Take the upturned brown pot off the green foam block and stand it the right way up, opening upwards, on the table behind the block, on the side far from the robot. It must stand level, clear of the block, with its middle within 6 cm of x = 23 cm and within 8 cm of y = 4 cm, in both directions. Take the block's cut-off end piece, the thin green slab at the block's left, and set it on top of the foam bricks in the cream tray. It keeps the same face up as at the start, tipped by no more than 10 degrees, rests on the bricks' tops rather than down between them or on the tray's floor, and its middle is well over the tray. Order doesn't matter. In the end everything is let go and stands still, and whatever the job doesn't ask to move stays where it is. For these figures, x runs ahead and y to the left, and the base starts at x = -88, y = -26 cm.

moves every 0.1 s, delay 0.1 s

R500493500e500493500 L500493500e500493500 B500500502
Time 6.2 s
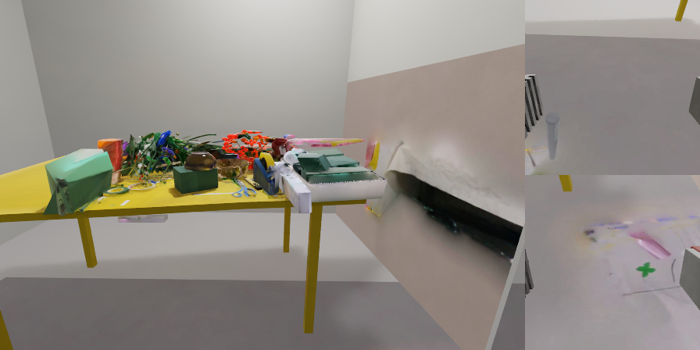C515 R602646321502561579600498498070e614628197 L402645341504535594600496497070e397634202 E500515

R500484502e500487501 L500481501e501487501
R500480502e500483501 L500477501e501482501
R500481501e500482500 L500479501e501482501
R500481501e501482500 L501479501e501482501
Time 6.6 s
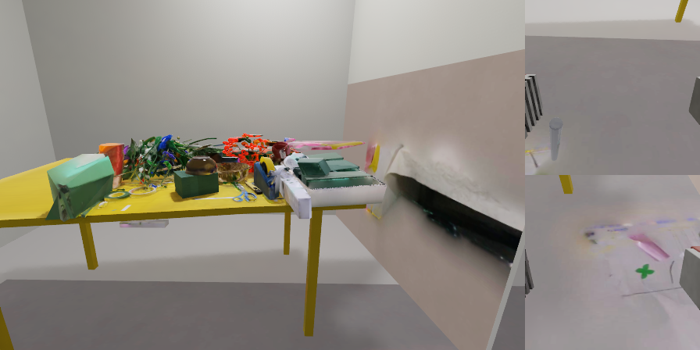C515 R602647321502561579600498498070e614629197 L401645341504535594600496497070e397634202 E500515

R500480501e501482501 L500478501e500482501
R500480501e500482501 L500478501e500482501
R500481501e500482500 L500479501e501482501
R500481501e500482500 L500479501e501483501
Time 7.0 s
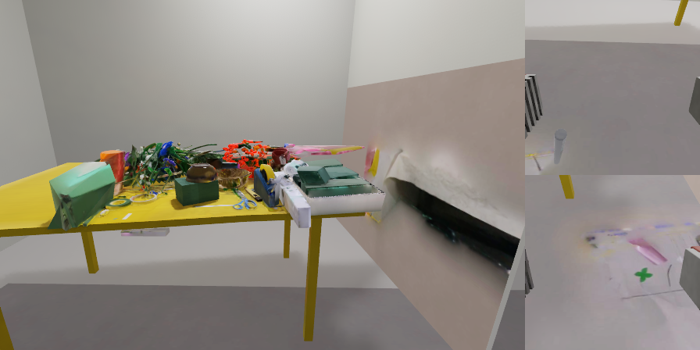C515 R602647321502561579600498498070e614629197 L401645341504535594600496497070e397634202 E500515

R500481501e500482501 L500478501e501483501
R500481501e500482501 L500478501e500483501
R500480501e500482501 L501479501e500482501
R500480501e500482501 L501479501e501482500
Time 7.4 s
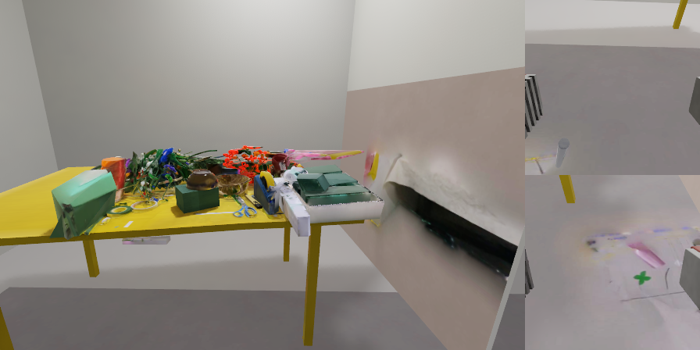C515 R602647321502561579600498498070e614629197 L401645341504535594600496497070e397634202 E500515

R500481501e500482500 L500479501e501482501
R500481500e500482500 L500479501e501482501
R500481500e500482500 L500478501e500482501
R500480501e500483501 L500478501e500482500
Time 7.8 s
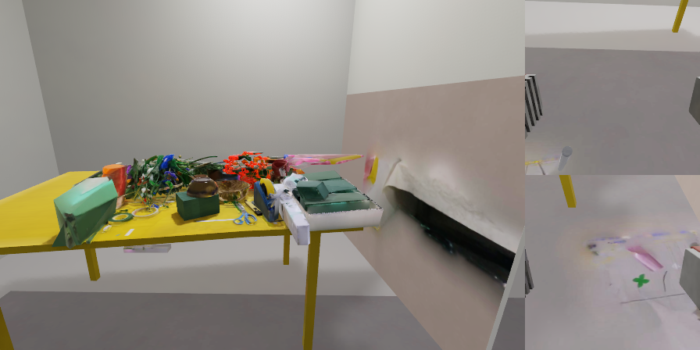C515 R602647321502561579600498498070e614629197 L401645341504535594600497497070e397634202 E500515

R500480501e501482502 L500479501e501482500
R500481501e501482501 L500479501e501482500
R500481501e500482501 L501479501e501482500
R500480501e500483501 L501478501e501482500
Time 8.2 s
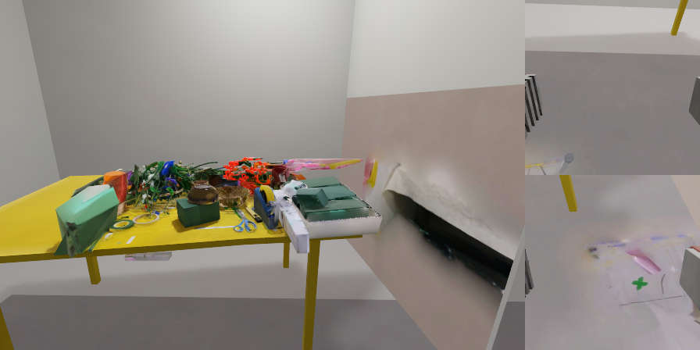C515 R602646321502561579600498498070e614629197 L401645341504535594600496497070e397634202 E500515

R500481501e500483502 L500478501e501482500
R500481501e500482501 L500479501e500482500
R500480501e500482501 L500479501e500482500
R500480501e500482501 L500479501e501482500
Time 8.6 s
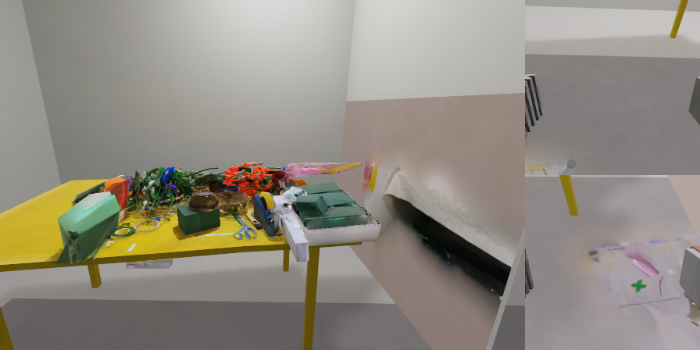C515 R602646321502561579600498498070e614629197 L401645341504535594600496497070e397634202 E500515

R500481501e500482501 L500479501e501482500
R500481501e500482501 L500479501e501482500
R500481501e500482501 L501478500e501482500
R500480501e501483502 L501478500e500482500
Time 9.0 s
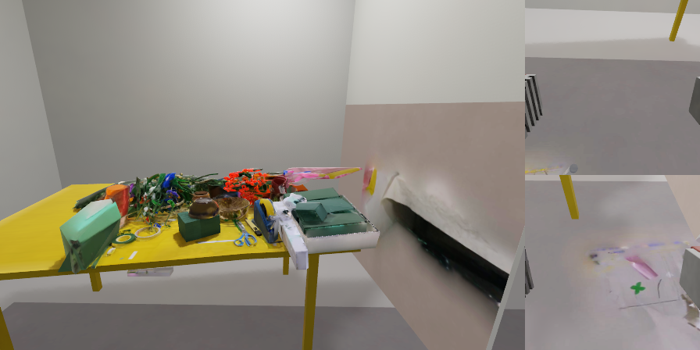C515 R602646321502561579600498498070e614629197 L401645341504535594600497497070e397634202 E500515

R500480501e501482501 L500479501e500482500
R500481501e500482500 L500479501e501482501
R500481501e500482501 L500479501e501482501
R500481501e500482500 L500479501e500482501
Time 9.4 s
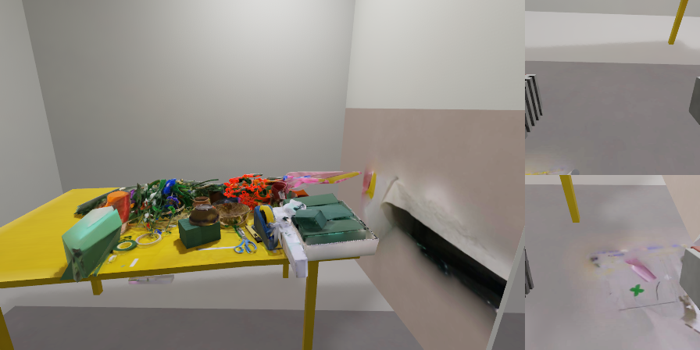C515 R602646321502561579600498498070e614629197 L401645341504535594600496497070e397634202 E500515

R500482500e500482500 L500478501e500482501
R500481500e500482500 L500478501e501482501
R500481500e500482501 L500479501e501482500
R500481501e500482501 L500479501e501482500
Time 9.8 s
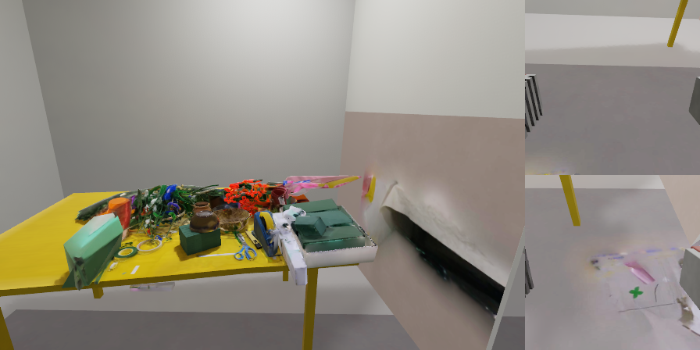C515 R602646321502561579600498498070e614629197 L402645341504535594600496497070e397634202 E500515

R500481501e500482501 L500479501e501482500
R500481501e500482500 L501478501e500482500
R500481500e500482500 L501478501e500482500
R500481500e500482500 L500479501e501482500
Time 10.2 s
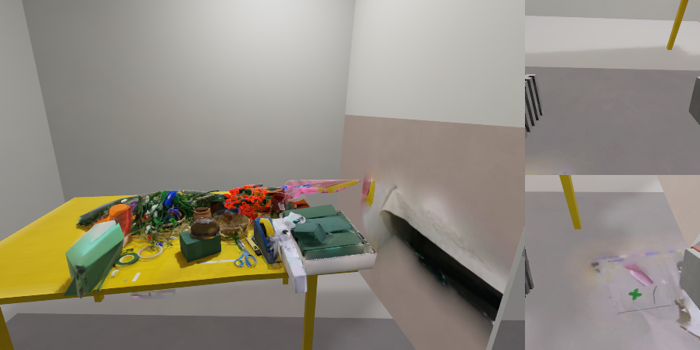C515 R602646321502561579600498498070e614629197 L401645341504535594600496497070e397634202 E500515

R500482501e500482501 L500479501e501482500
R500481501e500482501 L500479501e501482500
R500481500e500482501 L500479501e500482500
R500481500e500482500 L500478501e500482500
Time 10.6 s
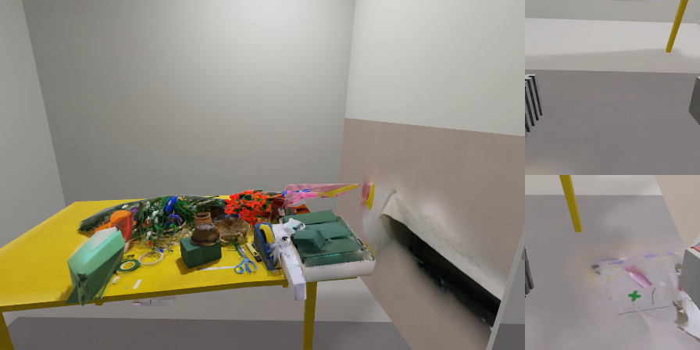C515 R602646321502561579600498498070e614629197 L401645341504535594600496497070e397634202 E500515

R500481501e500482501 L500478501e501482500
R500481501e501482501 L500479501e501482500
R500481500e501482500 L500479500e501482500
R500481500e500482500 L500478500e501482500
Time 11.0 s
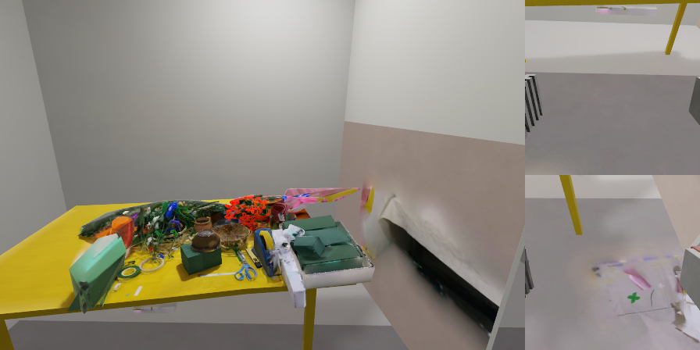C515 R602646321502561579600498498070e614629197 L401645341504535594600496497070e397634202 E500515

R500482501e500482501 L501479501e500482501
R500489501e500489501 L501486501e500489501
R500495500e500496501 L500493501e501496501
Re500500501 L500496501e501500501
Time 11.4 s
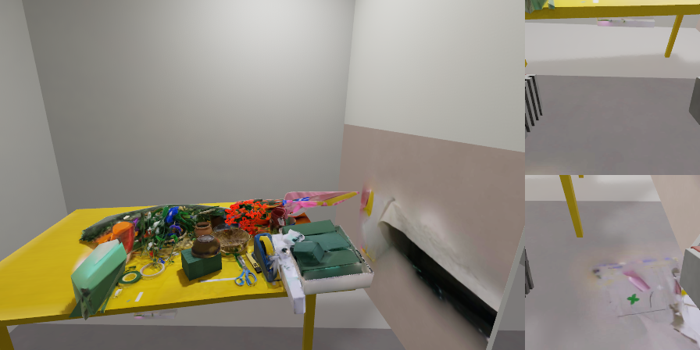C515 R602646321502561579600498498070e614629197 L401645341504535594600496498070e397634202 E500515

Re500500501 L500496501e501500501
Re500500501 L500496501e501500501
L500496501
L500497501
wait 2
E425664
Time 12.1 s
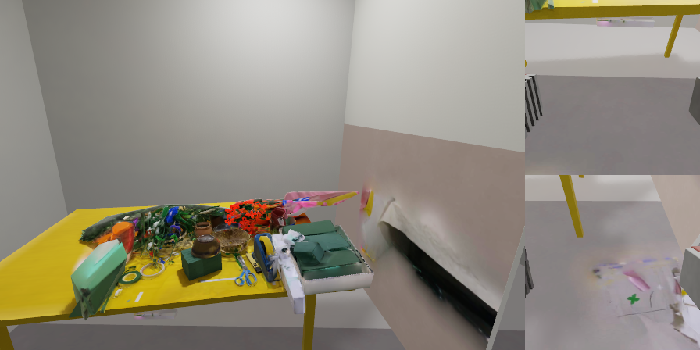C515 R602646321502561579600498498070e614629197 L401645341504535594600496497070e397634202 E498519

E425664
E467621
E497552
E500511
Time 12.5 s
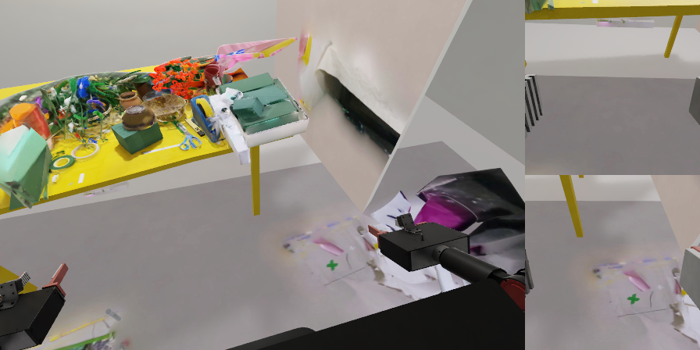C547 R578639341482561577597498524070e620622224 L378637309479535591597496523070e410627173 E485546

hold
hold
R502498502501500499500e501500501
R510493508504502497500e504498502
R520486515507503495500e509496503
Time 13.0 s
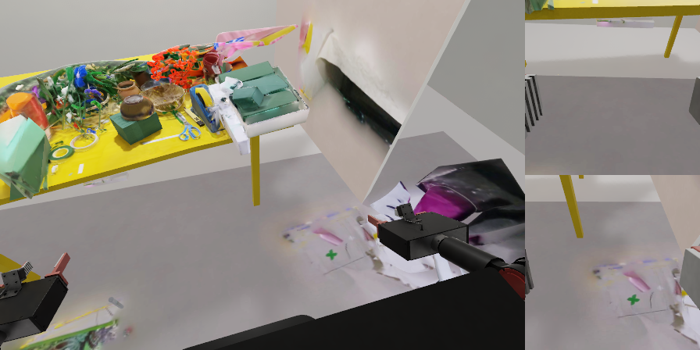C548 R579638341483560578597497524070e621621224 L378637309479535591597496523070e410627173 E485548

R529477521511504492500e514494505
R536467527515504489500e518492506
R540456530519504486500e522490507
R540443531522503484500e525487509
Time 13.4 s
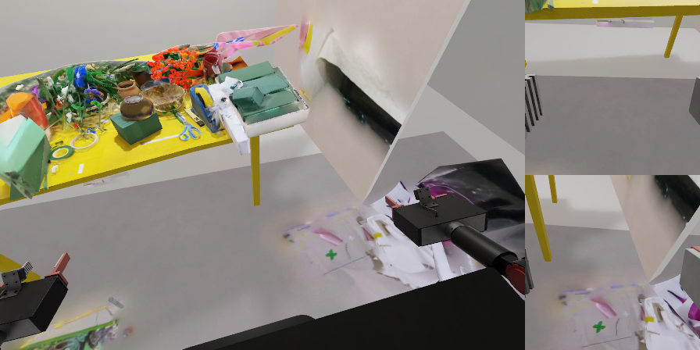C548 R592627351495546589597481516070e627619227 L378637309479535591597496523070e410627173 E485548

R536431530525501481500e528485511
R529420527528499479500e530481512
R517411520529496477500e531478513
R501406512530493475500e532475516
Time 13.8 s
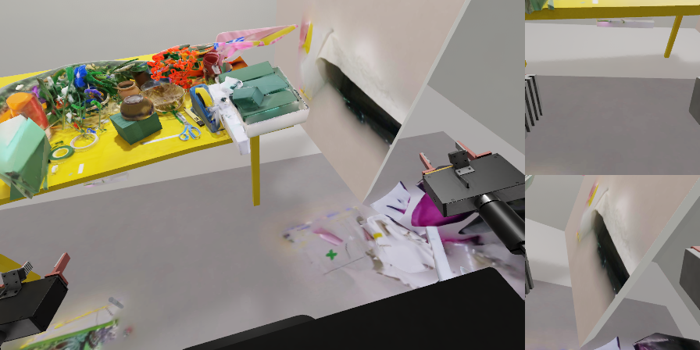C548 R606596363503509600587450502070e639612231 L378637309479535591597496523070e410627173 E485548

R483405504531489473500e532472517
R466410494531485470500e531469519
R450421483529482467500e530466520
R436437474527480464500e528464522
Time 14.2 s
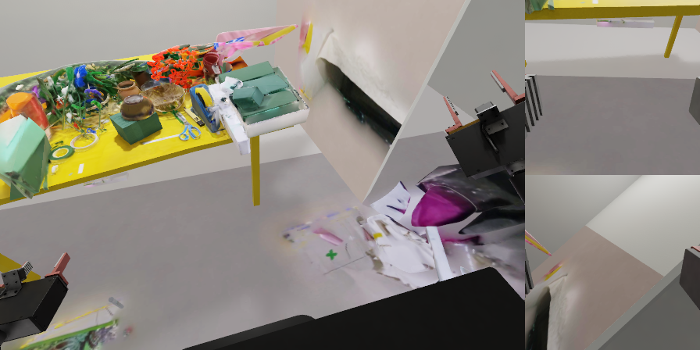C548 R596558363479467592561422486070e652600239 L378637309479535591597496523070e410627173 E485548

R428458467525479463500e526463525
R425480462522478461500e523461526
R428502460519479458500e520459526
R437522462517480457500e517457527
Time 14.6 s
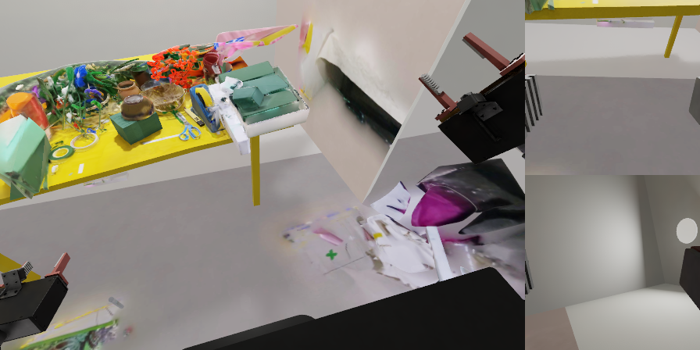C548 R566543349433465565518407468070e663585249 L378637309479535591597496523070e410627173 E485548

R449538466514481458500e513458528
R465548473512484458500e509459527
R480554481511488457500e506460527
R495554490511491458500e503461526
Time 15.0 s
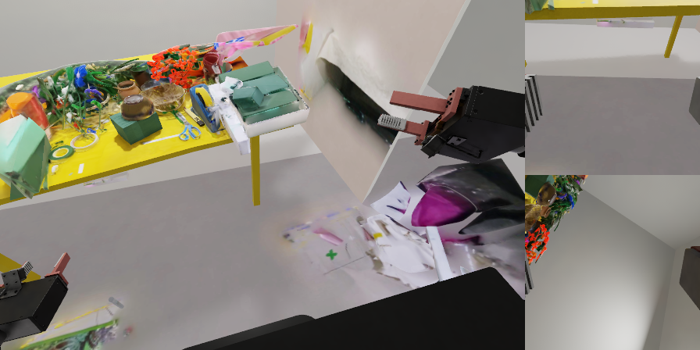C548 R547560336409507540472418449070e668568260 L378637309479535591597496523070e410627173 E485548

R507550499511493461500e500463525
R516543507510496464500e498465524
R522534512510498467500e496469523
R525525516510500470500e495472520
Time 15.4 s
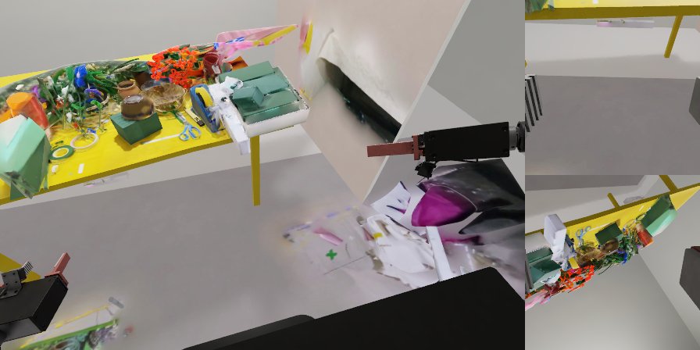C548 R551580337422551537439453436070e668553270 L378637309479535591597496523070e410627173 E485548

R526515519510501474500e494473518
R524507519510502478500e494478515
R521502518509502483500e494482512
R517500515507502487500e495485510
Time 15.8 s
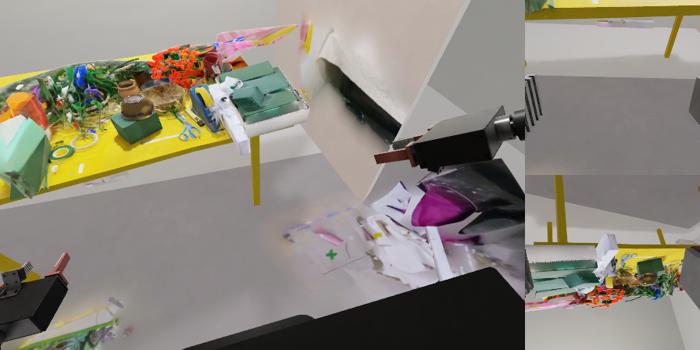C548 R562586344445569546427487433070e666543278 L378637309479535591597496523070e410627173 E485548

R512498511505502490500e496489508
R506498506503501494500e497493506
R502499502e499497502
hold
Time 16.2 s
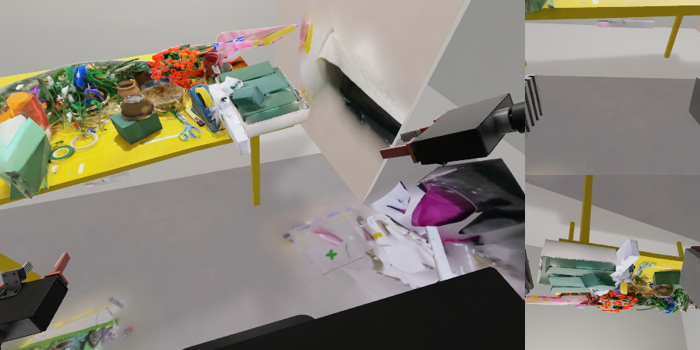C548 R566586348455572552425500434070e664539280 L378637309479535591597496523070e410627173 E485548

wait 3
L500500499e499499499
L498502499499501502500e496498497
L495504498499502504500e490497496
L491505497499502506500e484495493
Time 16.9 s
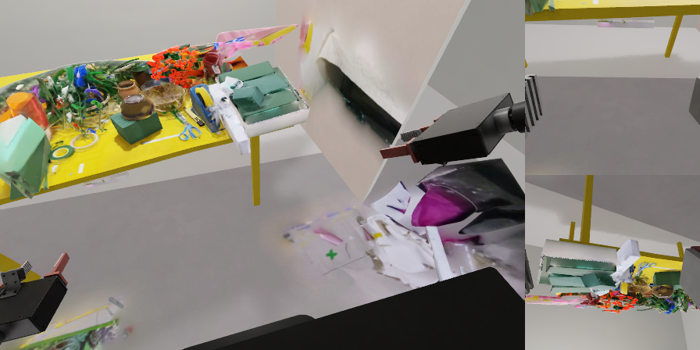C548 R566585348455572552425500434070e664539281 L378637309480534592597498522070e409626172 E485548

L489508496498503508500e479494491
L486509495497504510500e474492490
L484509494496505512500e469489489
L482508494496506514500e465487489
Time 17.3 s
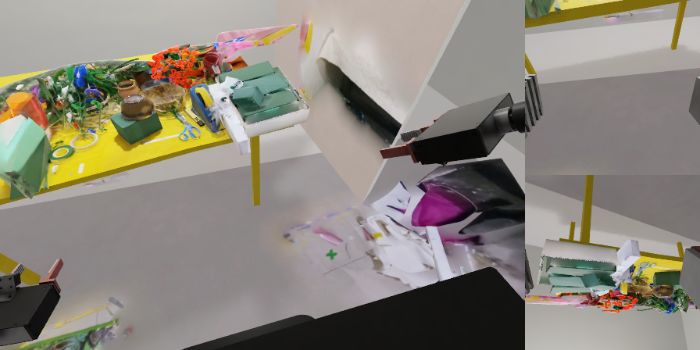C548 R566585348455572552425500434070e664539281 L372640307480535592598511518070e399624169 E485548

L480508495497507515500e462483490
L478507495497509516500e458480491
L477505496496511517500e455477493
L476503497495512517500e453473496
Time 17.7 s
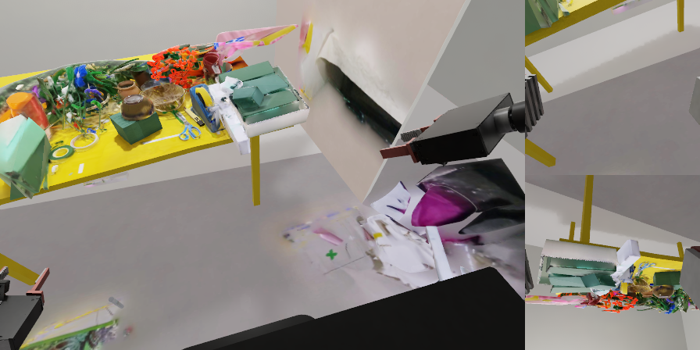C548 R566585348455572552425500434070e664539281 L363644305482535592594533506070e383616165 E485548

L476501499496513518500e451470500
L477498502496515518500e450466504
L479495505495517519500e450463509
L480492508495517518500e451461514
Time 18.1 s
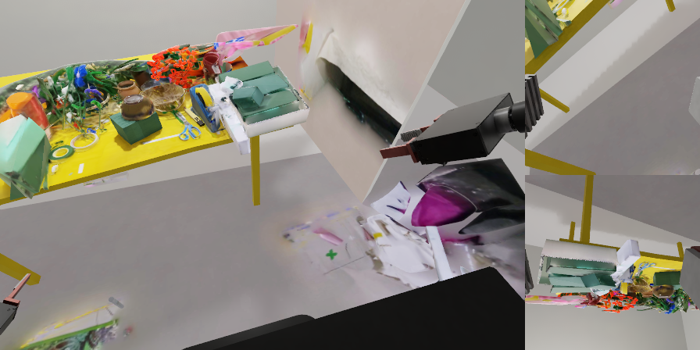C548 R566585348455572552425500434070e664539281 L353643305491537593581557485070e363604166 E485548

L483490511495518519500e453458520
L487487515494520519500e456457525
L491485518494521518500e458454532
L497483522494522517500e462454537
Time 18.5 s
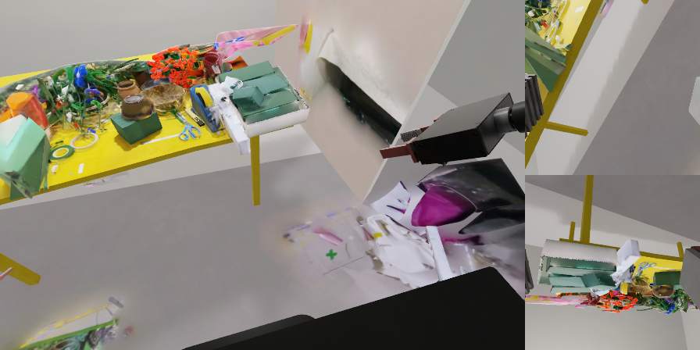C548 R566585348455572552425500434070e664539281 L346638311506543590556574461070e344586175 E485548

L503481525493522515500e467455543
L509480528493523516500e473457548
L516480530493523515500e479458553
L524480531492522514500e485460556
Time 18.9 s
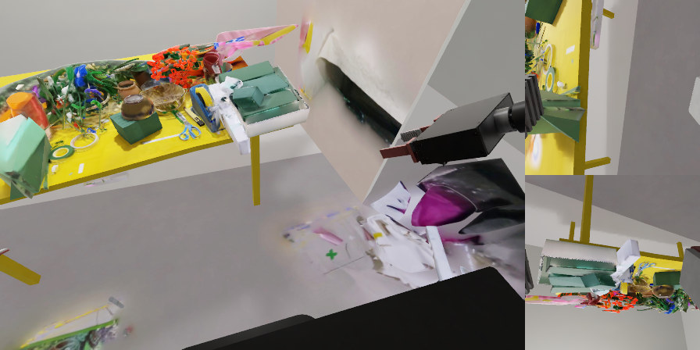C548 R566585348455572552425500434070e664539281 L347629322522554581522578442070e331568194 E485548

L533482532492522513500e491464560
L539483532493522512500e497466562
L545480531493521511500e504469562
L553483528492521511500e510474563
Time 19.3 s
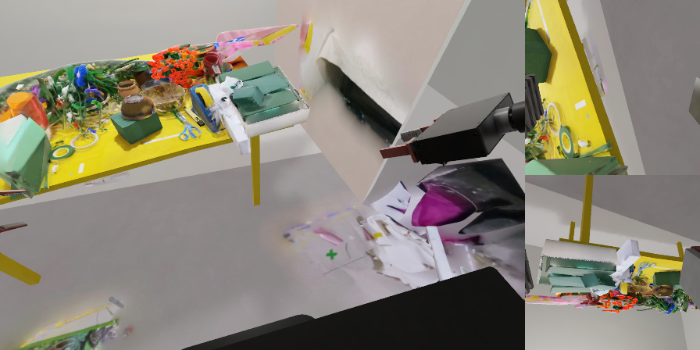C548 R566585348455572552425500434070e664539281 L361621336535567565488572432070e329553218 E485548

L558487524492521510500e515479562
L563489520493520508500e520483560
L567490516493519507500e525486557
L569491511493518507500e529489554
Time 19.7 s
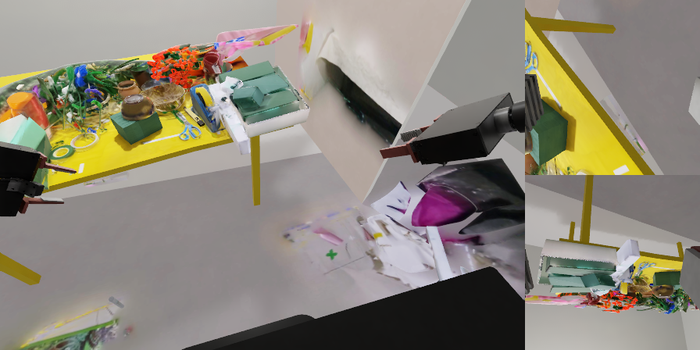C548 R566585348455572552425500434070e664539281 L387615346542578546459562433070e336545243 E485548

L570493505493517506500e532492550
L570494500494516505500e534495546
L568496496494515504500e535498542
L566497492493514504500e537501538
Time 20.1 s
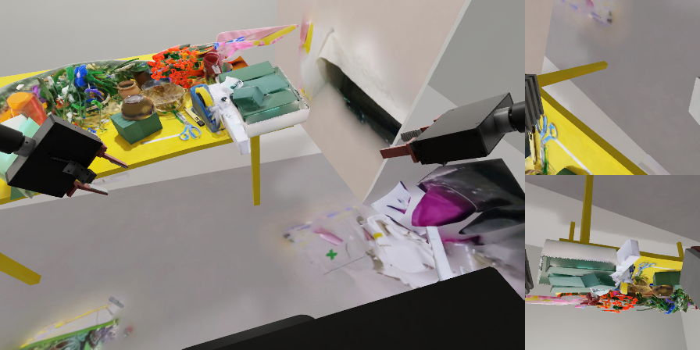C548 R566585348455572552425500434070e664539281 L416612347544585528439552440070e349542264 E485548

L563497488493513503500e537502534
L559498484494512502500e535503529
L554498483495511502500e533504524
L548498482495510502500e532505521
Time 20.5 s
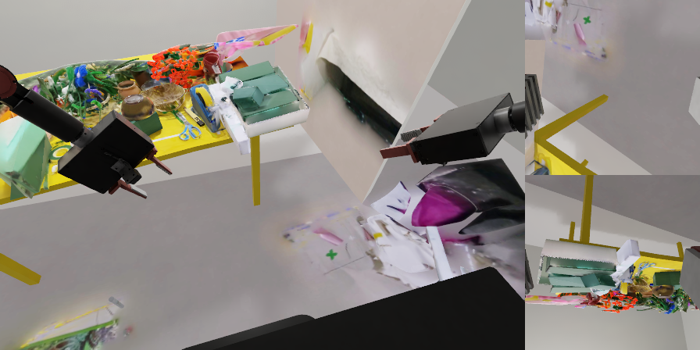C548 R566585348455572552425500434070e664539281 L442610342544589512426544448070e364543277 E485548

L542498482495508502500e529505517
L536499483496507501500e525504514
L530499485497506501500e521504511
L523499487497504501500e518503508
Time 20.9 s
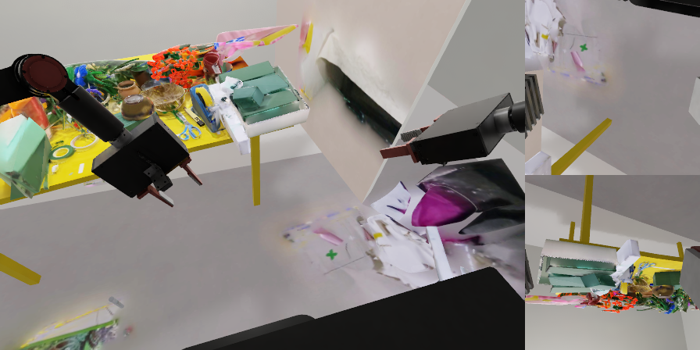C548 R566585348455572552425500434070e664539280 L458609335543590502420539455070e375545284 E485548

L516500490498503501500e513502506
L509500495e508501503
L503500498e504500502
hold
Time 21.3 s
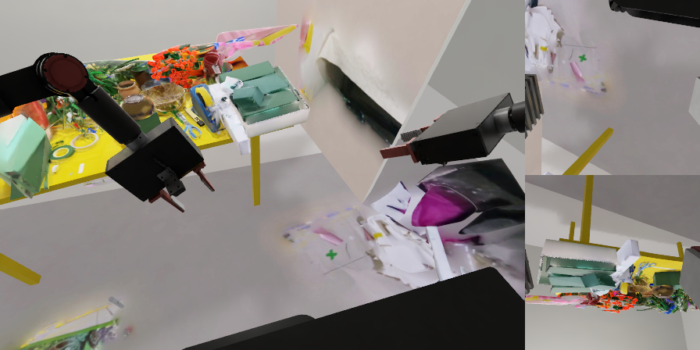C548 R566585348455572552425500434070e664539281 L464609331543590498418538457070e380545286 E485548

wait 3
B505500502
B510500504
B515500506
B518499507
B519499507
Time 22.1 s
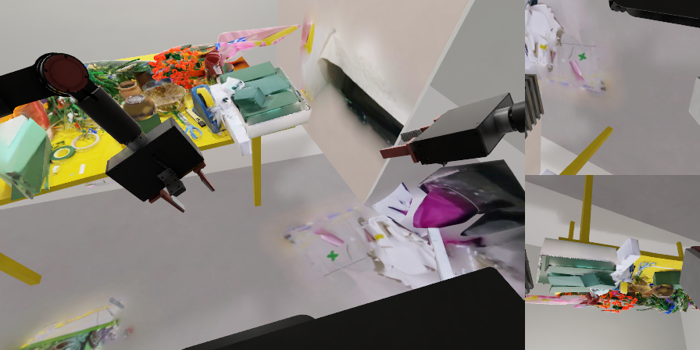C548 R566585348455572552425500434070e664539280 L464609331542591498418538457070e380545286 E485548

B519499507
B519499507
B519499507
B519498508
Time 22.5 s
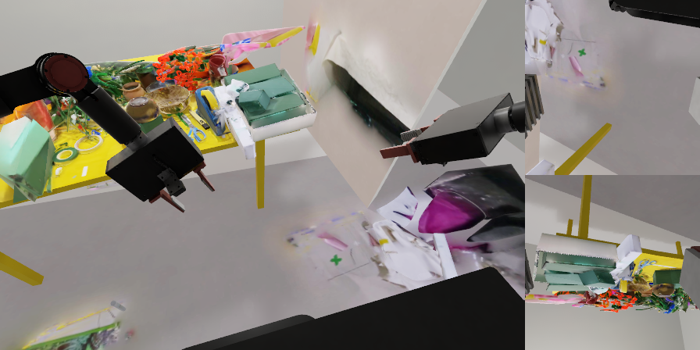C548 R566585348455572552425500434070e664539281 L464609331542591498418538457070e380545286 E485548

B519498508
B519498508
B519498508
B519499507
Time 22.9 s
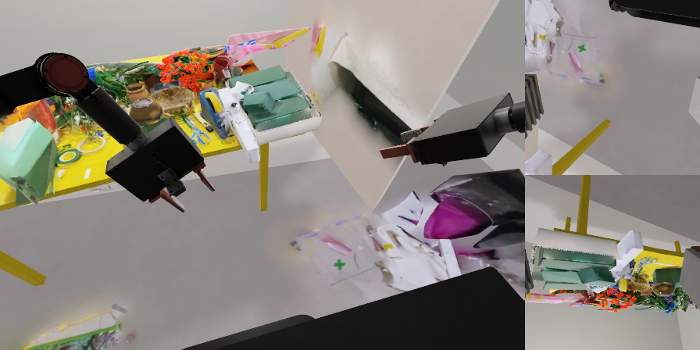C548 R566585348455572552425500434070e664539280 L464609331542591498418538457070e380545286 E485548

B518499507
B518499507
B518499507
B519499507
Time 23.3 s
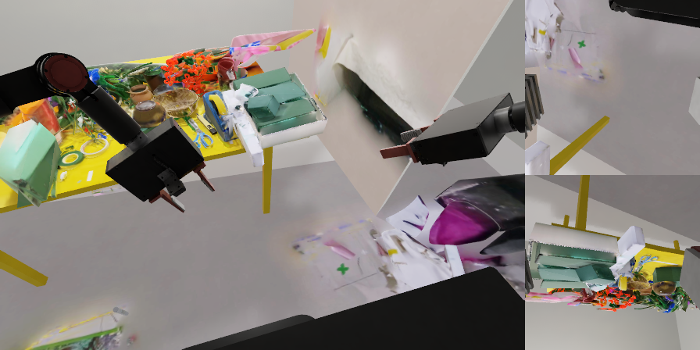C548 R566585348455572552425500434070e664539281 L464609331542591498418538457070e380545286 E485548

B519499508
B519499508
B519499508
B519499507
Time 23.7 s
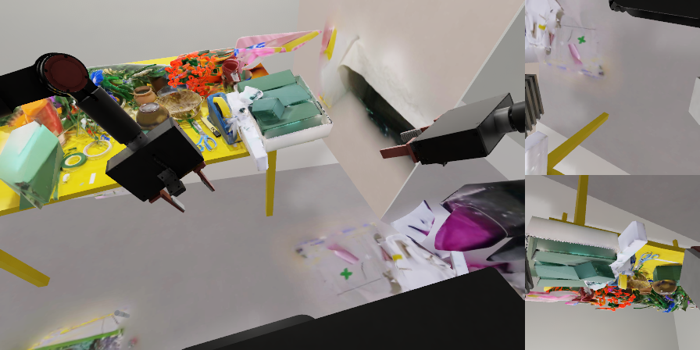C548 R566585348455572552425500434070e664539280 L464609331542591498418538457070e380545286 E485548

B519499507
B519499507
B519499507
B519499508
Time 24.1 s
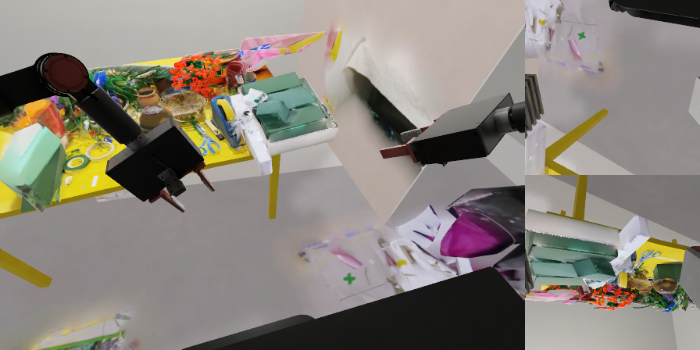C548 R566585348455572552425500434070e664539281 L464609331542591498418538457070e380545286 E485548

B519499508
B519499508
B519499507
B519500507
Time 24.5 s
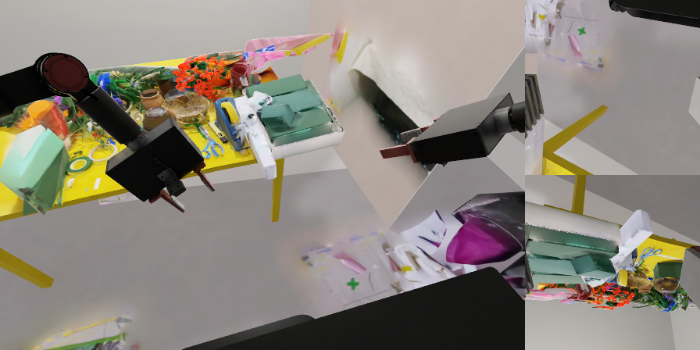C548 R566585348455572552425500434070e664539280 L464609331542591498418538457070e380545286 E485548

B519500507
B519500507
B519500508
B519500508
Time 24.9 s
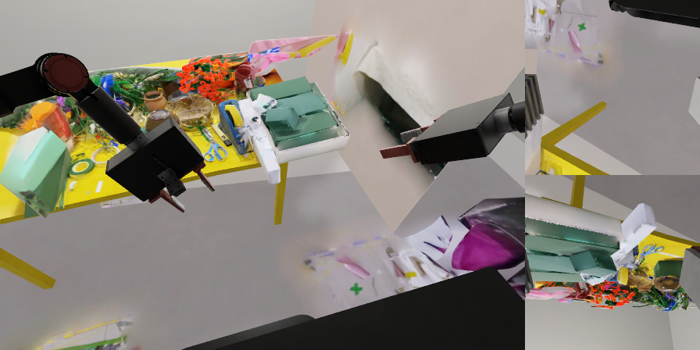C548 R566585348455572552425500434070e664539280 L464609331542591498418538457070e380545286 E485548

B519500507
B519500507
B519500507
B519500507
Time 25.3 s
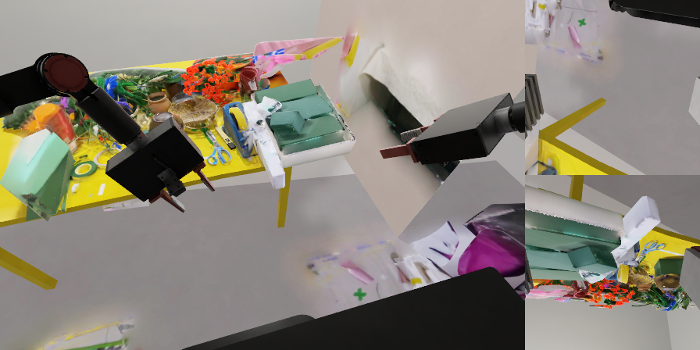C548 R566585348455572552425500434070e664539281 L464609331542591498418538457070e380545286 E485548

B519500508
B519500508
B519500508
B519500508
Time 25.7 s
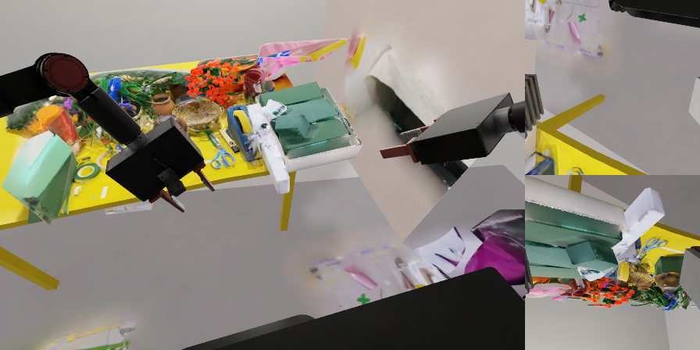C548 R566585348455572552425500434070e664539280 L464609331542591498418538457070e380545286 E485548

B519499507
B519499507
B519499507
B519500507
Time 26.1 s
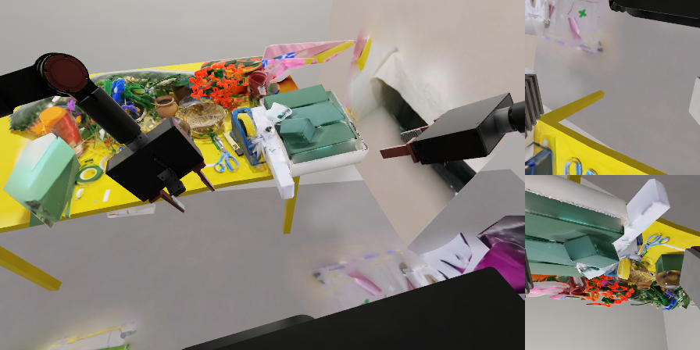C548 R566585348455572552425500434070e664539281 L464609331542591498418538457070e380545286 E485548

B519500508
B519500508
B519500507
B519500507
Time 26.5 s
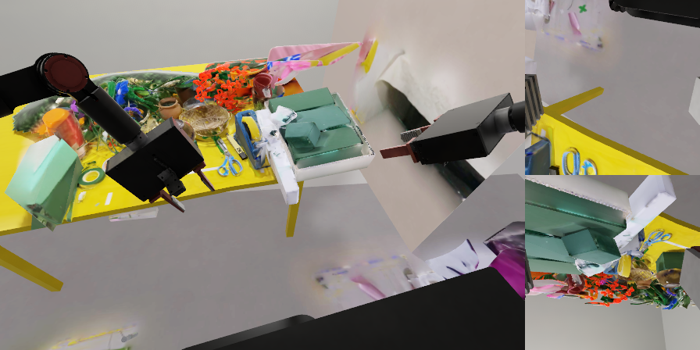C548 R566585348455572552425500434070e664539280 L464609331542591498418538457070e380545286 E485548

B519500507
B519500507
B519500508
B519500508
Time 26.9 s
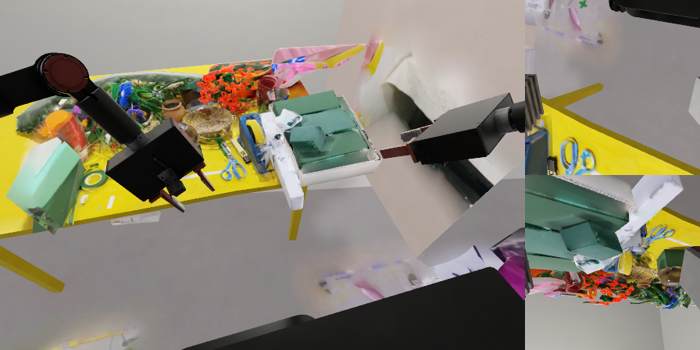C548 R566585348455572552425500434070e664539281 L464609331542591498418538457070e380545286 E485548

B519500508
B519500508
B519500507
B519500507
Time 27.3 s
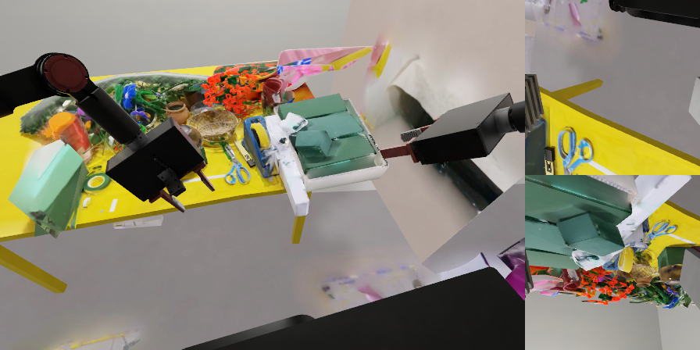C548 R566585348455572552425500434070e664539280 L464609331542591498418538457070e380545286 E485548

B519500507
B519499507
B519499507
B519499508
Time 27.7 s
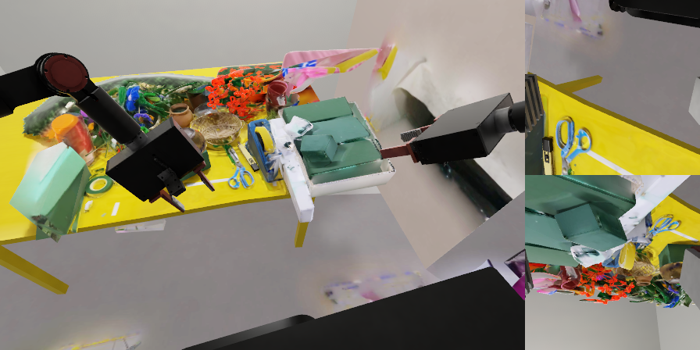C548 R566585348455572552425500434070e664539281 L464609331542591498418538457070e380545286 E485548

B519500508
B519500508
B519500508
B519500507
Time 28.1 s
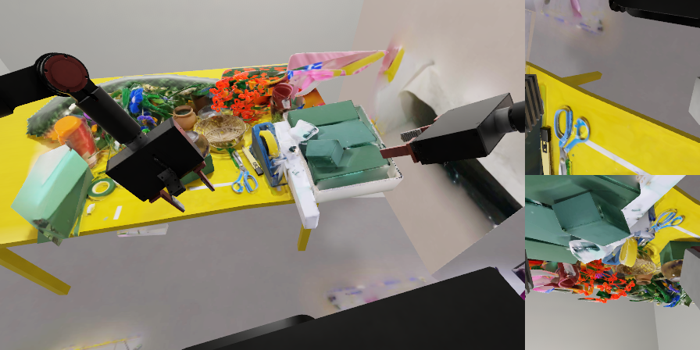C548 R566585348455572552425500434070e664539280 L464609331542591498418538457070e380545286 E485548

B519500507
B519500507
B519500507
B519500507
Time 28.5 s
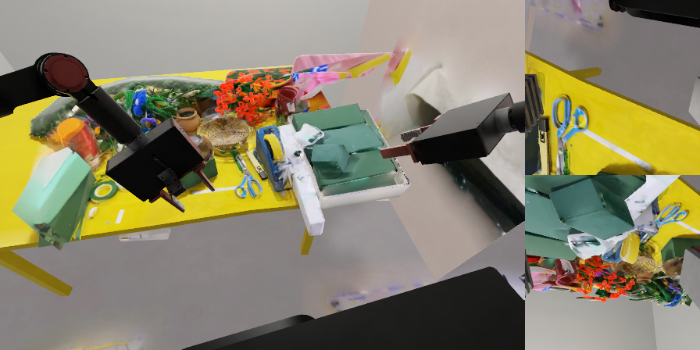C548 R566585348455572552425500434070e664539280 L464609331542591498418538457070e380545286 E485548

B519500507
B519499508
B519499508
B519499508
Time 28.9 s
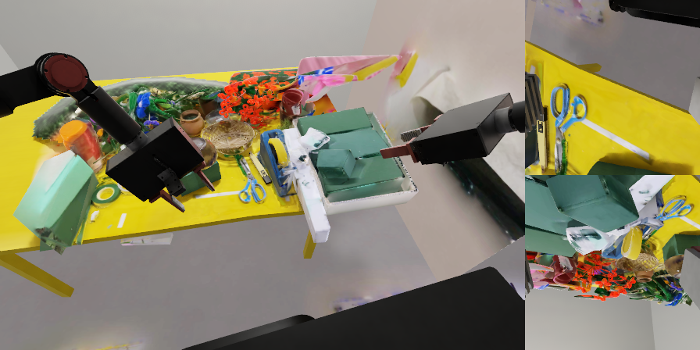C548 R566585348455572552425500434070e664539280 L464609331542591498418538457070e380545286 E485548

B519500507
B519500507
B519500507
B519500507
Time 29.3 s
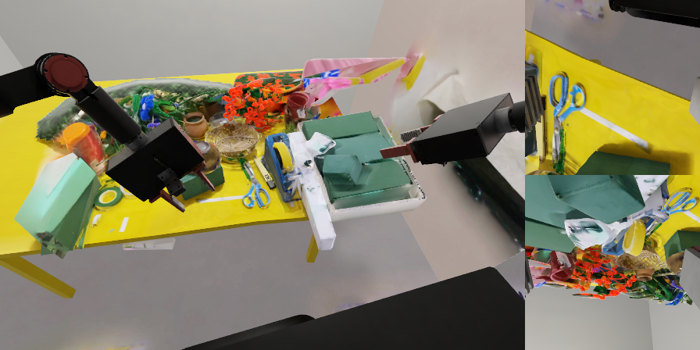C548 R566585348455572552425500434070e664539281 L464609331542591498418538457070e380545286 E485548

B519500508
B519500508
B519500508
B519499508
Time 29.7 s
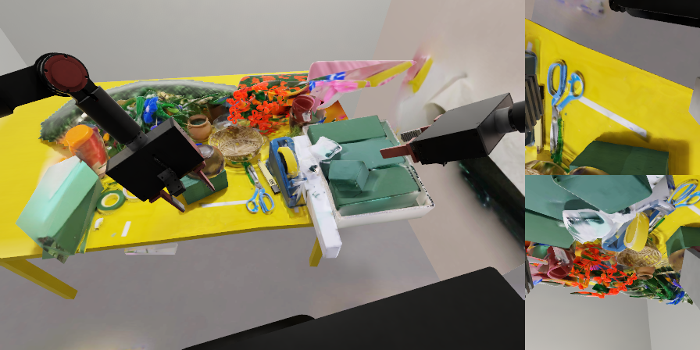C548 R566585348455572552425500434070e664539280 L464609331542591498418538457070e380545286 E485548

B519499507
B519499507
B519500507
B519500507
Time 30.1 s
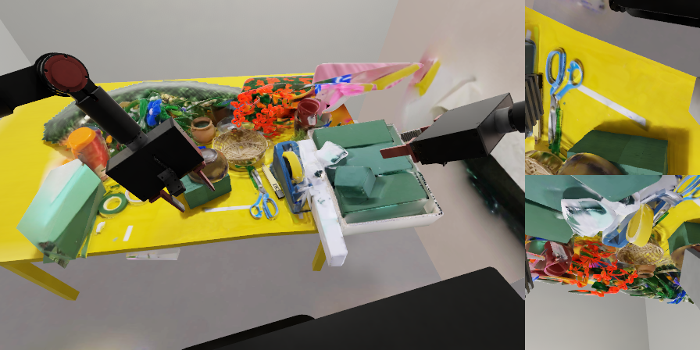C548 R566585348455572552425500434070e664539280 L464609331542591498418538457070e380545286 E485548

B519500507
B519500508
B519500508
B519500508
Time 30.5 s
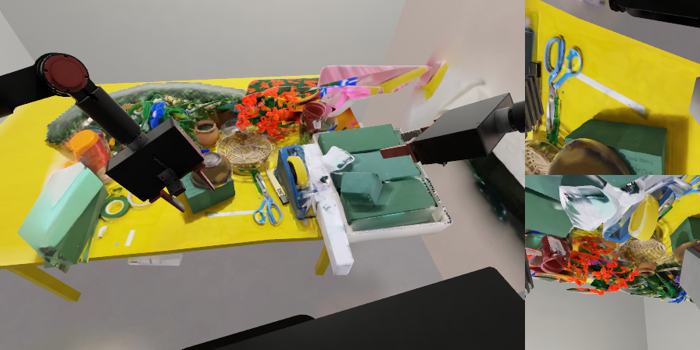C548 R566585348455572552425500434070e664539280 L464609331542591498418538457070e380545286 E485548

B519500507
B519499507
B519499507
B519499507
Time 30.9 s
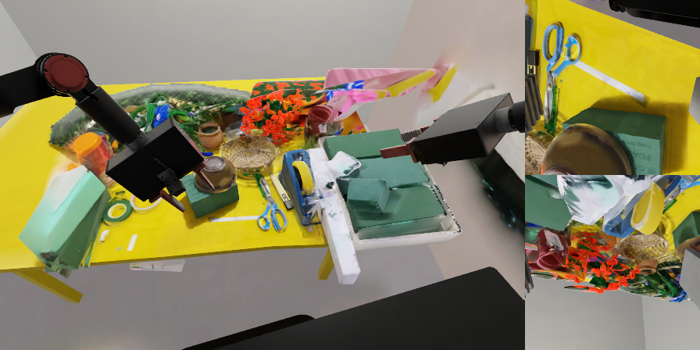C548 R566585348455572552425500434070e664539280 L464609331542591498418538457070e380545286 E485548

B519500508
B519500508
B519500508
B519500507
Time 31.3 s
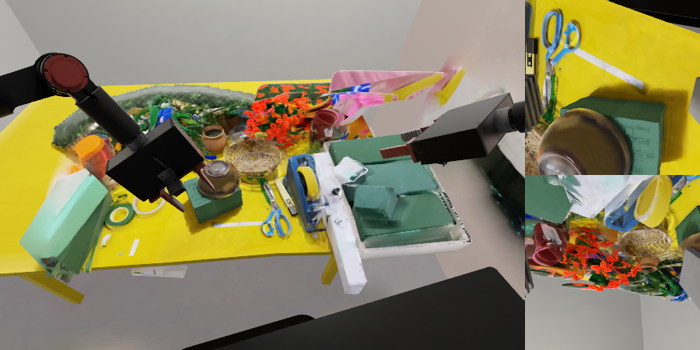C548 R566585348455572552425500434070e664539280 L464609331542591498418538457070e380545286 E485548

B519499507
B519499507
B519499507
B519500508
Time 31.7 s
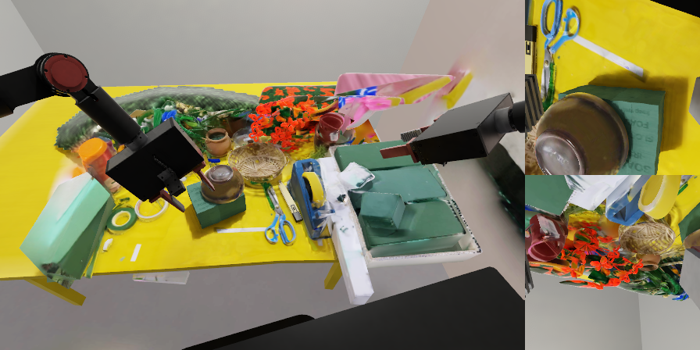C548 R566585348455572552425500434070e664539281 L464609331542591498418538457070e380545286 E485548

B519500508
B519500508
B519500507
B519500507
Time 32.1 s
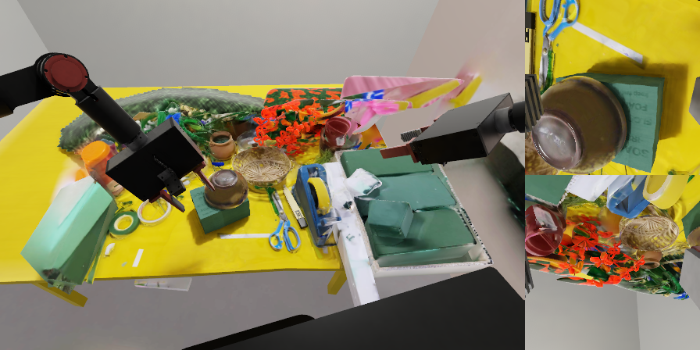C548 R566585348455572552425500434070e664539280 L464609331542591498418538457070e380545286 E485548

B519500507
B519499507
B519499508
B519499508
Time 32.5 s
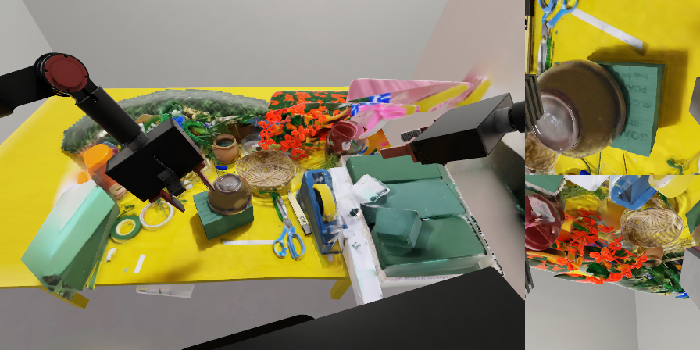C548 R566585348455572552425500434070e664539281 L464609331542591498418538457070e380545286 E485548

B519500508
B519500507
B519500507
B519499507
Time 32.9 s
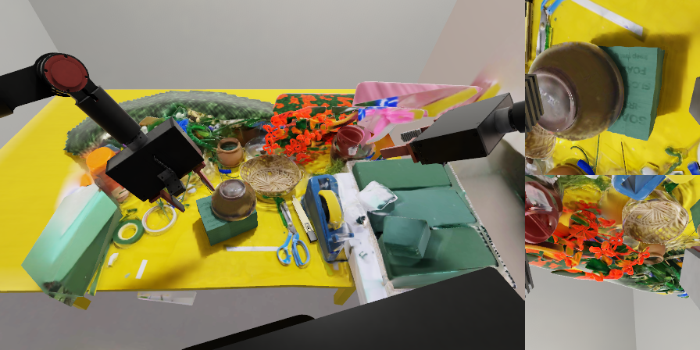C548 R566585348455572552425500434070e664539281 L464609331542591498418538457070e380545286 E485548

B519499507
B519499508
B519500508
B520500507
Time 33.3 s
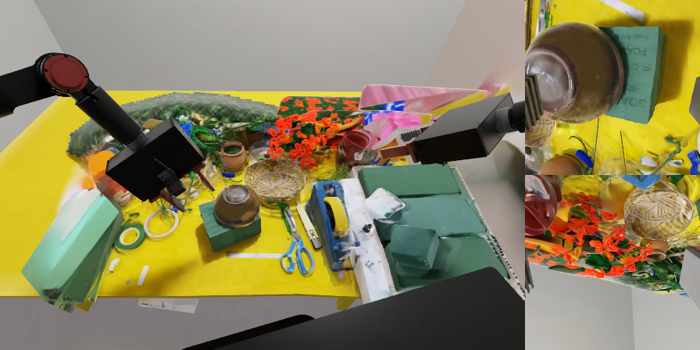C548 R566585348455572552425500434070e664539280 L464609331542591498418538457070e380545286 E485548

B520500507
B519500507
B519499507
B519499508
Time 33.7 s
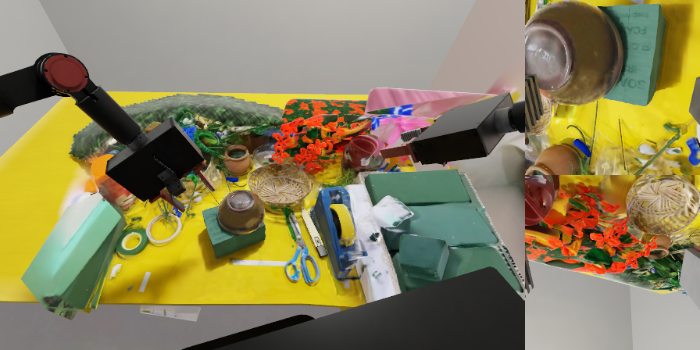C548 R566585348455572552425500434070e664539281 L464609331542591498418538457070e380545286 E485548

B519499508
B519499508
B519500508
B519500507
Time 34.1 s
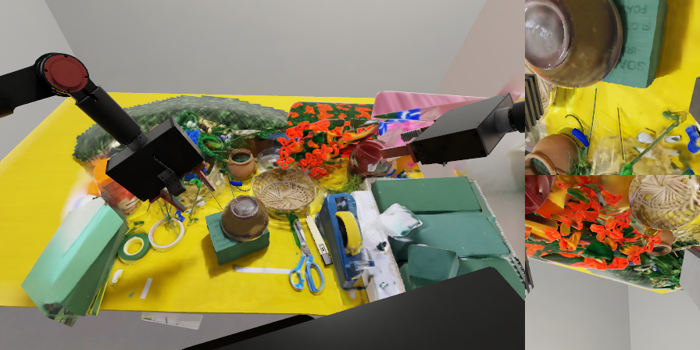C548 R566585348455572552425500434070e664539280 L464609331542591498418538457070e380545286 E485548

B514500505
B509500503
hold
hold
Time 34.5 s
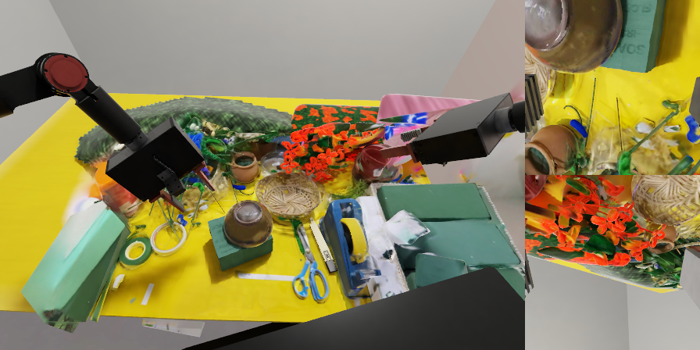C548 R566585348455572552425500434070e664538281 L464609331542591498418538457070e380546286 E485548

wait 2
R490502494498501499500 L501504502499501500492
R481503489495502497500 L501508503500501500492
R465506481492502494500 L502516505500501501480
R452508475490503492500 L502522508500502501483
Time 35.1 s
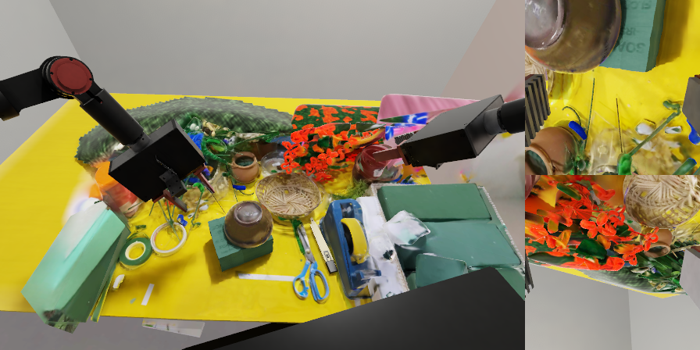C548 R560586345458576549423499437070e658530287 L464612332542591497417537458060e381547287 E485548

R446510472489503491494 L502524508500502501474
R446510471489503491494 L502524508500501502481
R446510470489503491495e412454530 L502525508501501502473
R446510471489503491500e412466522 L503525508501502501480
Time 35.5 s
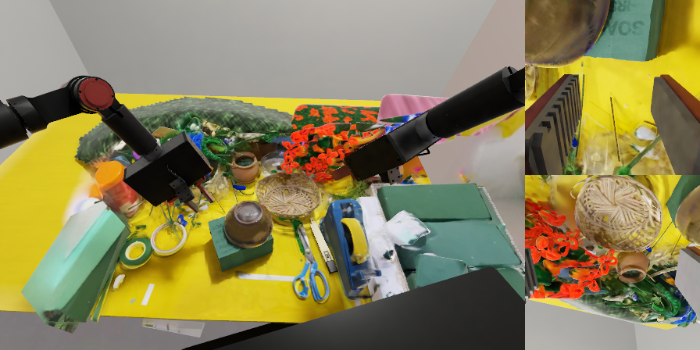C548 R538590334470588538418497442065e628507306 L465622336540592497416535460029e385552288 E485548

R446509471488504491500 L503525507500501501475
R446510470488504491500 L503525505500501501483
R446511469488504491494 L503526502500501501492
R448512470488504491495 L503527499
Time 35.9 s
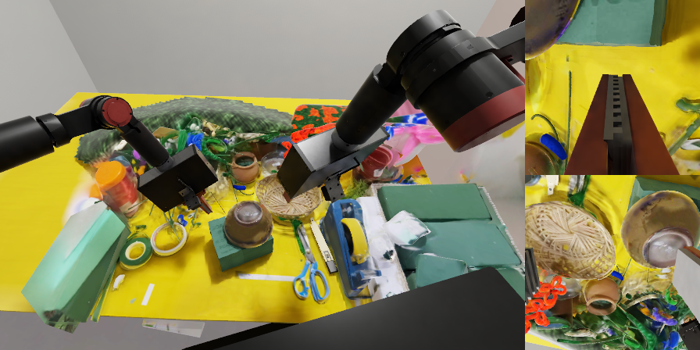C548 R515594323483596524414498448062e594499314 L466633338538592497414534461000e389558289 E485548

R452516472488504492495 L503524496
R457520474488504492500 L503521495
R465525479494502495500 L503513492
R470528483 L502506489
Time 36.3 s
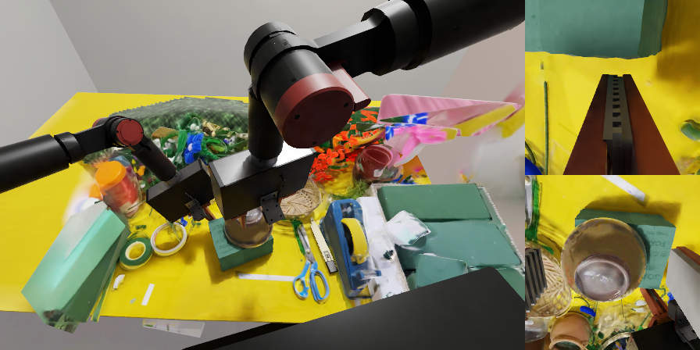C548 R495601312495600508411499454057e566506316 L467642337538592497414534462000e390563289 E485548

R475531487 L501502488
R479534488 L502501487
R482535489 L502500488
R483536490 L501499488
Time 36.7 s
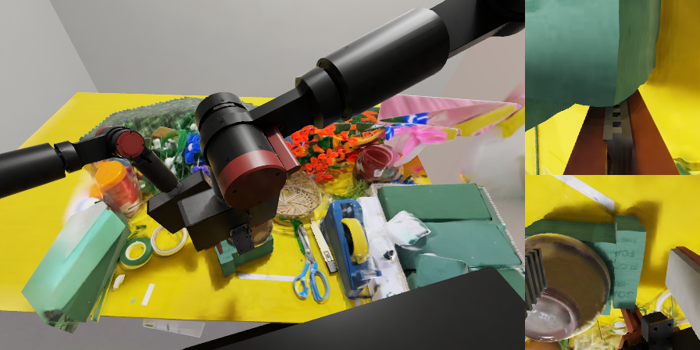C548 R485614307496600508411500454057e552513315 L469644331538592496414534461000e387563289 E485548

R487528492 L501499491
R491519494 L501499494
R495509497 L500499497
R499503499
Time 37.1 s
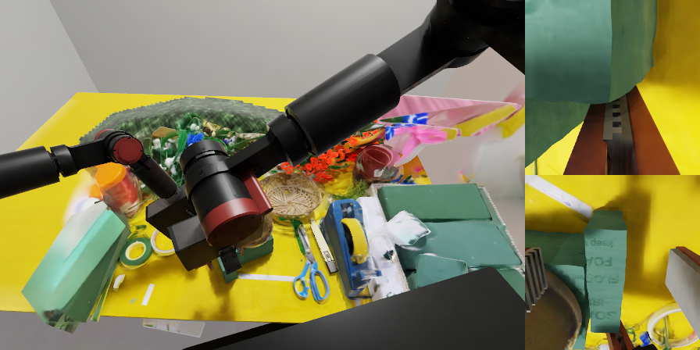C548 R480624304496600508411500454057e545519315 L469644328538592496414534462000e385562288 E485548

hold
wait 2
R499503501 L498498502500500499506
R499508502499501500500 L496495504
R500515503499503500500 L492484506
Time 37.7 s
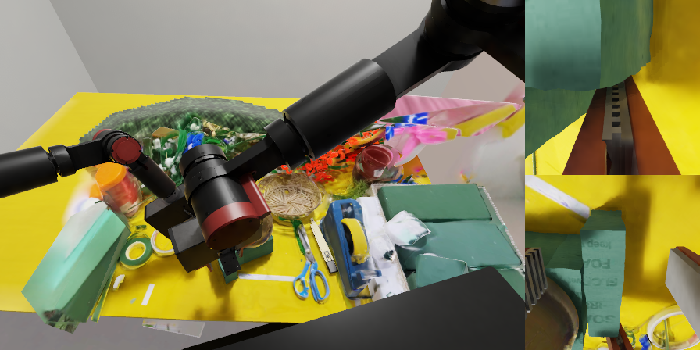C548 R480626304496600508411500454057e544520315 L468643328538592496414534462000e384562288 E485548

R500519504500503500500 L490474506
R500519503 L489460505
R500517502 L489450503
R500516500 L481449504
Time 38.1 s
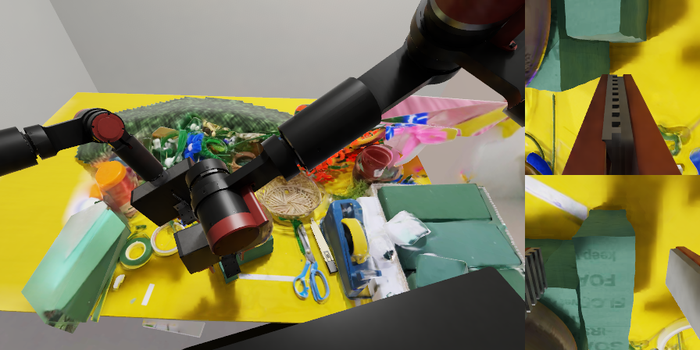C548 R480633306496600508410500457057e542524316 L464630330539592496414534462000e381556287 E485548

R500515499 L475452504
R500511500 L466457505
R500507500 L459460507
R500503500500501500495 L456463508
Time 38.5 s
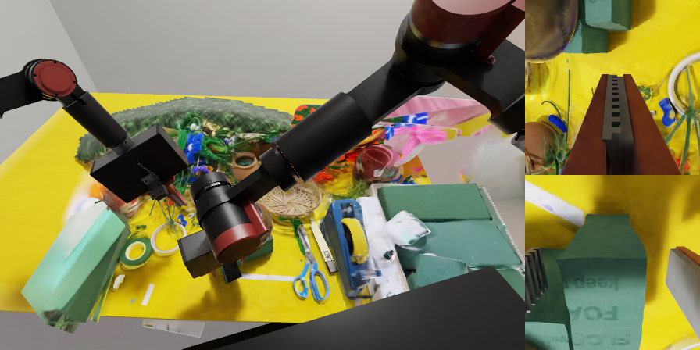C548 R480639306496600507410500457057e541527316 L452611332539592496414534462000e375546284 E485548

R500501499500501500495 L456464507
R500500500500500500493 L466473505
R499500500500500500493e501504503 L477481504
R500500500500500500493e501504503 L489490502
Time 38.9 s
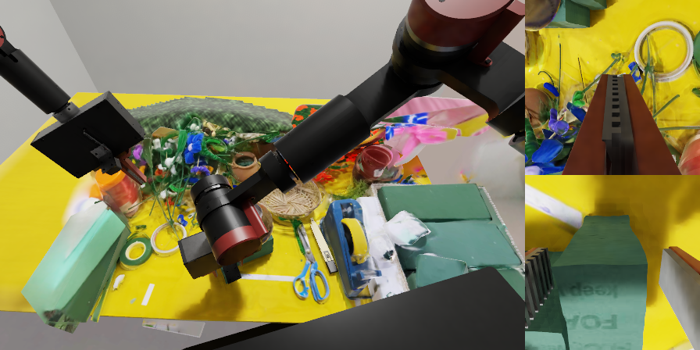C548 R480640306496600508410500457049e541528316 L436599335539592497414534462000e369541280 E485548

R500499500500500500493 L497497500
R500499500500500500493
R500500500500500500493
R500500500500500500493
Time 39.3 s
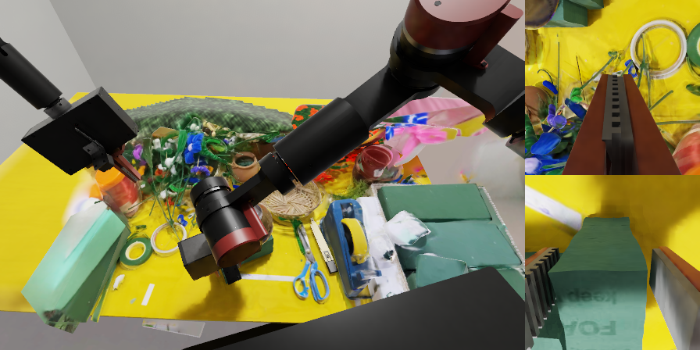C548 R480640305496600508410500457040e540529317 L434597335539592496414534461000e368540280 E485548

R500499500500500500493
R500499500500500500493
R500500500500500500493
R500500500500500500493
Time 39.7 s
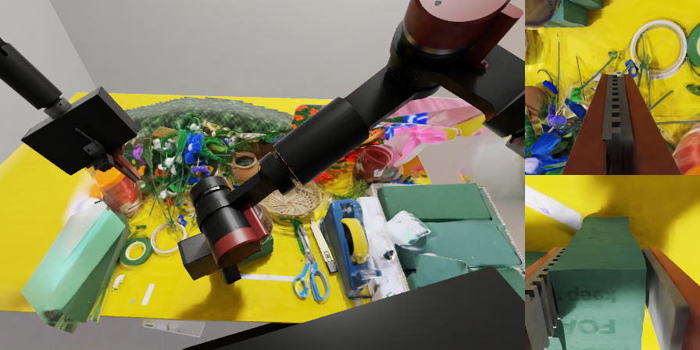C548 R480640305496600508410500457031e541529317 L434597335539592496414534461000e368540280 E485548

R500499500500500500493
R500499500500500500493
R500500500500500500493
R500500500500500500495
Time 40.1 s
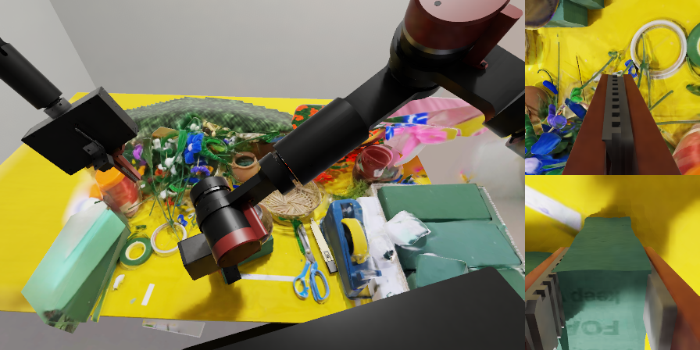C548 R480640305496600508410500457026e541529317 L434597335539592496414534461000e368540280 E485548

R500499500500500500506
R499494499
R497490499
R495474498
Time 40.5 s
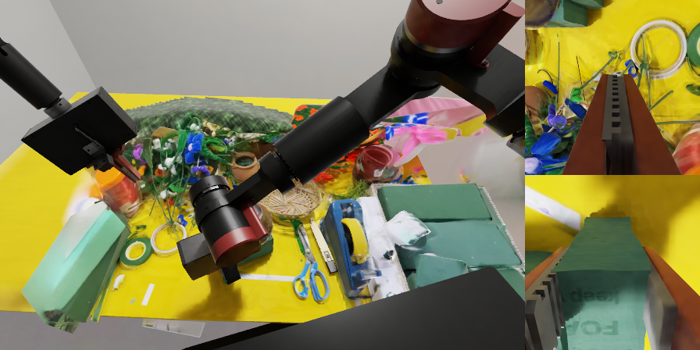C548 R479639305496600508410500457027e541528316 L434597335539592496414534461000e368540280 E485548

R494459497
R495446499
R497438500
R501437500
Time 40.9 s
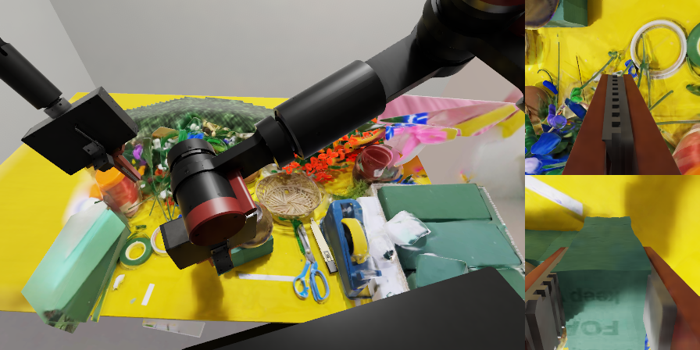C548 R477620304497600508410500457027e544520314 L434597335539592496414534461000e368540280 E485548

R504440500
R518451501500497500500
R532462502500495500500
R549476503500493500500
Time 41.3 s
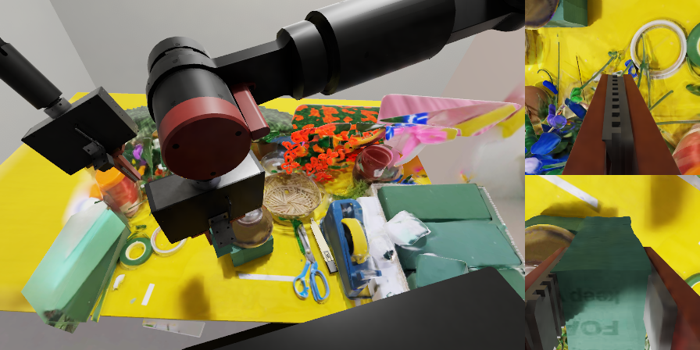C548 R482598304496600507411500454027e554509312 L434597335539592496414534461000e368540280 E485548

R560487503500490501500
R568493504500489501500
R571495504500490500500
R571496503500490500500
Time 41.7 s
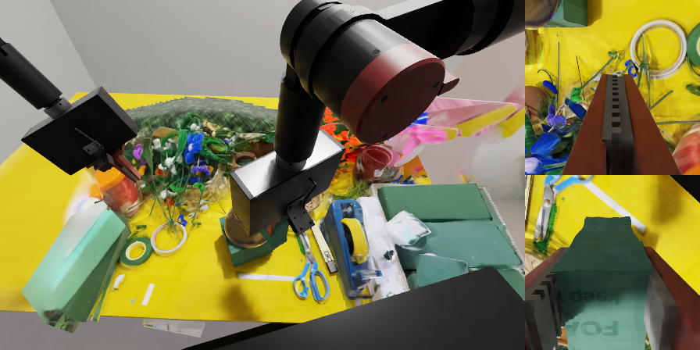C548 R509593305496600507419500442027e579503317 L434597335539592496414534461000e368540280 E485548

R571496503500490501500
R571496503500490501500
R571496503500490500500
R571496503500490500500
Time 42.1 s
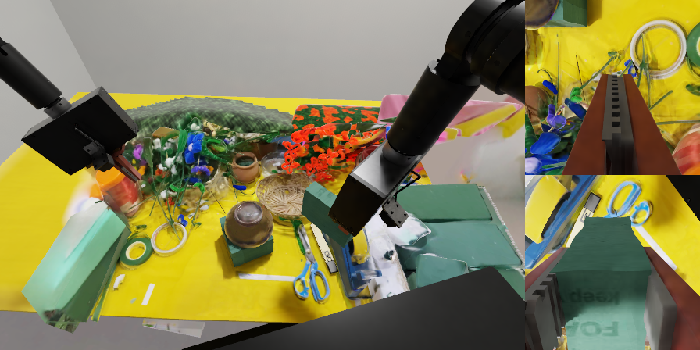C548 R539592306495600506430500429027e612505315 L434597335539592496414534461000e368540280 E485548

R572496503500490501500
R572497503500491501500
R571497502500491501500
R571497502500491501500
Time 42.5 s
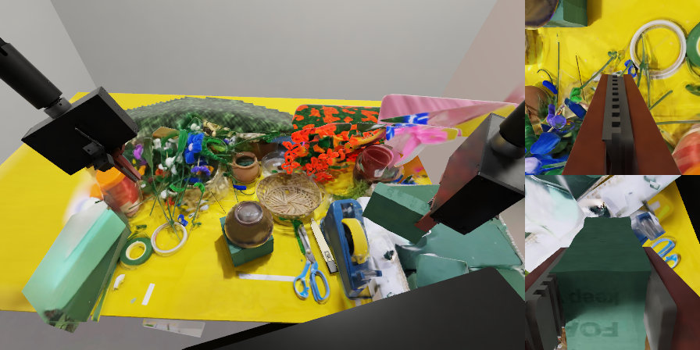C548 R570590307494600505442500418027e644519301 L434597335539592496414534461000e368540280 E485548

R571497502500491501500e551555444
R570497502499491500500e538556447
R569498502500491501500
R562504501500490501500
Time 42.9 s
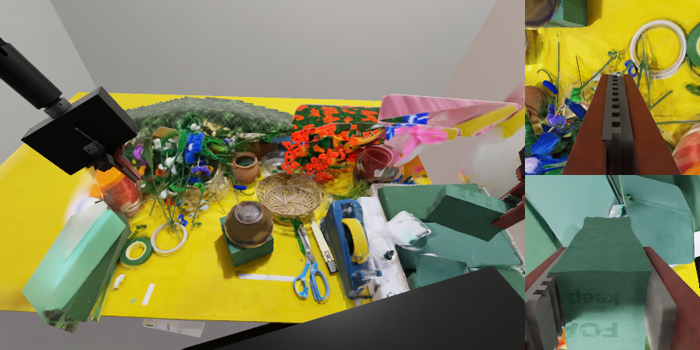C548 R601589307493600503457500410027e664541280 L434597335539592496414534461000e368540280 E485548

R555510501500491501500
R538520501500495500500
R524528500
R512534499
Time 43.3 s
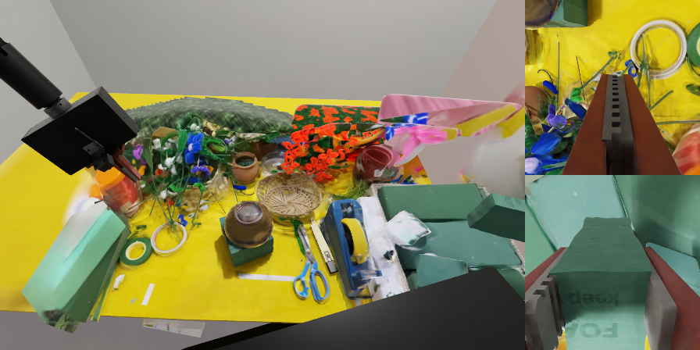C548 R621595308493600503467500406027e668559267 L434597335539592496414534461000e368540280 E485548

R504537499
R501534500
R501530500
R500524499
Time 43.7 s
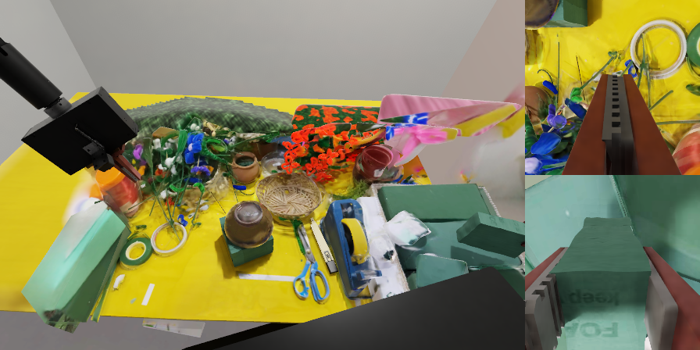C548 R623609308493600503467500406027e668567259 L434597335539592496414534461000e368540280 E485548

R500518499
R500511500
R500507500
R500503500500500500524e499506501
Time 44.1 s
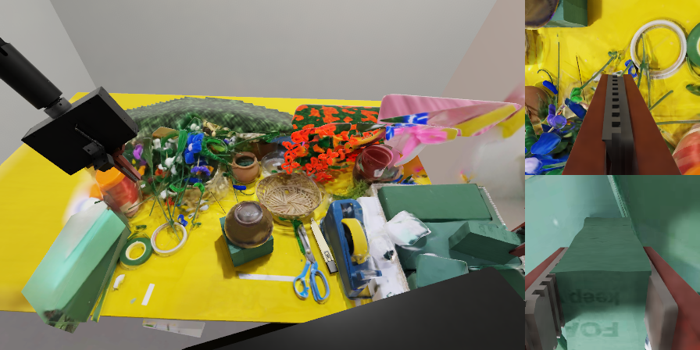C548 R623616308493600503466500406027e667570255 L434597335539592496414534461000e368540280 E485548

R500500500500500501524e499505502
R500499501500500501516
hold
hold
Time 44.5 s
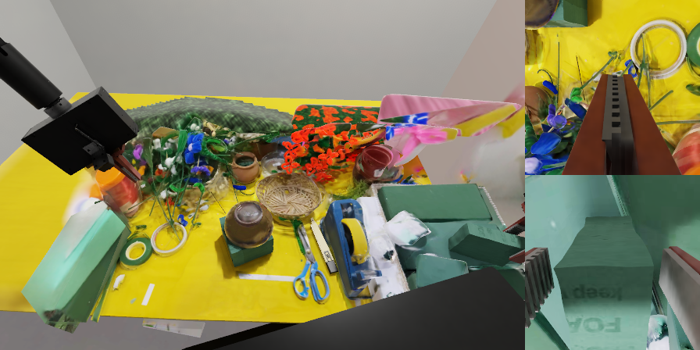C548 R623617307492600502466500406051e667571255 L434597335539592496414534461000e368540280 E485548

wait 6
R499492500
R499485500
R498471500
R496459501
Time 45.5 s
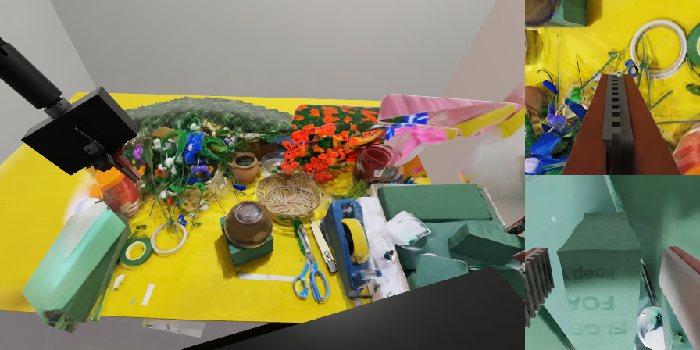C548 R623613307492600502466499406051e668569258 L434597335539592496414534461000e368540280 E485548

R486454504
R477453506
R464466509494501503500
R454481512488504506500
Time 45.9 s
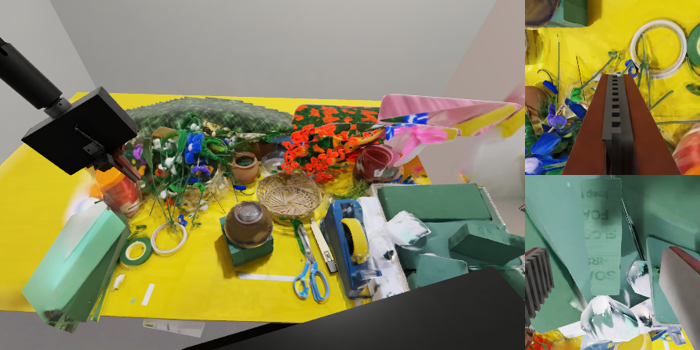C548 R615595309490600500465497406051e668555270 L434597335539592496414534461000e368540280 E485548

R445494514484505508500
R440502515483505509500
R438505516483506509519
R437506516483506509519
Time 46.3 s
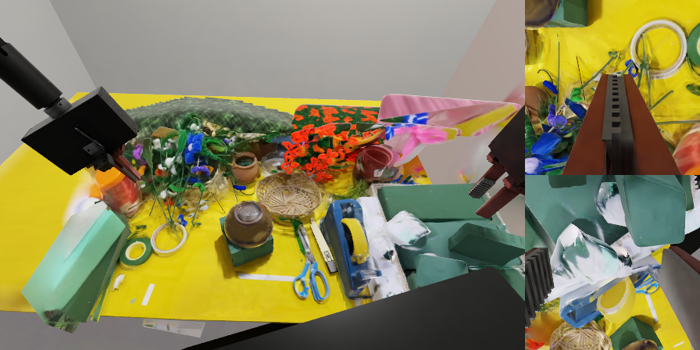C548 R591592316477595480460472413055e661537287 L434597335539592496414534461000e368540280 E485548

R436506516483506509511
R436506516482506508500
R436506516482505508500
R436506516483505509500
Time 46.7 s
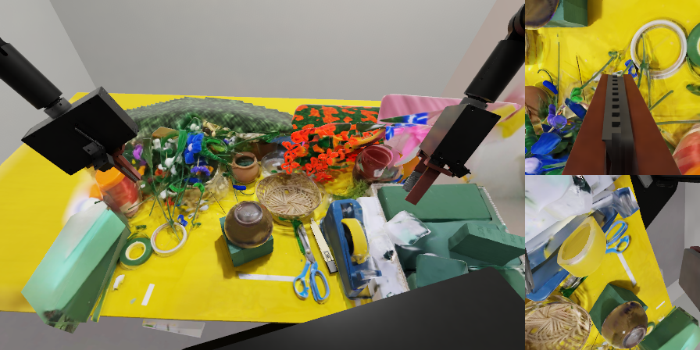C548 R565595323462583460458446427070e647531307 L434597335539592496414534461000e368540280 E485548

R436506516483506510500
R436505516483506510500
R436505516483506509500
R435506516483506509500
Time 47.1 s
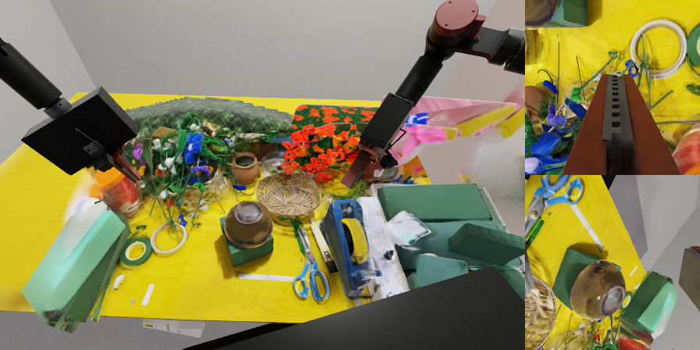C548 R538597331447565446462424447070e629537325 L434597335539592496414534461000e368540280 E485548

R439510514483505509500
R444513512482505509500
R455522509488504506500
R464531506494502503500
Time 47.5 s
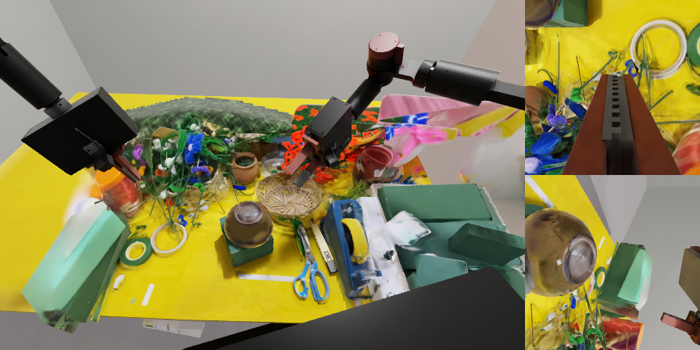C548 R513602338434543438469410470070e611551335 L434597335539592496414534461000e368540280 E485548

R475537503
R483541500
R489540500
R492537499
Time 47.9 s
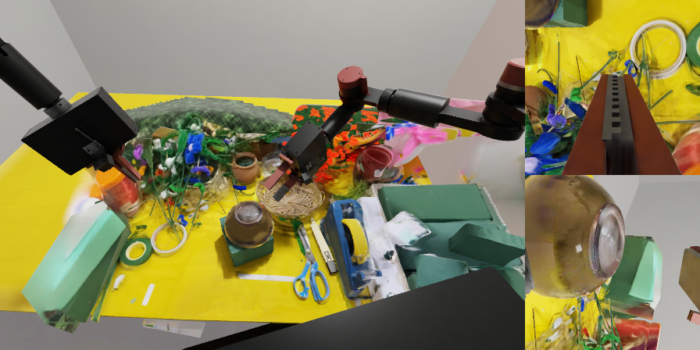C548 R504617339433540437471408473070e599562338 L434597335539592496414534461000e368540279 E485548

R495525499
R498515499
R500506500
hold
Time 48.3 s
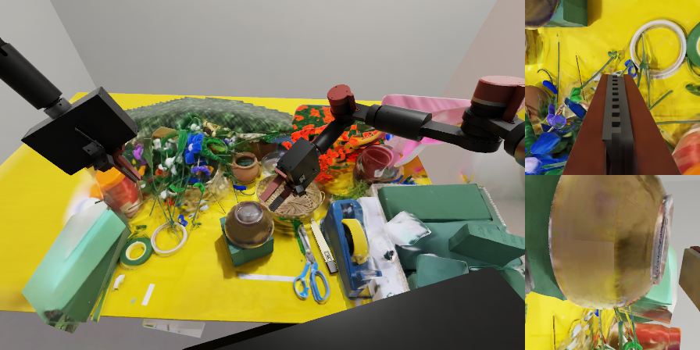C548 R502627339433540437471408473070e595568337 L434597335539592496414534461000e368540279 E485548

hold
hold
R497501498500501500500
R494501495500502501500
R492501494
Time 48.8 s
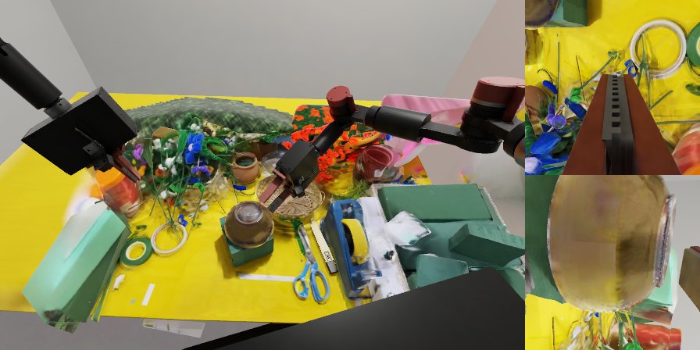C548 R500627338432539438471408473070e595569337 L434597335539592496414534461000e368540279 E485548

R492502494
R494502495
R496501496
R497500498
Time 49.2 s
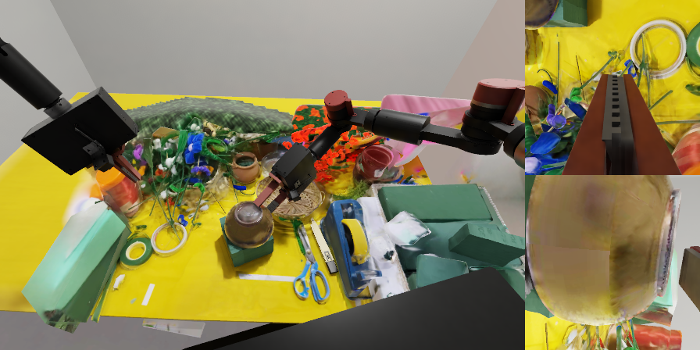C548 R498628337431539439471408474070e595570337 L434597335539592496414534461000e368540279 E485548

R498500499
R500496499
R500492500499500501500
R501489501497500503492
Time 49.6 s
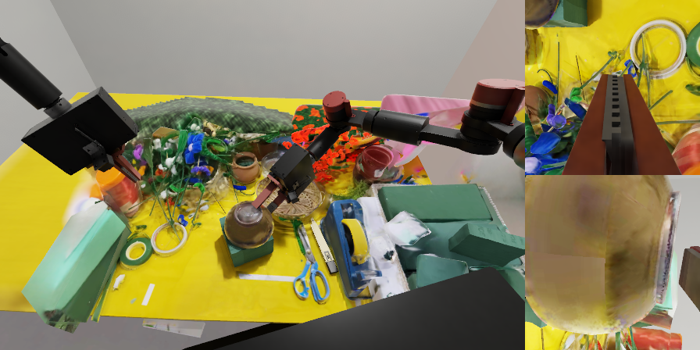C548 R497627335432539438471408474070e595570337 L434597335539592496414534461000e368540279 E485548

R501488501496500504492
R500487500496501504485
R500486500496501504488
R499485499496500505483
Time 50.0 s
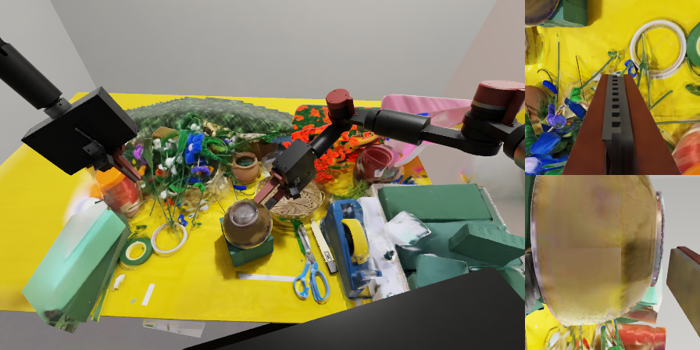C548 R497622336430532437476405479056e595570337 L434597335539592496414534461000e368540279 E485548

R497485497496500506487
R495485495496500505484
R494485495495500504488
R493485494496500504494
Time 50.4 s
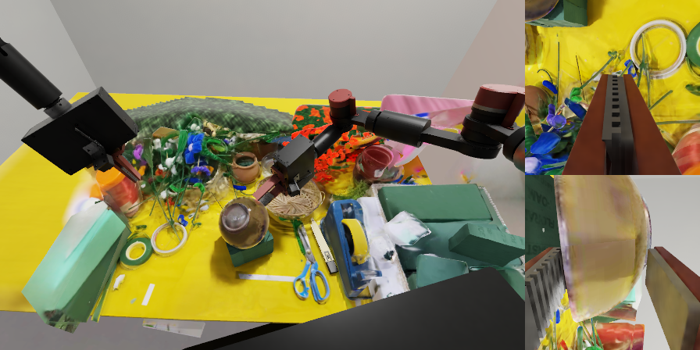C548 R496616334427523435483403485035e596572337 L434597335539592496414534461000e368540279 E485548

R493485493497500504500
R495489495497500503500
R496493497
R498496498
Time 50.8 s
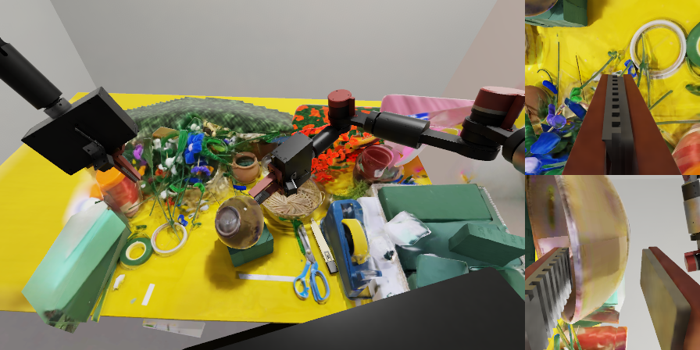C548 R493611332427516434488401489032e596573337 L434597335539592496414534461000e368540279 E485548

hold
hold
hold
R497497498499500501500
R495494496498500502500
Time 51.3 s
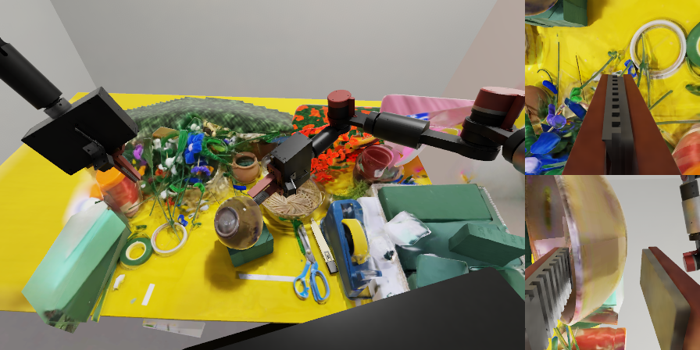C548 R493610331427516434488401490032e596573336 L434597335539592496414534461000e368540279 E485548

R495494495498500502500
R495495495
R494496495499500501500
R493497494499500502500
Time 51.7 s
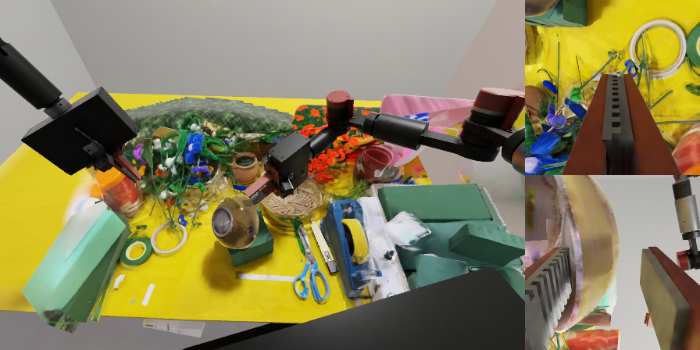C548 R491608330426513434491401492032e596573336 L434597335539592496414534461000e368540279 E485548

R493498494
R494499494
R494500495
R495500495
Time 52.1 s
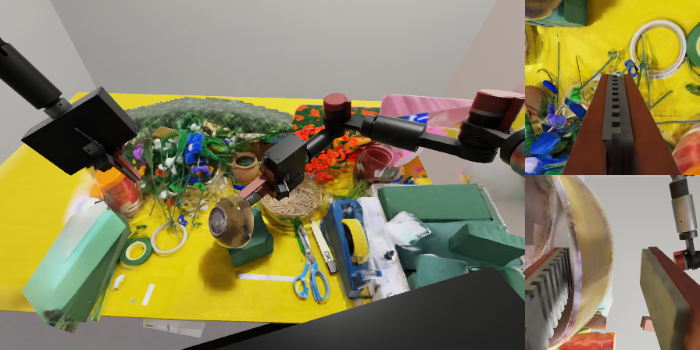C548 R488608328426511434492401492032e596574336 L434597335539592496414534461000e368540279 E485548

R497500497
hold
hold
hold
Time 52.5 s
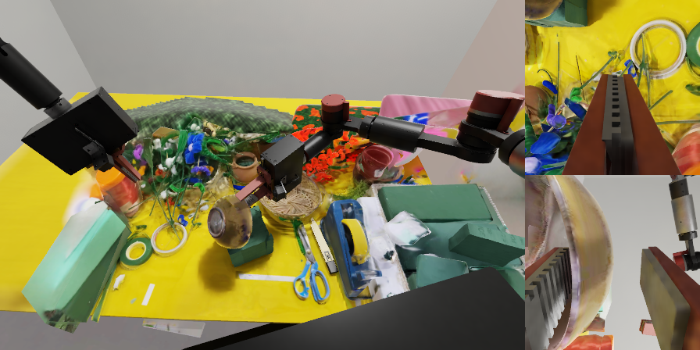C548 R487607327426511434493401492032e596574336 L434597335539592496414534461000e368540279 E485548

R498500498499503500500
R496500497499506500500
R495500497500507500500
R494501498500508500500
R494501498500507500500
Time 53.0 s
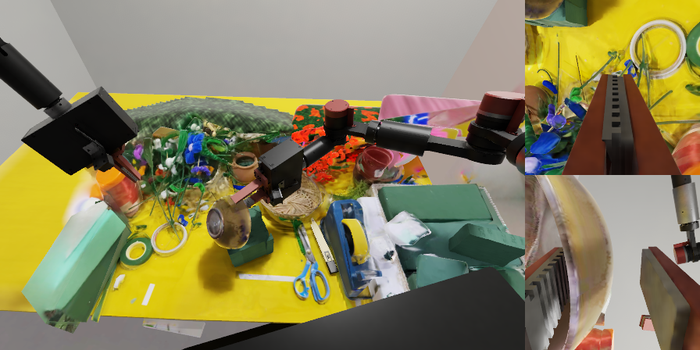C548 R484607325421510440492401493032e600574336 L434597335539592496414534461000e368540280 E485548

R495501498500506500500
R496500499500505500500
R498500500500503500500
R499500500500501500468
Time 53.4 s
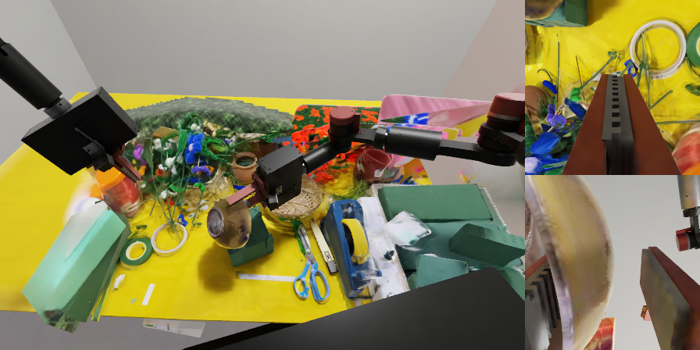C548 R482608325416510447492401494032e604574335 L434597335539592496414534461000e368540280 E485548

R500500500500500500468
R500500500500500500478
R500499500500500500490
hold
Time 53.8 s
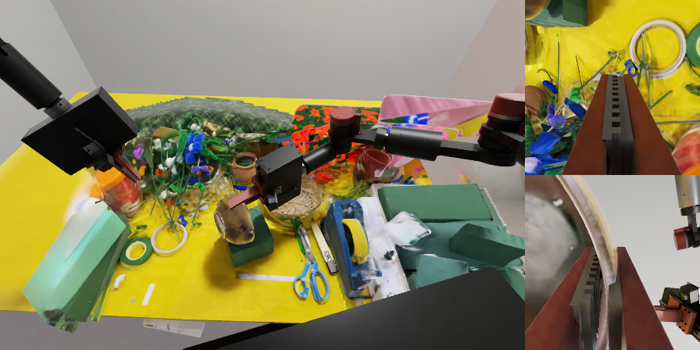C548 R482607324416509447492400495004e605574335 L434597335539592496414534461000e368540280 E485548

hold
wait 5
R500496500
R501493501
R502485502
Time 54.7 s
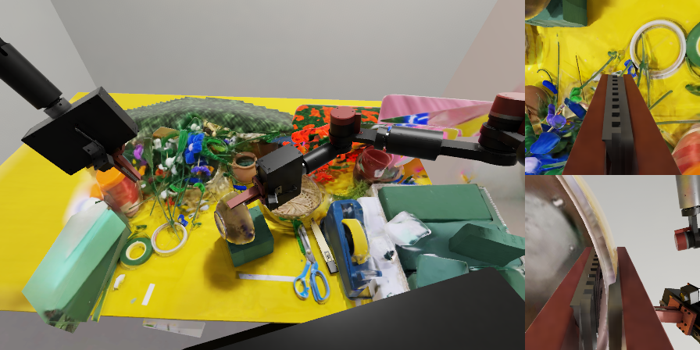C548 R482607324416510447492400494004e605574335 L434597335539592496414534461000e368540280 E485548

R502477502
R502478505504497501497
R502483508508493501497
R501491508516486502497
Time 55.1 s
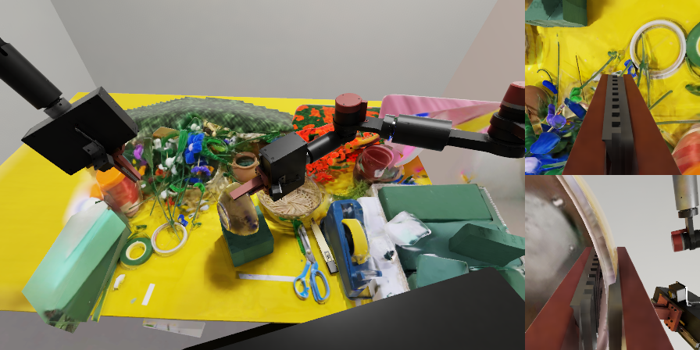C548 R484601327417513445491401489004e604569336 L434597335539592496414534461000e368540279 E485548

R500497506523480504497
R500499506524479504497
R500500506524479503497
R500502507525478503497
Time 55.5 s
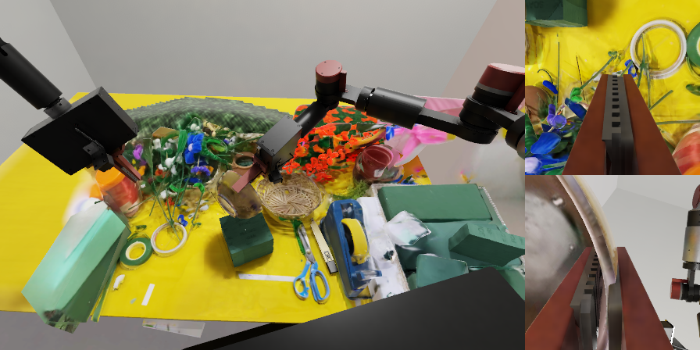C548 R485601331434531432503410457004e588563338 L434597335539592496414534461000e368540279 E485548

R500502508525478503497
R500502509524479503497
R501502509524479503497
R500503509524478503497
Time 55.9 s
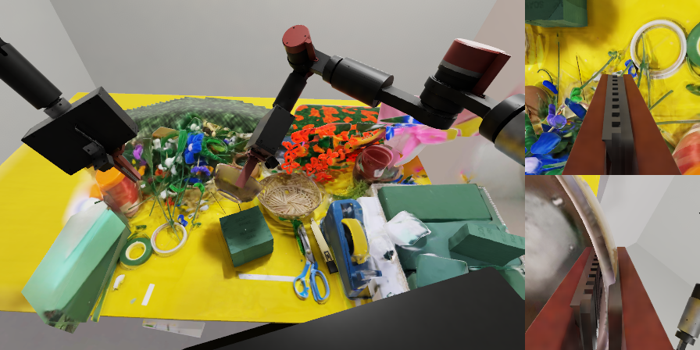C548 R486603336455555430525432431004e565553335 L434597335539592496414534461000e368540279 E485548

R500503509525478503497
R499502507524479503497e479481486
R500503511524479503497
R501505511525479503497
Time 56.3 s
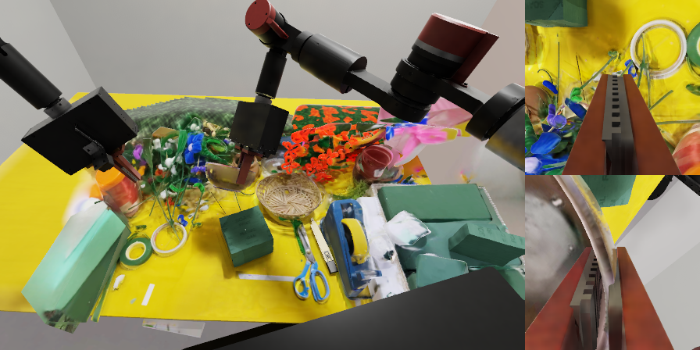C548 R487605339473577442553462424004e550544328 L434597335539592496414534461000e368540279 E485548

R501505511525479504497e529488513
R503506511525479504497
R501506511525479504497
R501512512522482503497
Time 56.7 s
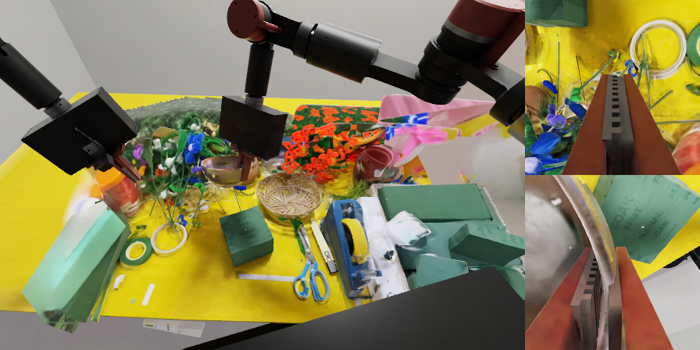C548 R487608344483593468577492437004e559539331 L434597335539592496414534461000e368540279 E485548

R502518514519485502497
R502526514515487502497
R502533514513488502497
R501536512513489502497
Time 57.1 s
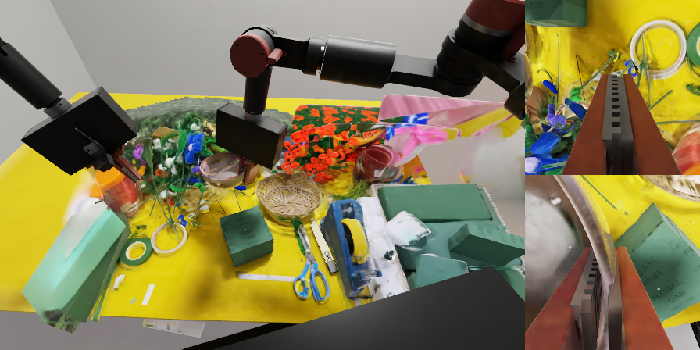C548 R488617350484598491589510456004e565538333 L434597335539592496414534461000e368540279 E485548

R501535511512490502497
R501526508509492502497
R501518505506495501497
R500509502503498500497
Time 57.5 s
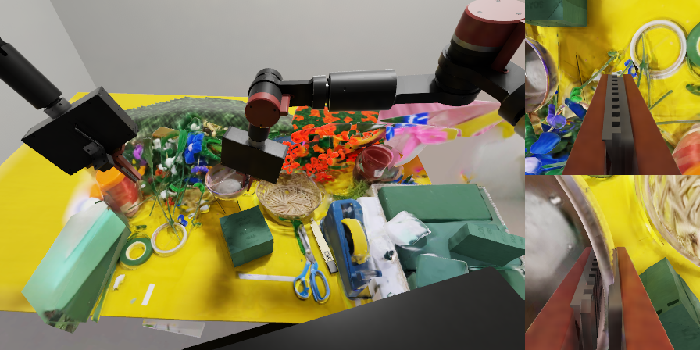C548 R489630355483598504594517471004e568543335 L434597335539592496414534461000e368540280 E485548

R500502500
hold
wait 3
R499503499
R498507499500499501497
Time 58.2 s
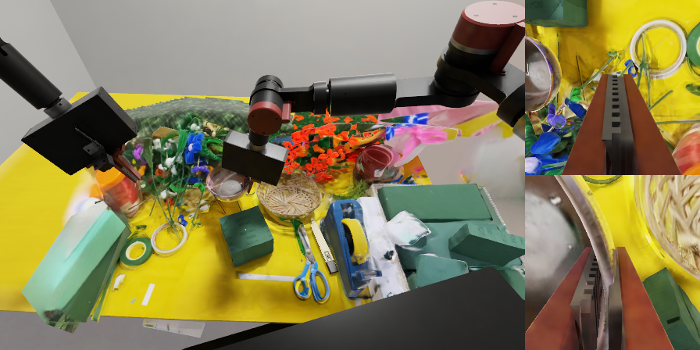C548 R489632355483598506594518472004e569544335 L434597335539592496414534461000e368540280 E485548

R498513499501498502497
R498517500502498501497
R498517500502498501497
R498516500502498502497
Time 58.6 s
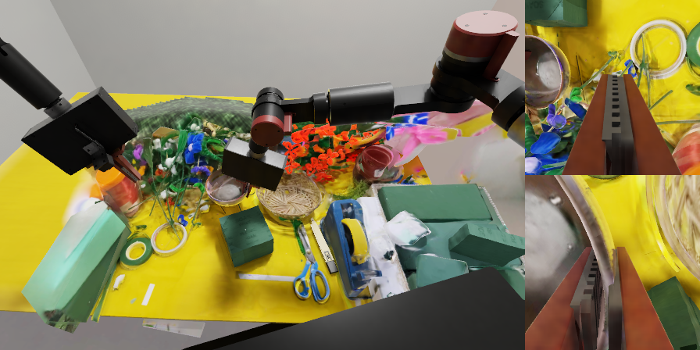C548 R488638355481598507595520475004e569546336 L434597335539592496414534461000e368540280 E485548

R498514499
R498513499
R499511500
R500509500
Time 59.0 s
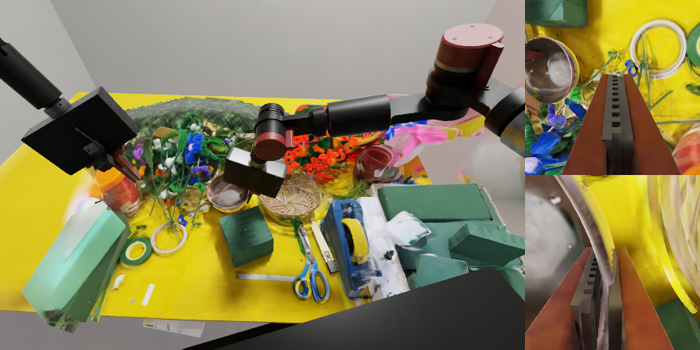C548 R488644355480598508595522476004e569550336 L434597335539592496414534461000e368540280 E485548

R499505499
R500503500
R500501500500500500522
R500500500500500500522
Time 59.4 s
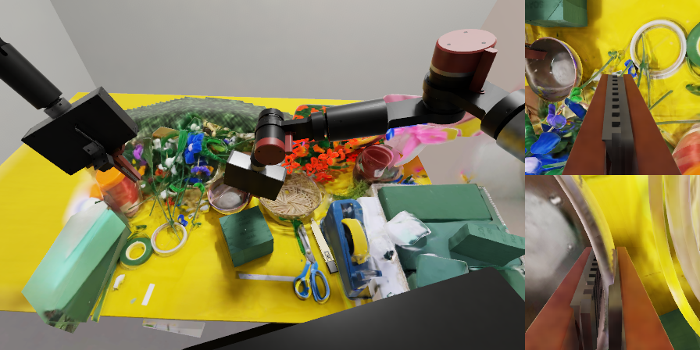C548 R488646355480598508595522476007e569551336 L434597335539592496414534461000e368540280 E485548

R500500500500500500515
hold
hold
hold
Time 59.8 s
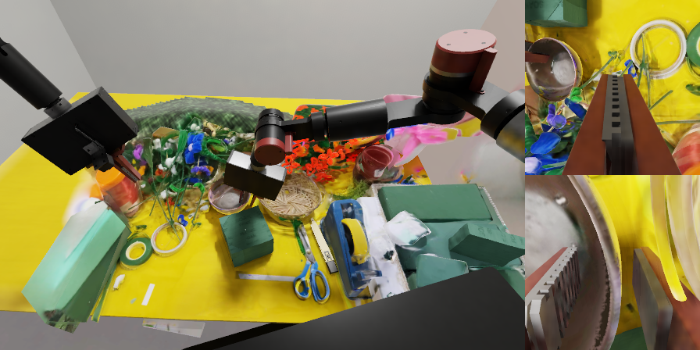C548 R487646355480598508595522477025e569551336 L434597335539592496414534461000e368540280 E485548

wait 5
R501495500
R502490499
R505480499
R508473499
R511464498
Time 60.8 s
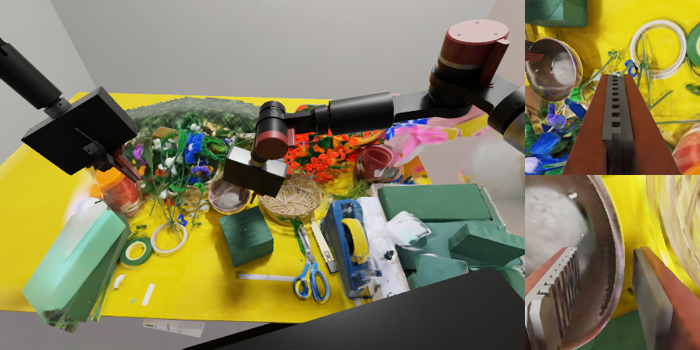C548 R488640354479597508595522477025e571547336 L434597335539592496414534461000e368540280 E485548

R512459496
R514455497
R515453496
R512463497
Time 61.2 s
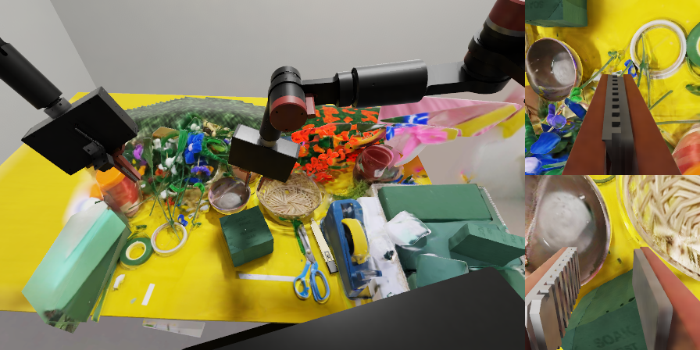C548 R494623353479598508595522477025e577537336 L434597335539592496414534461000e368540280 E485548

R508474499
R504487499
R501496500
hold
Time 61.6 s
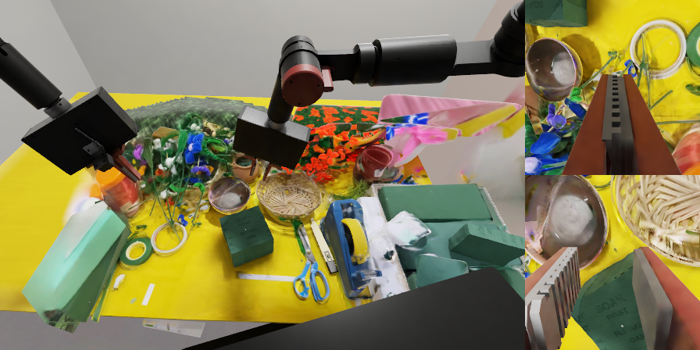C548 R496614352479597509595522477025e581531334 L434597335539592496414534461000e368540280 E485548

hold
hold
hold
hold
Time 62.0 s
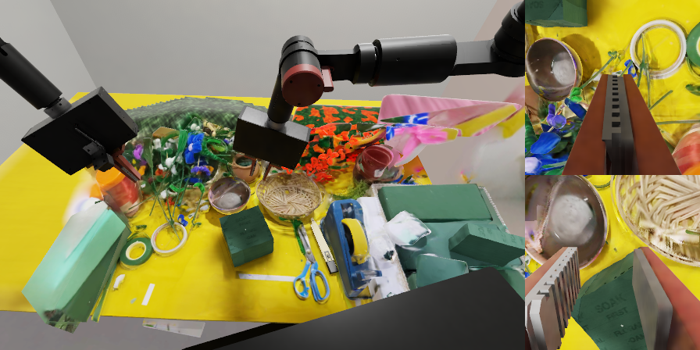C548 R496614352479597509595522477025e581531334 L434597335539592496414534461000e368540280 E485548

hold
hold
hold
hold
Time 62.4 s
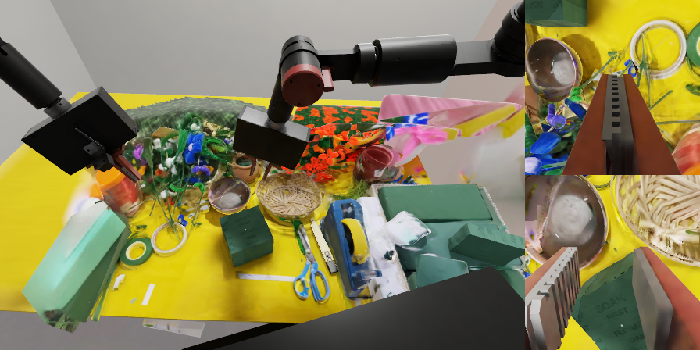C548 R496614352479597509595522477025e581531334 L434597335539592496414534461000e368540280 E485548

hold
hold
hold
hold
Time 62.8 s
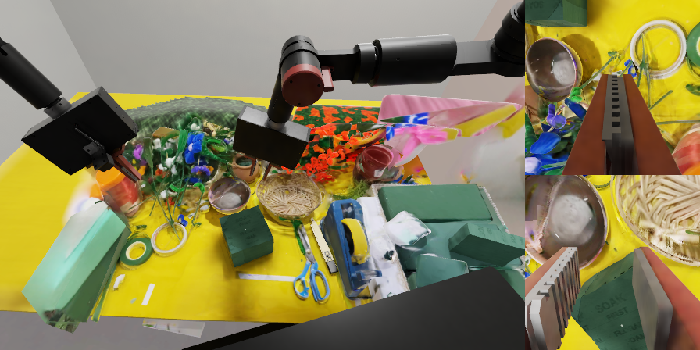C548 R496614352479597509595522477025e581531334 L434597335539592496414534461000e368540280 E485548

done
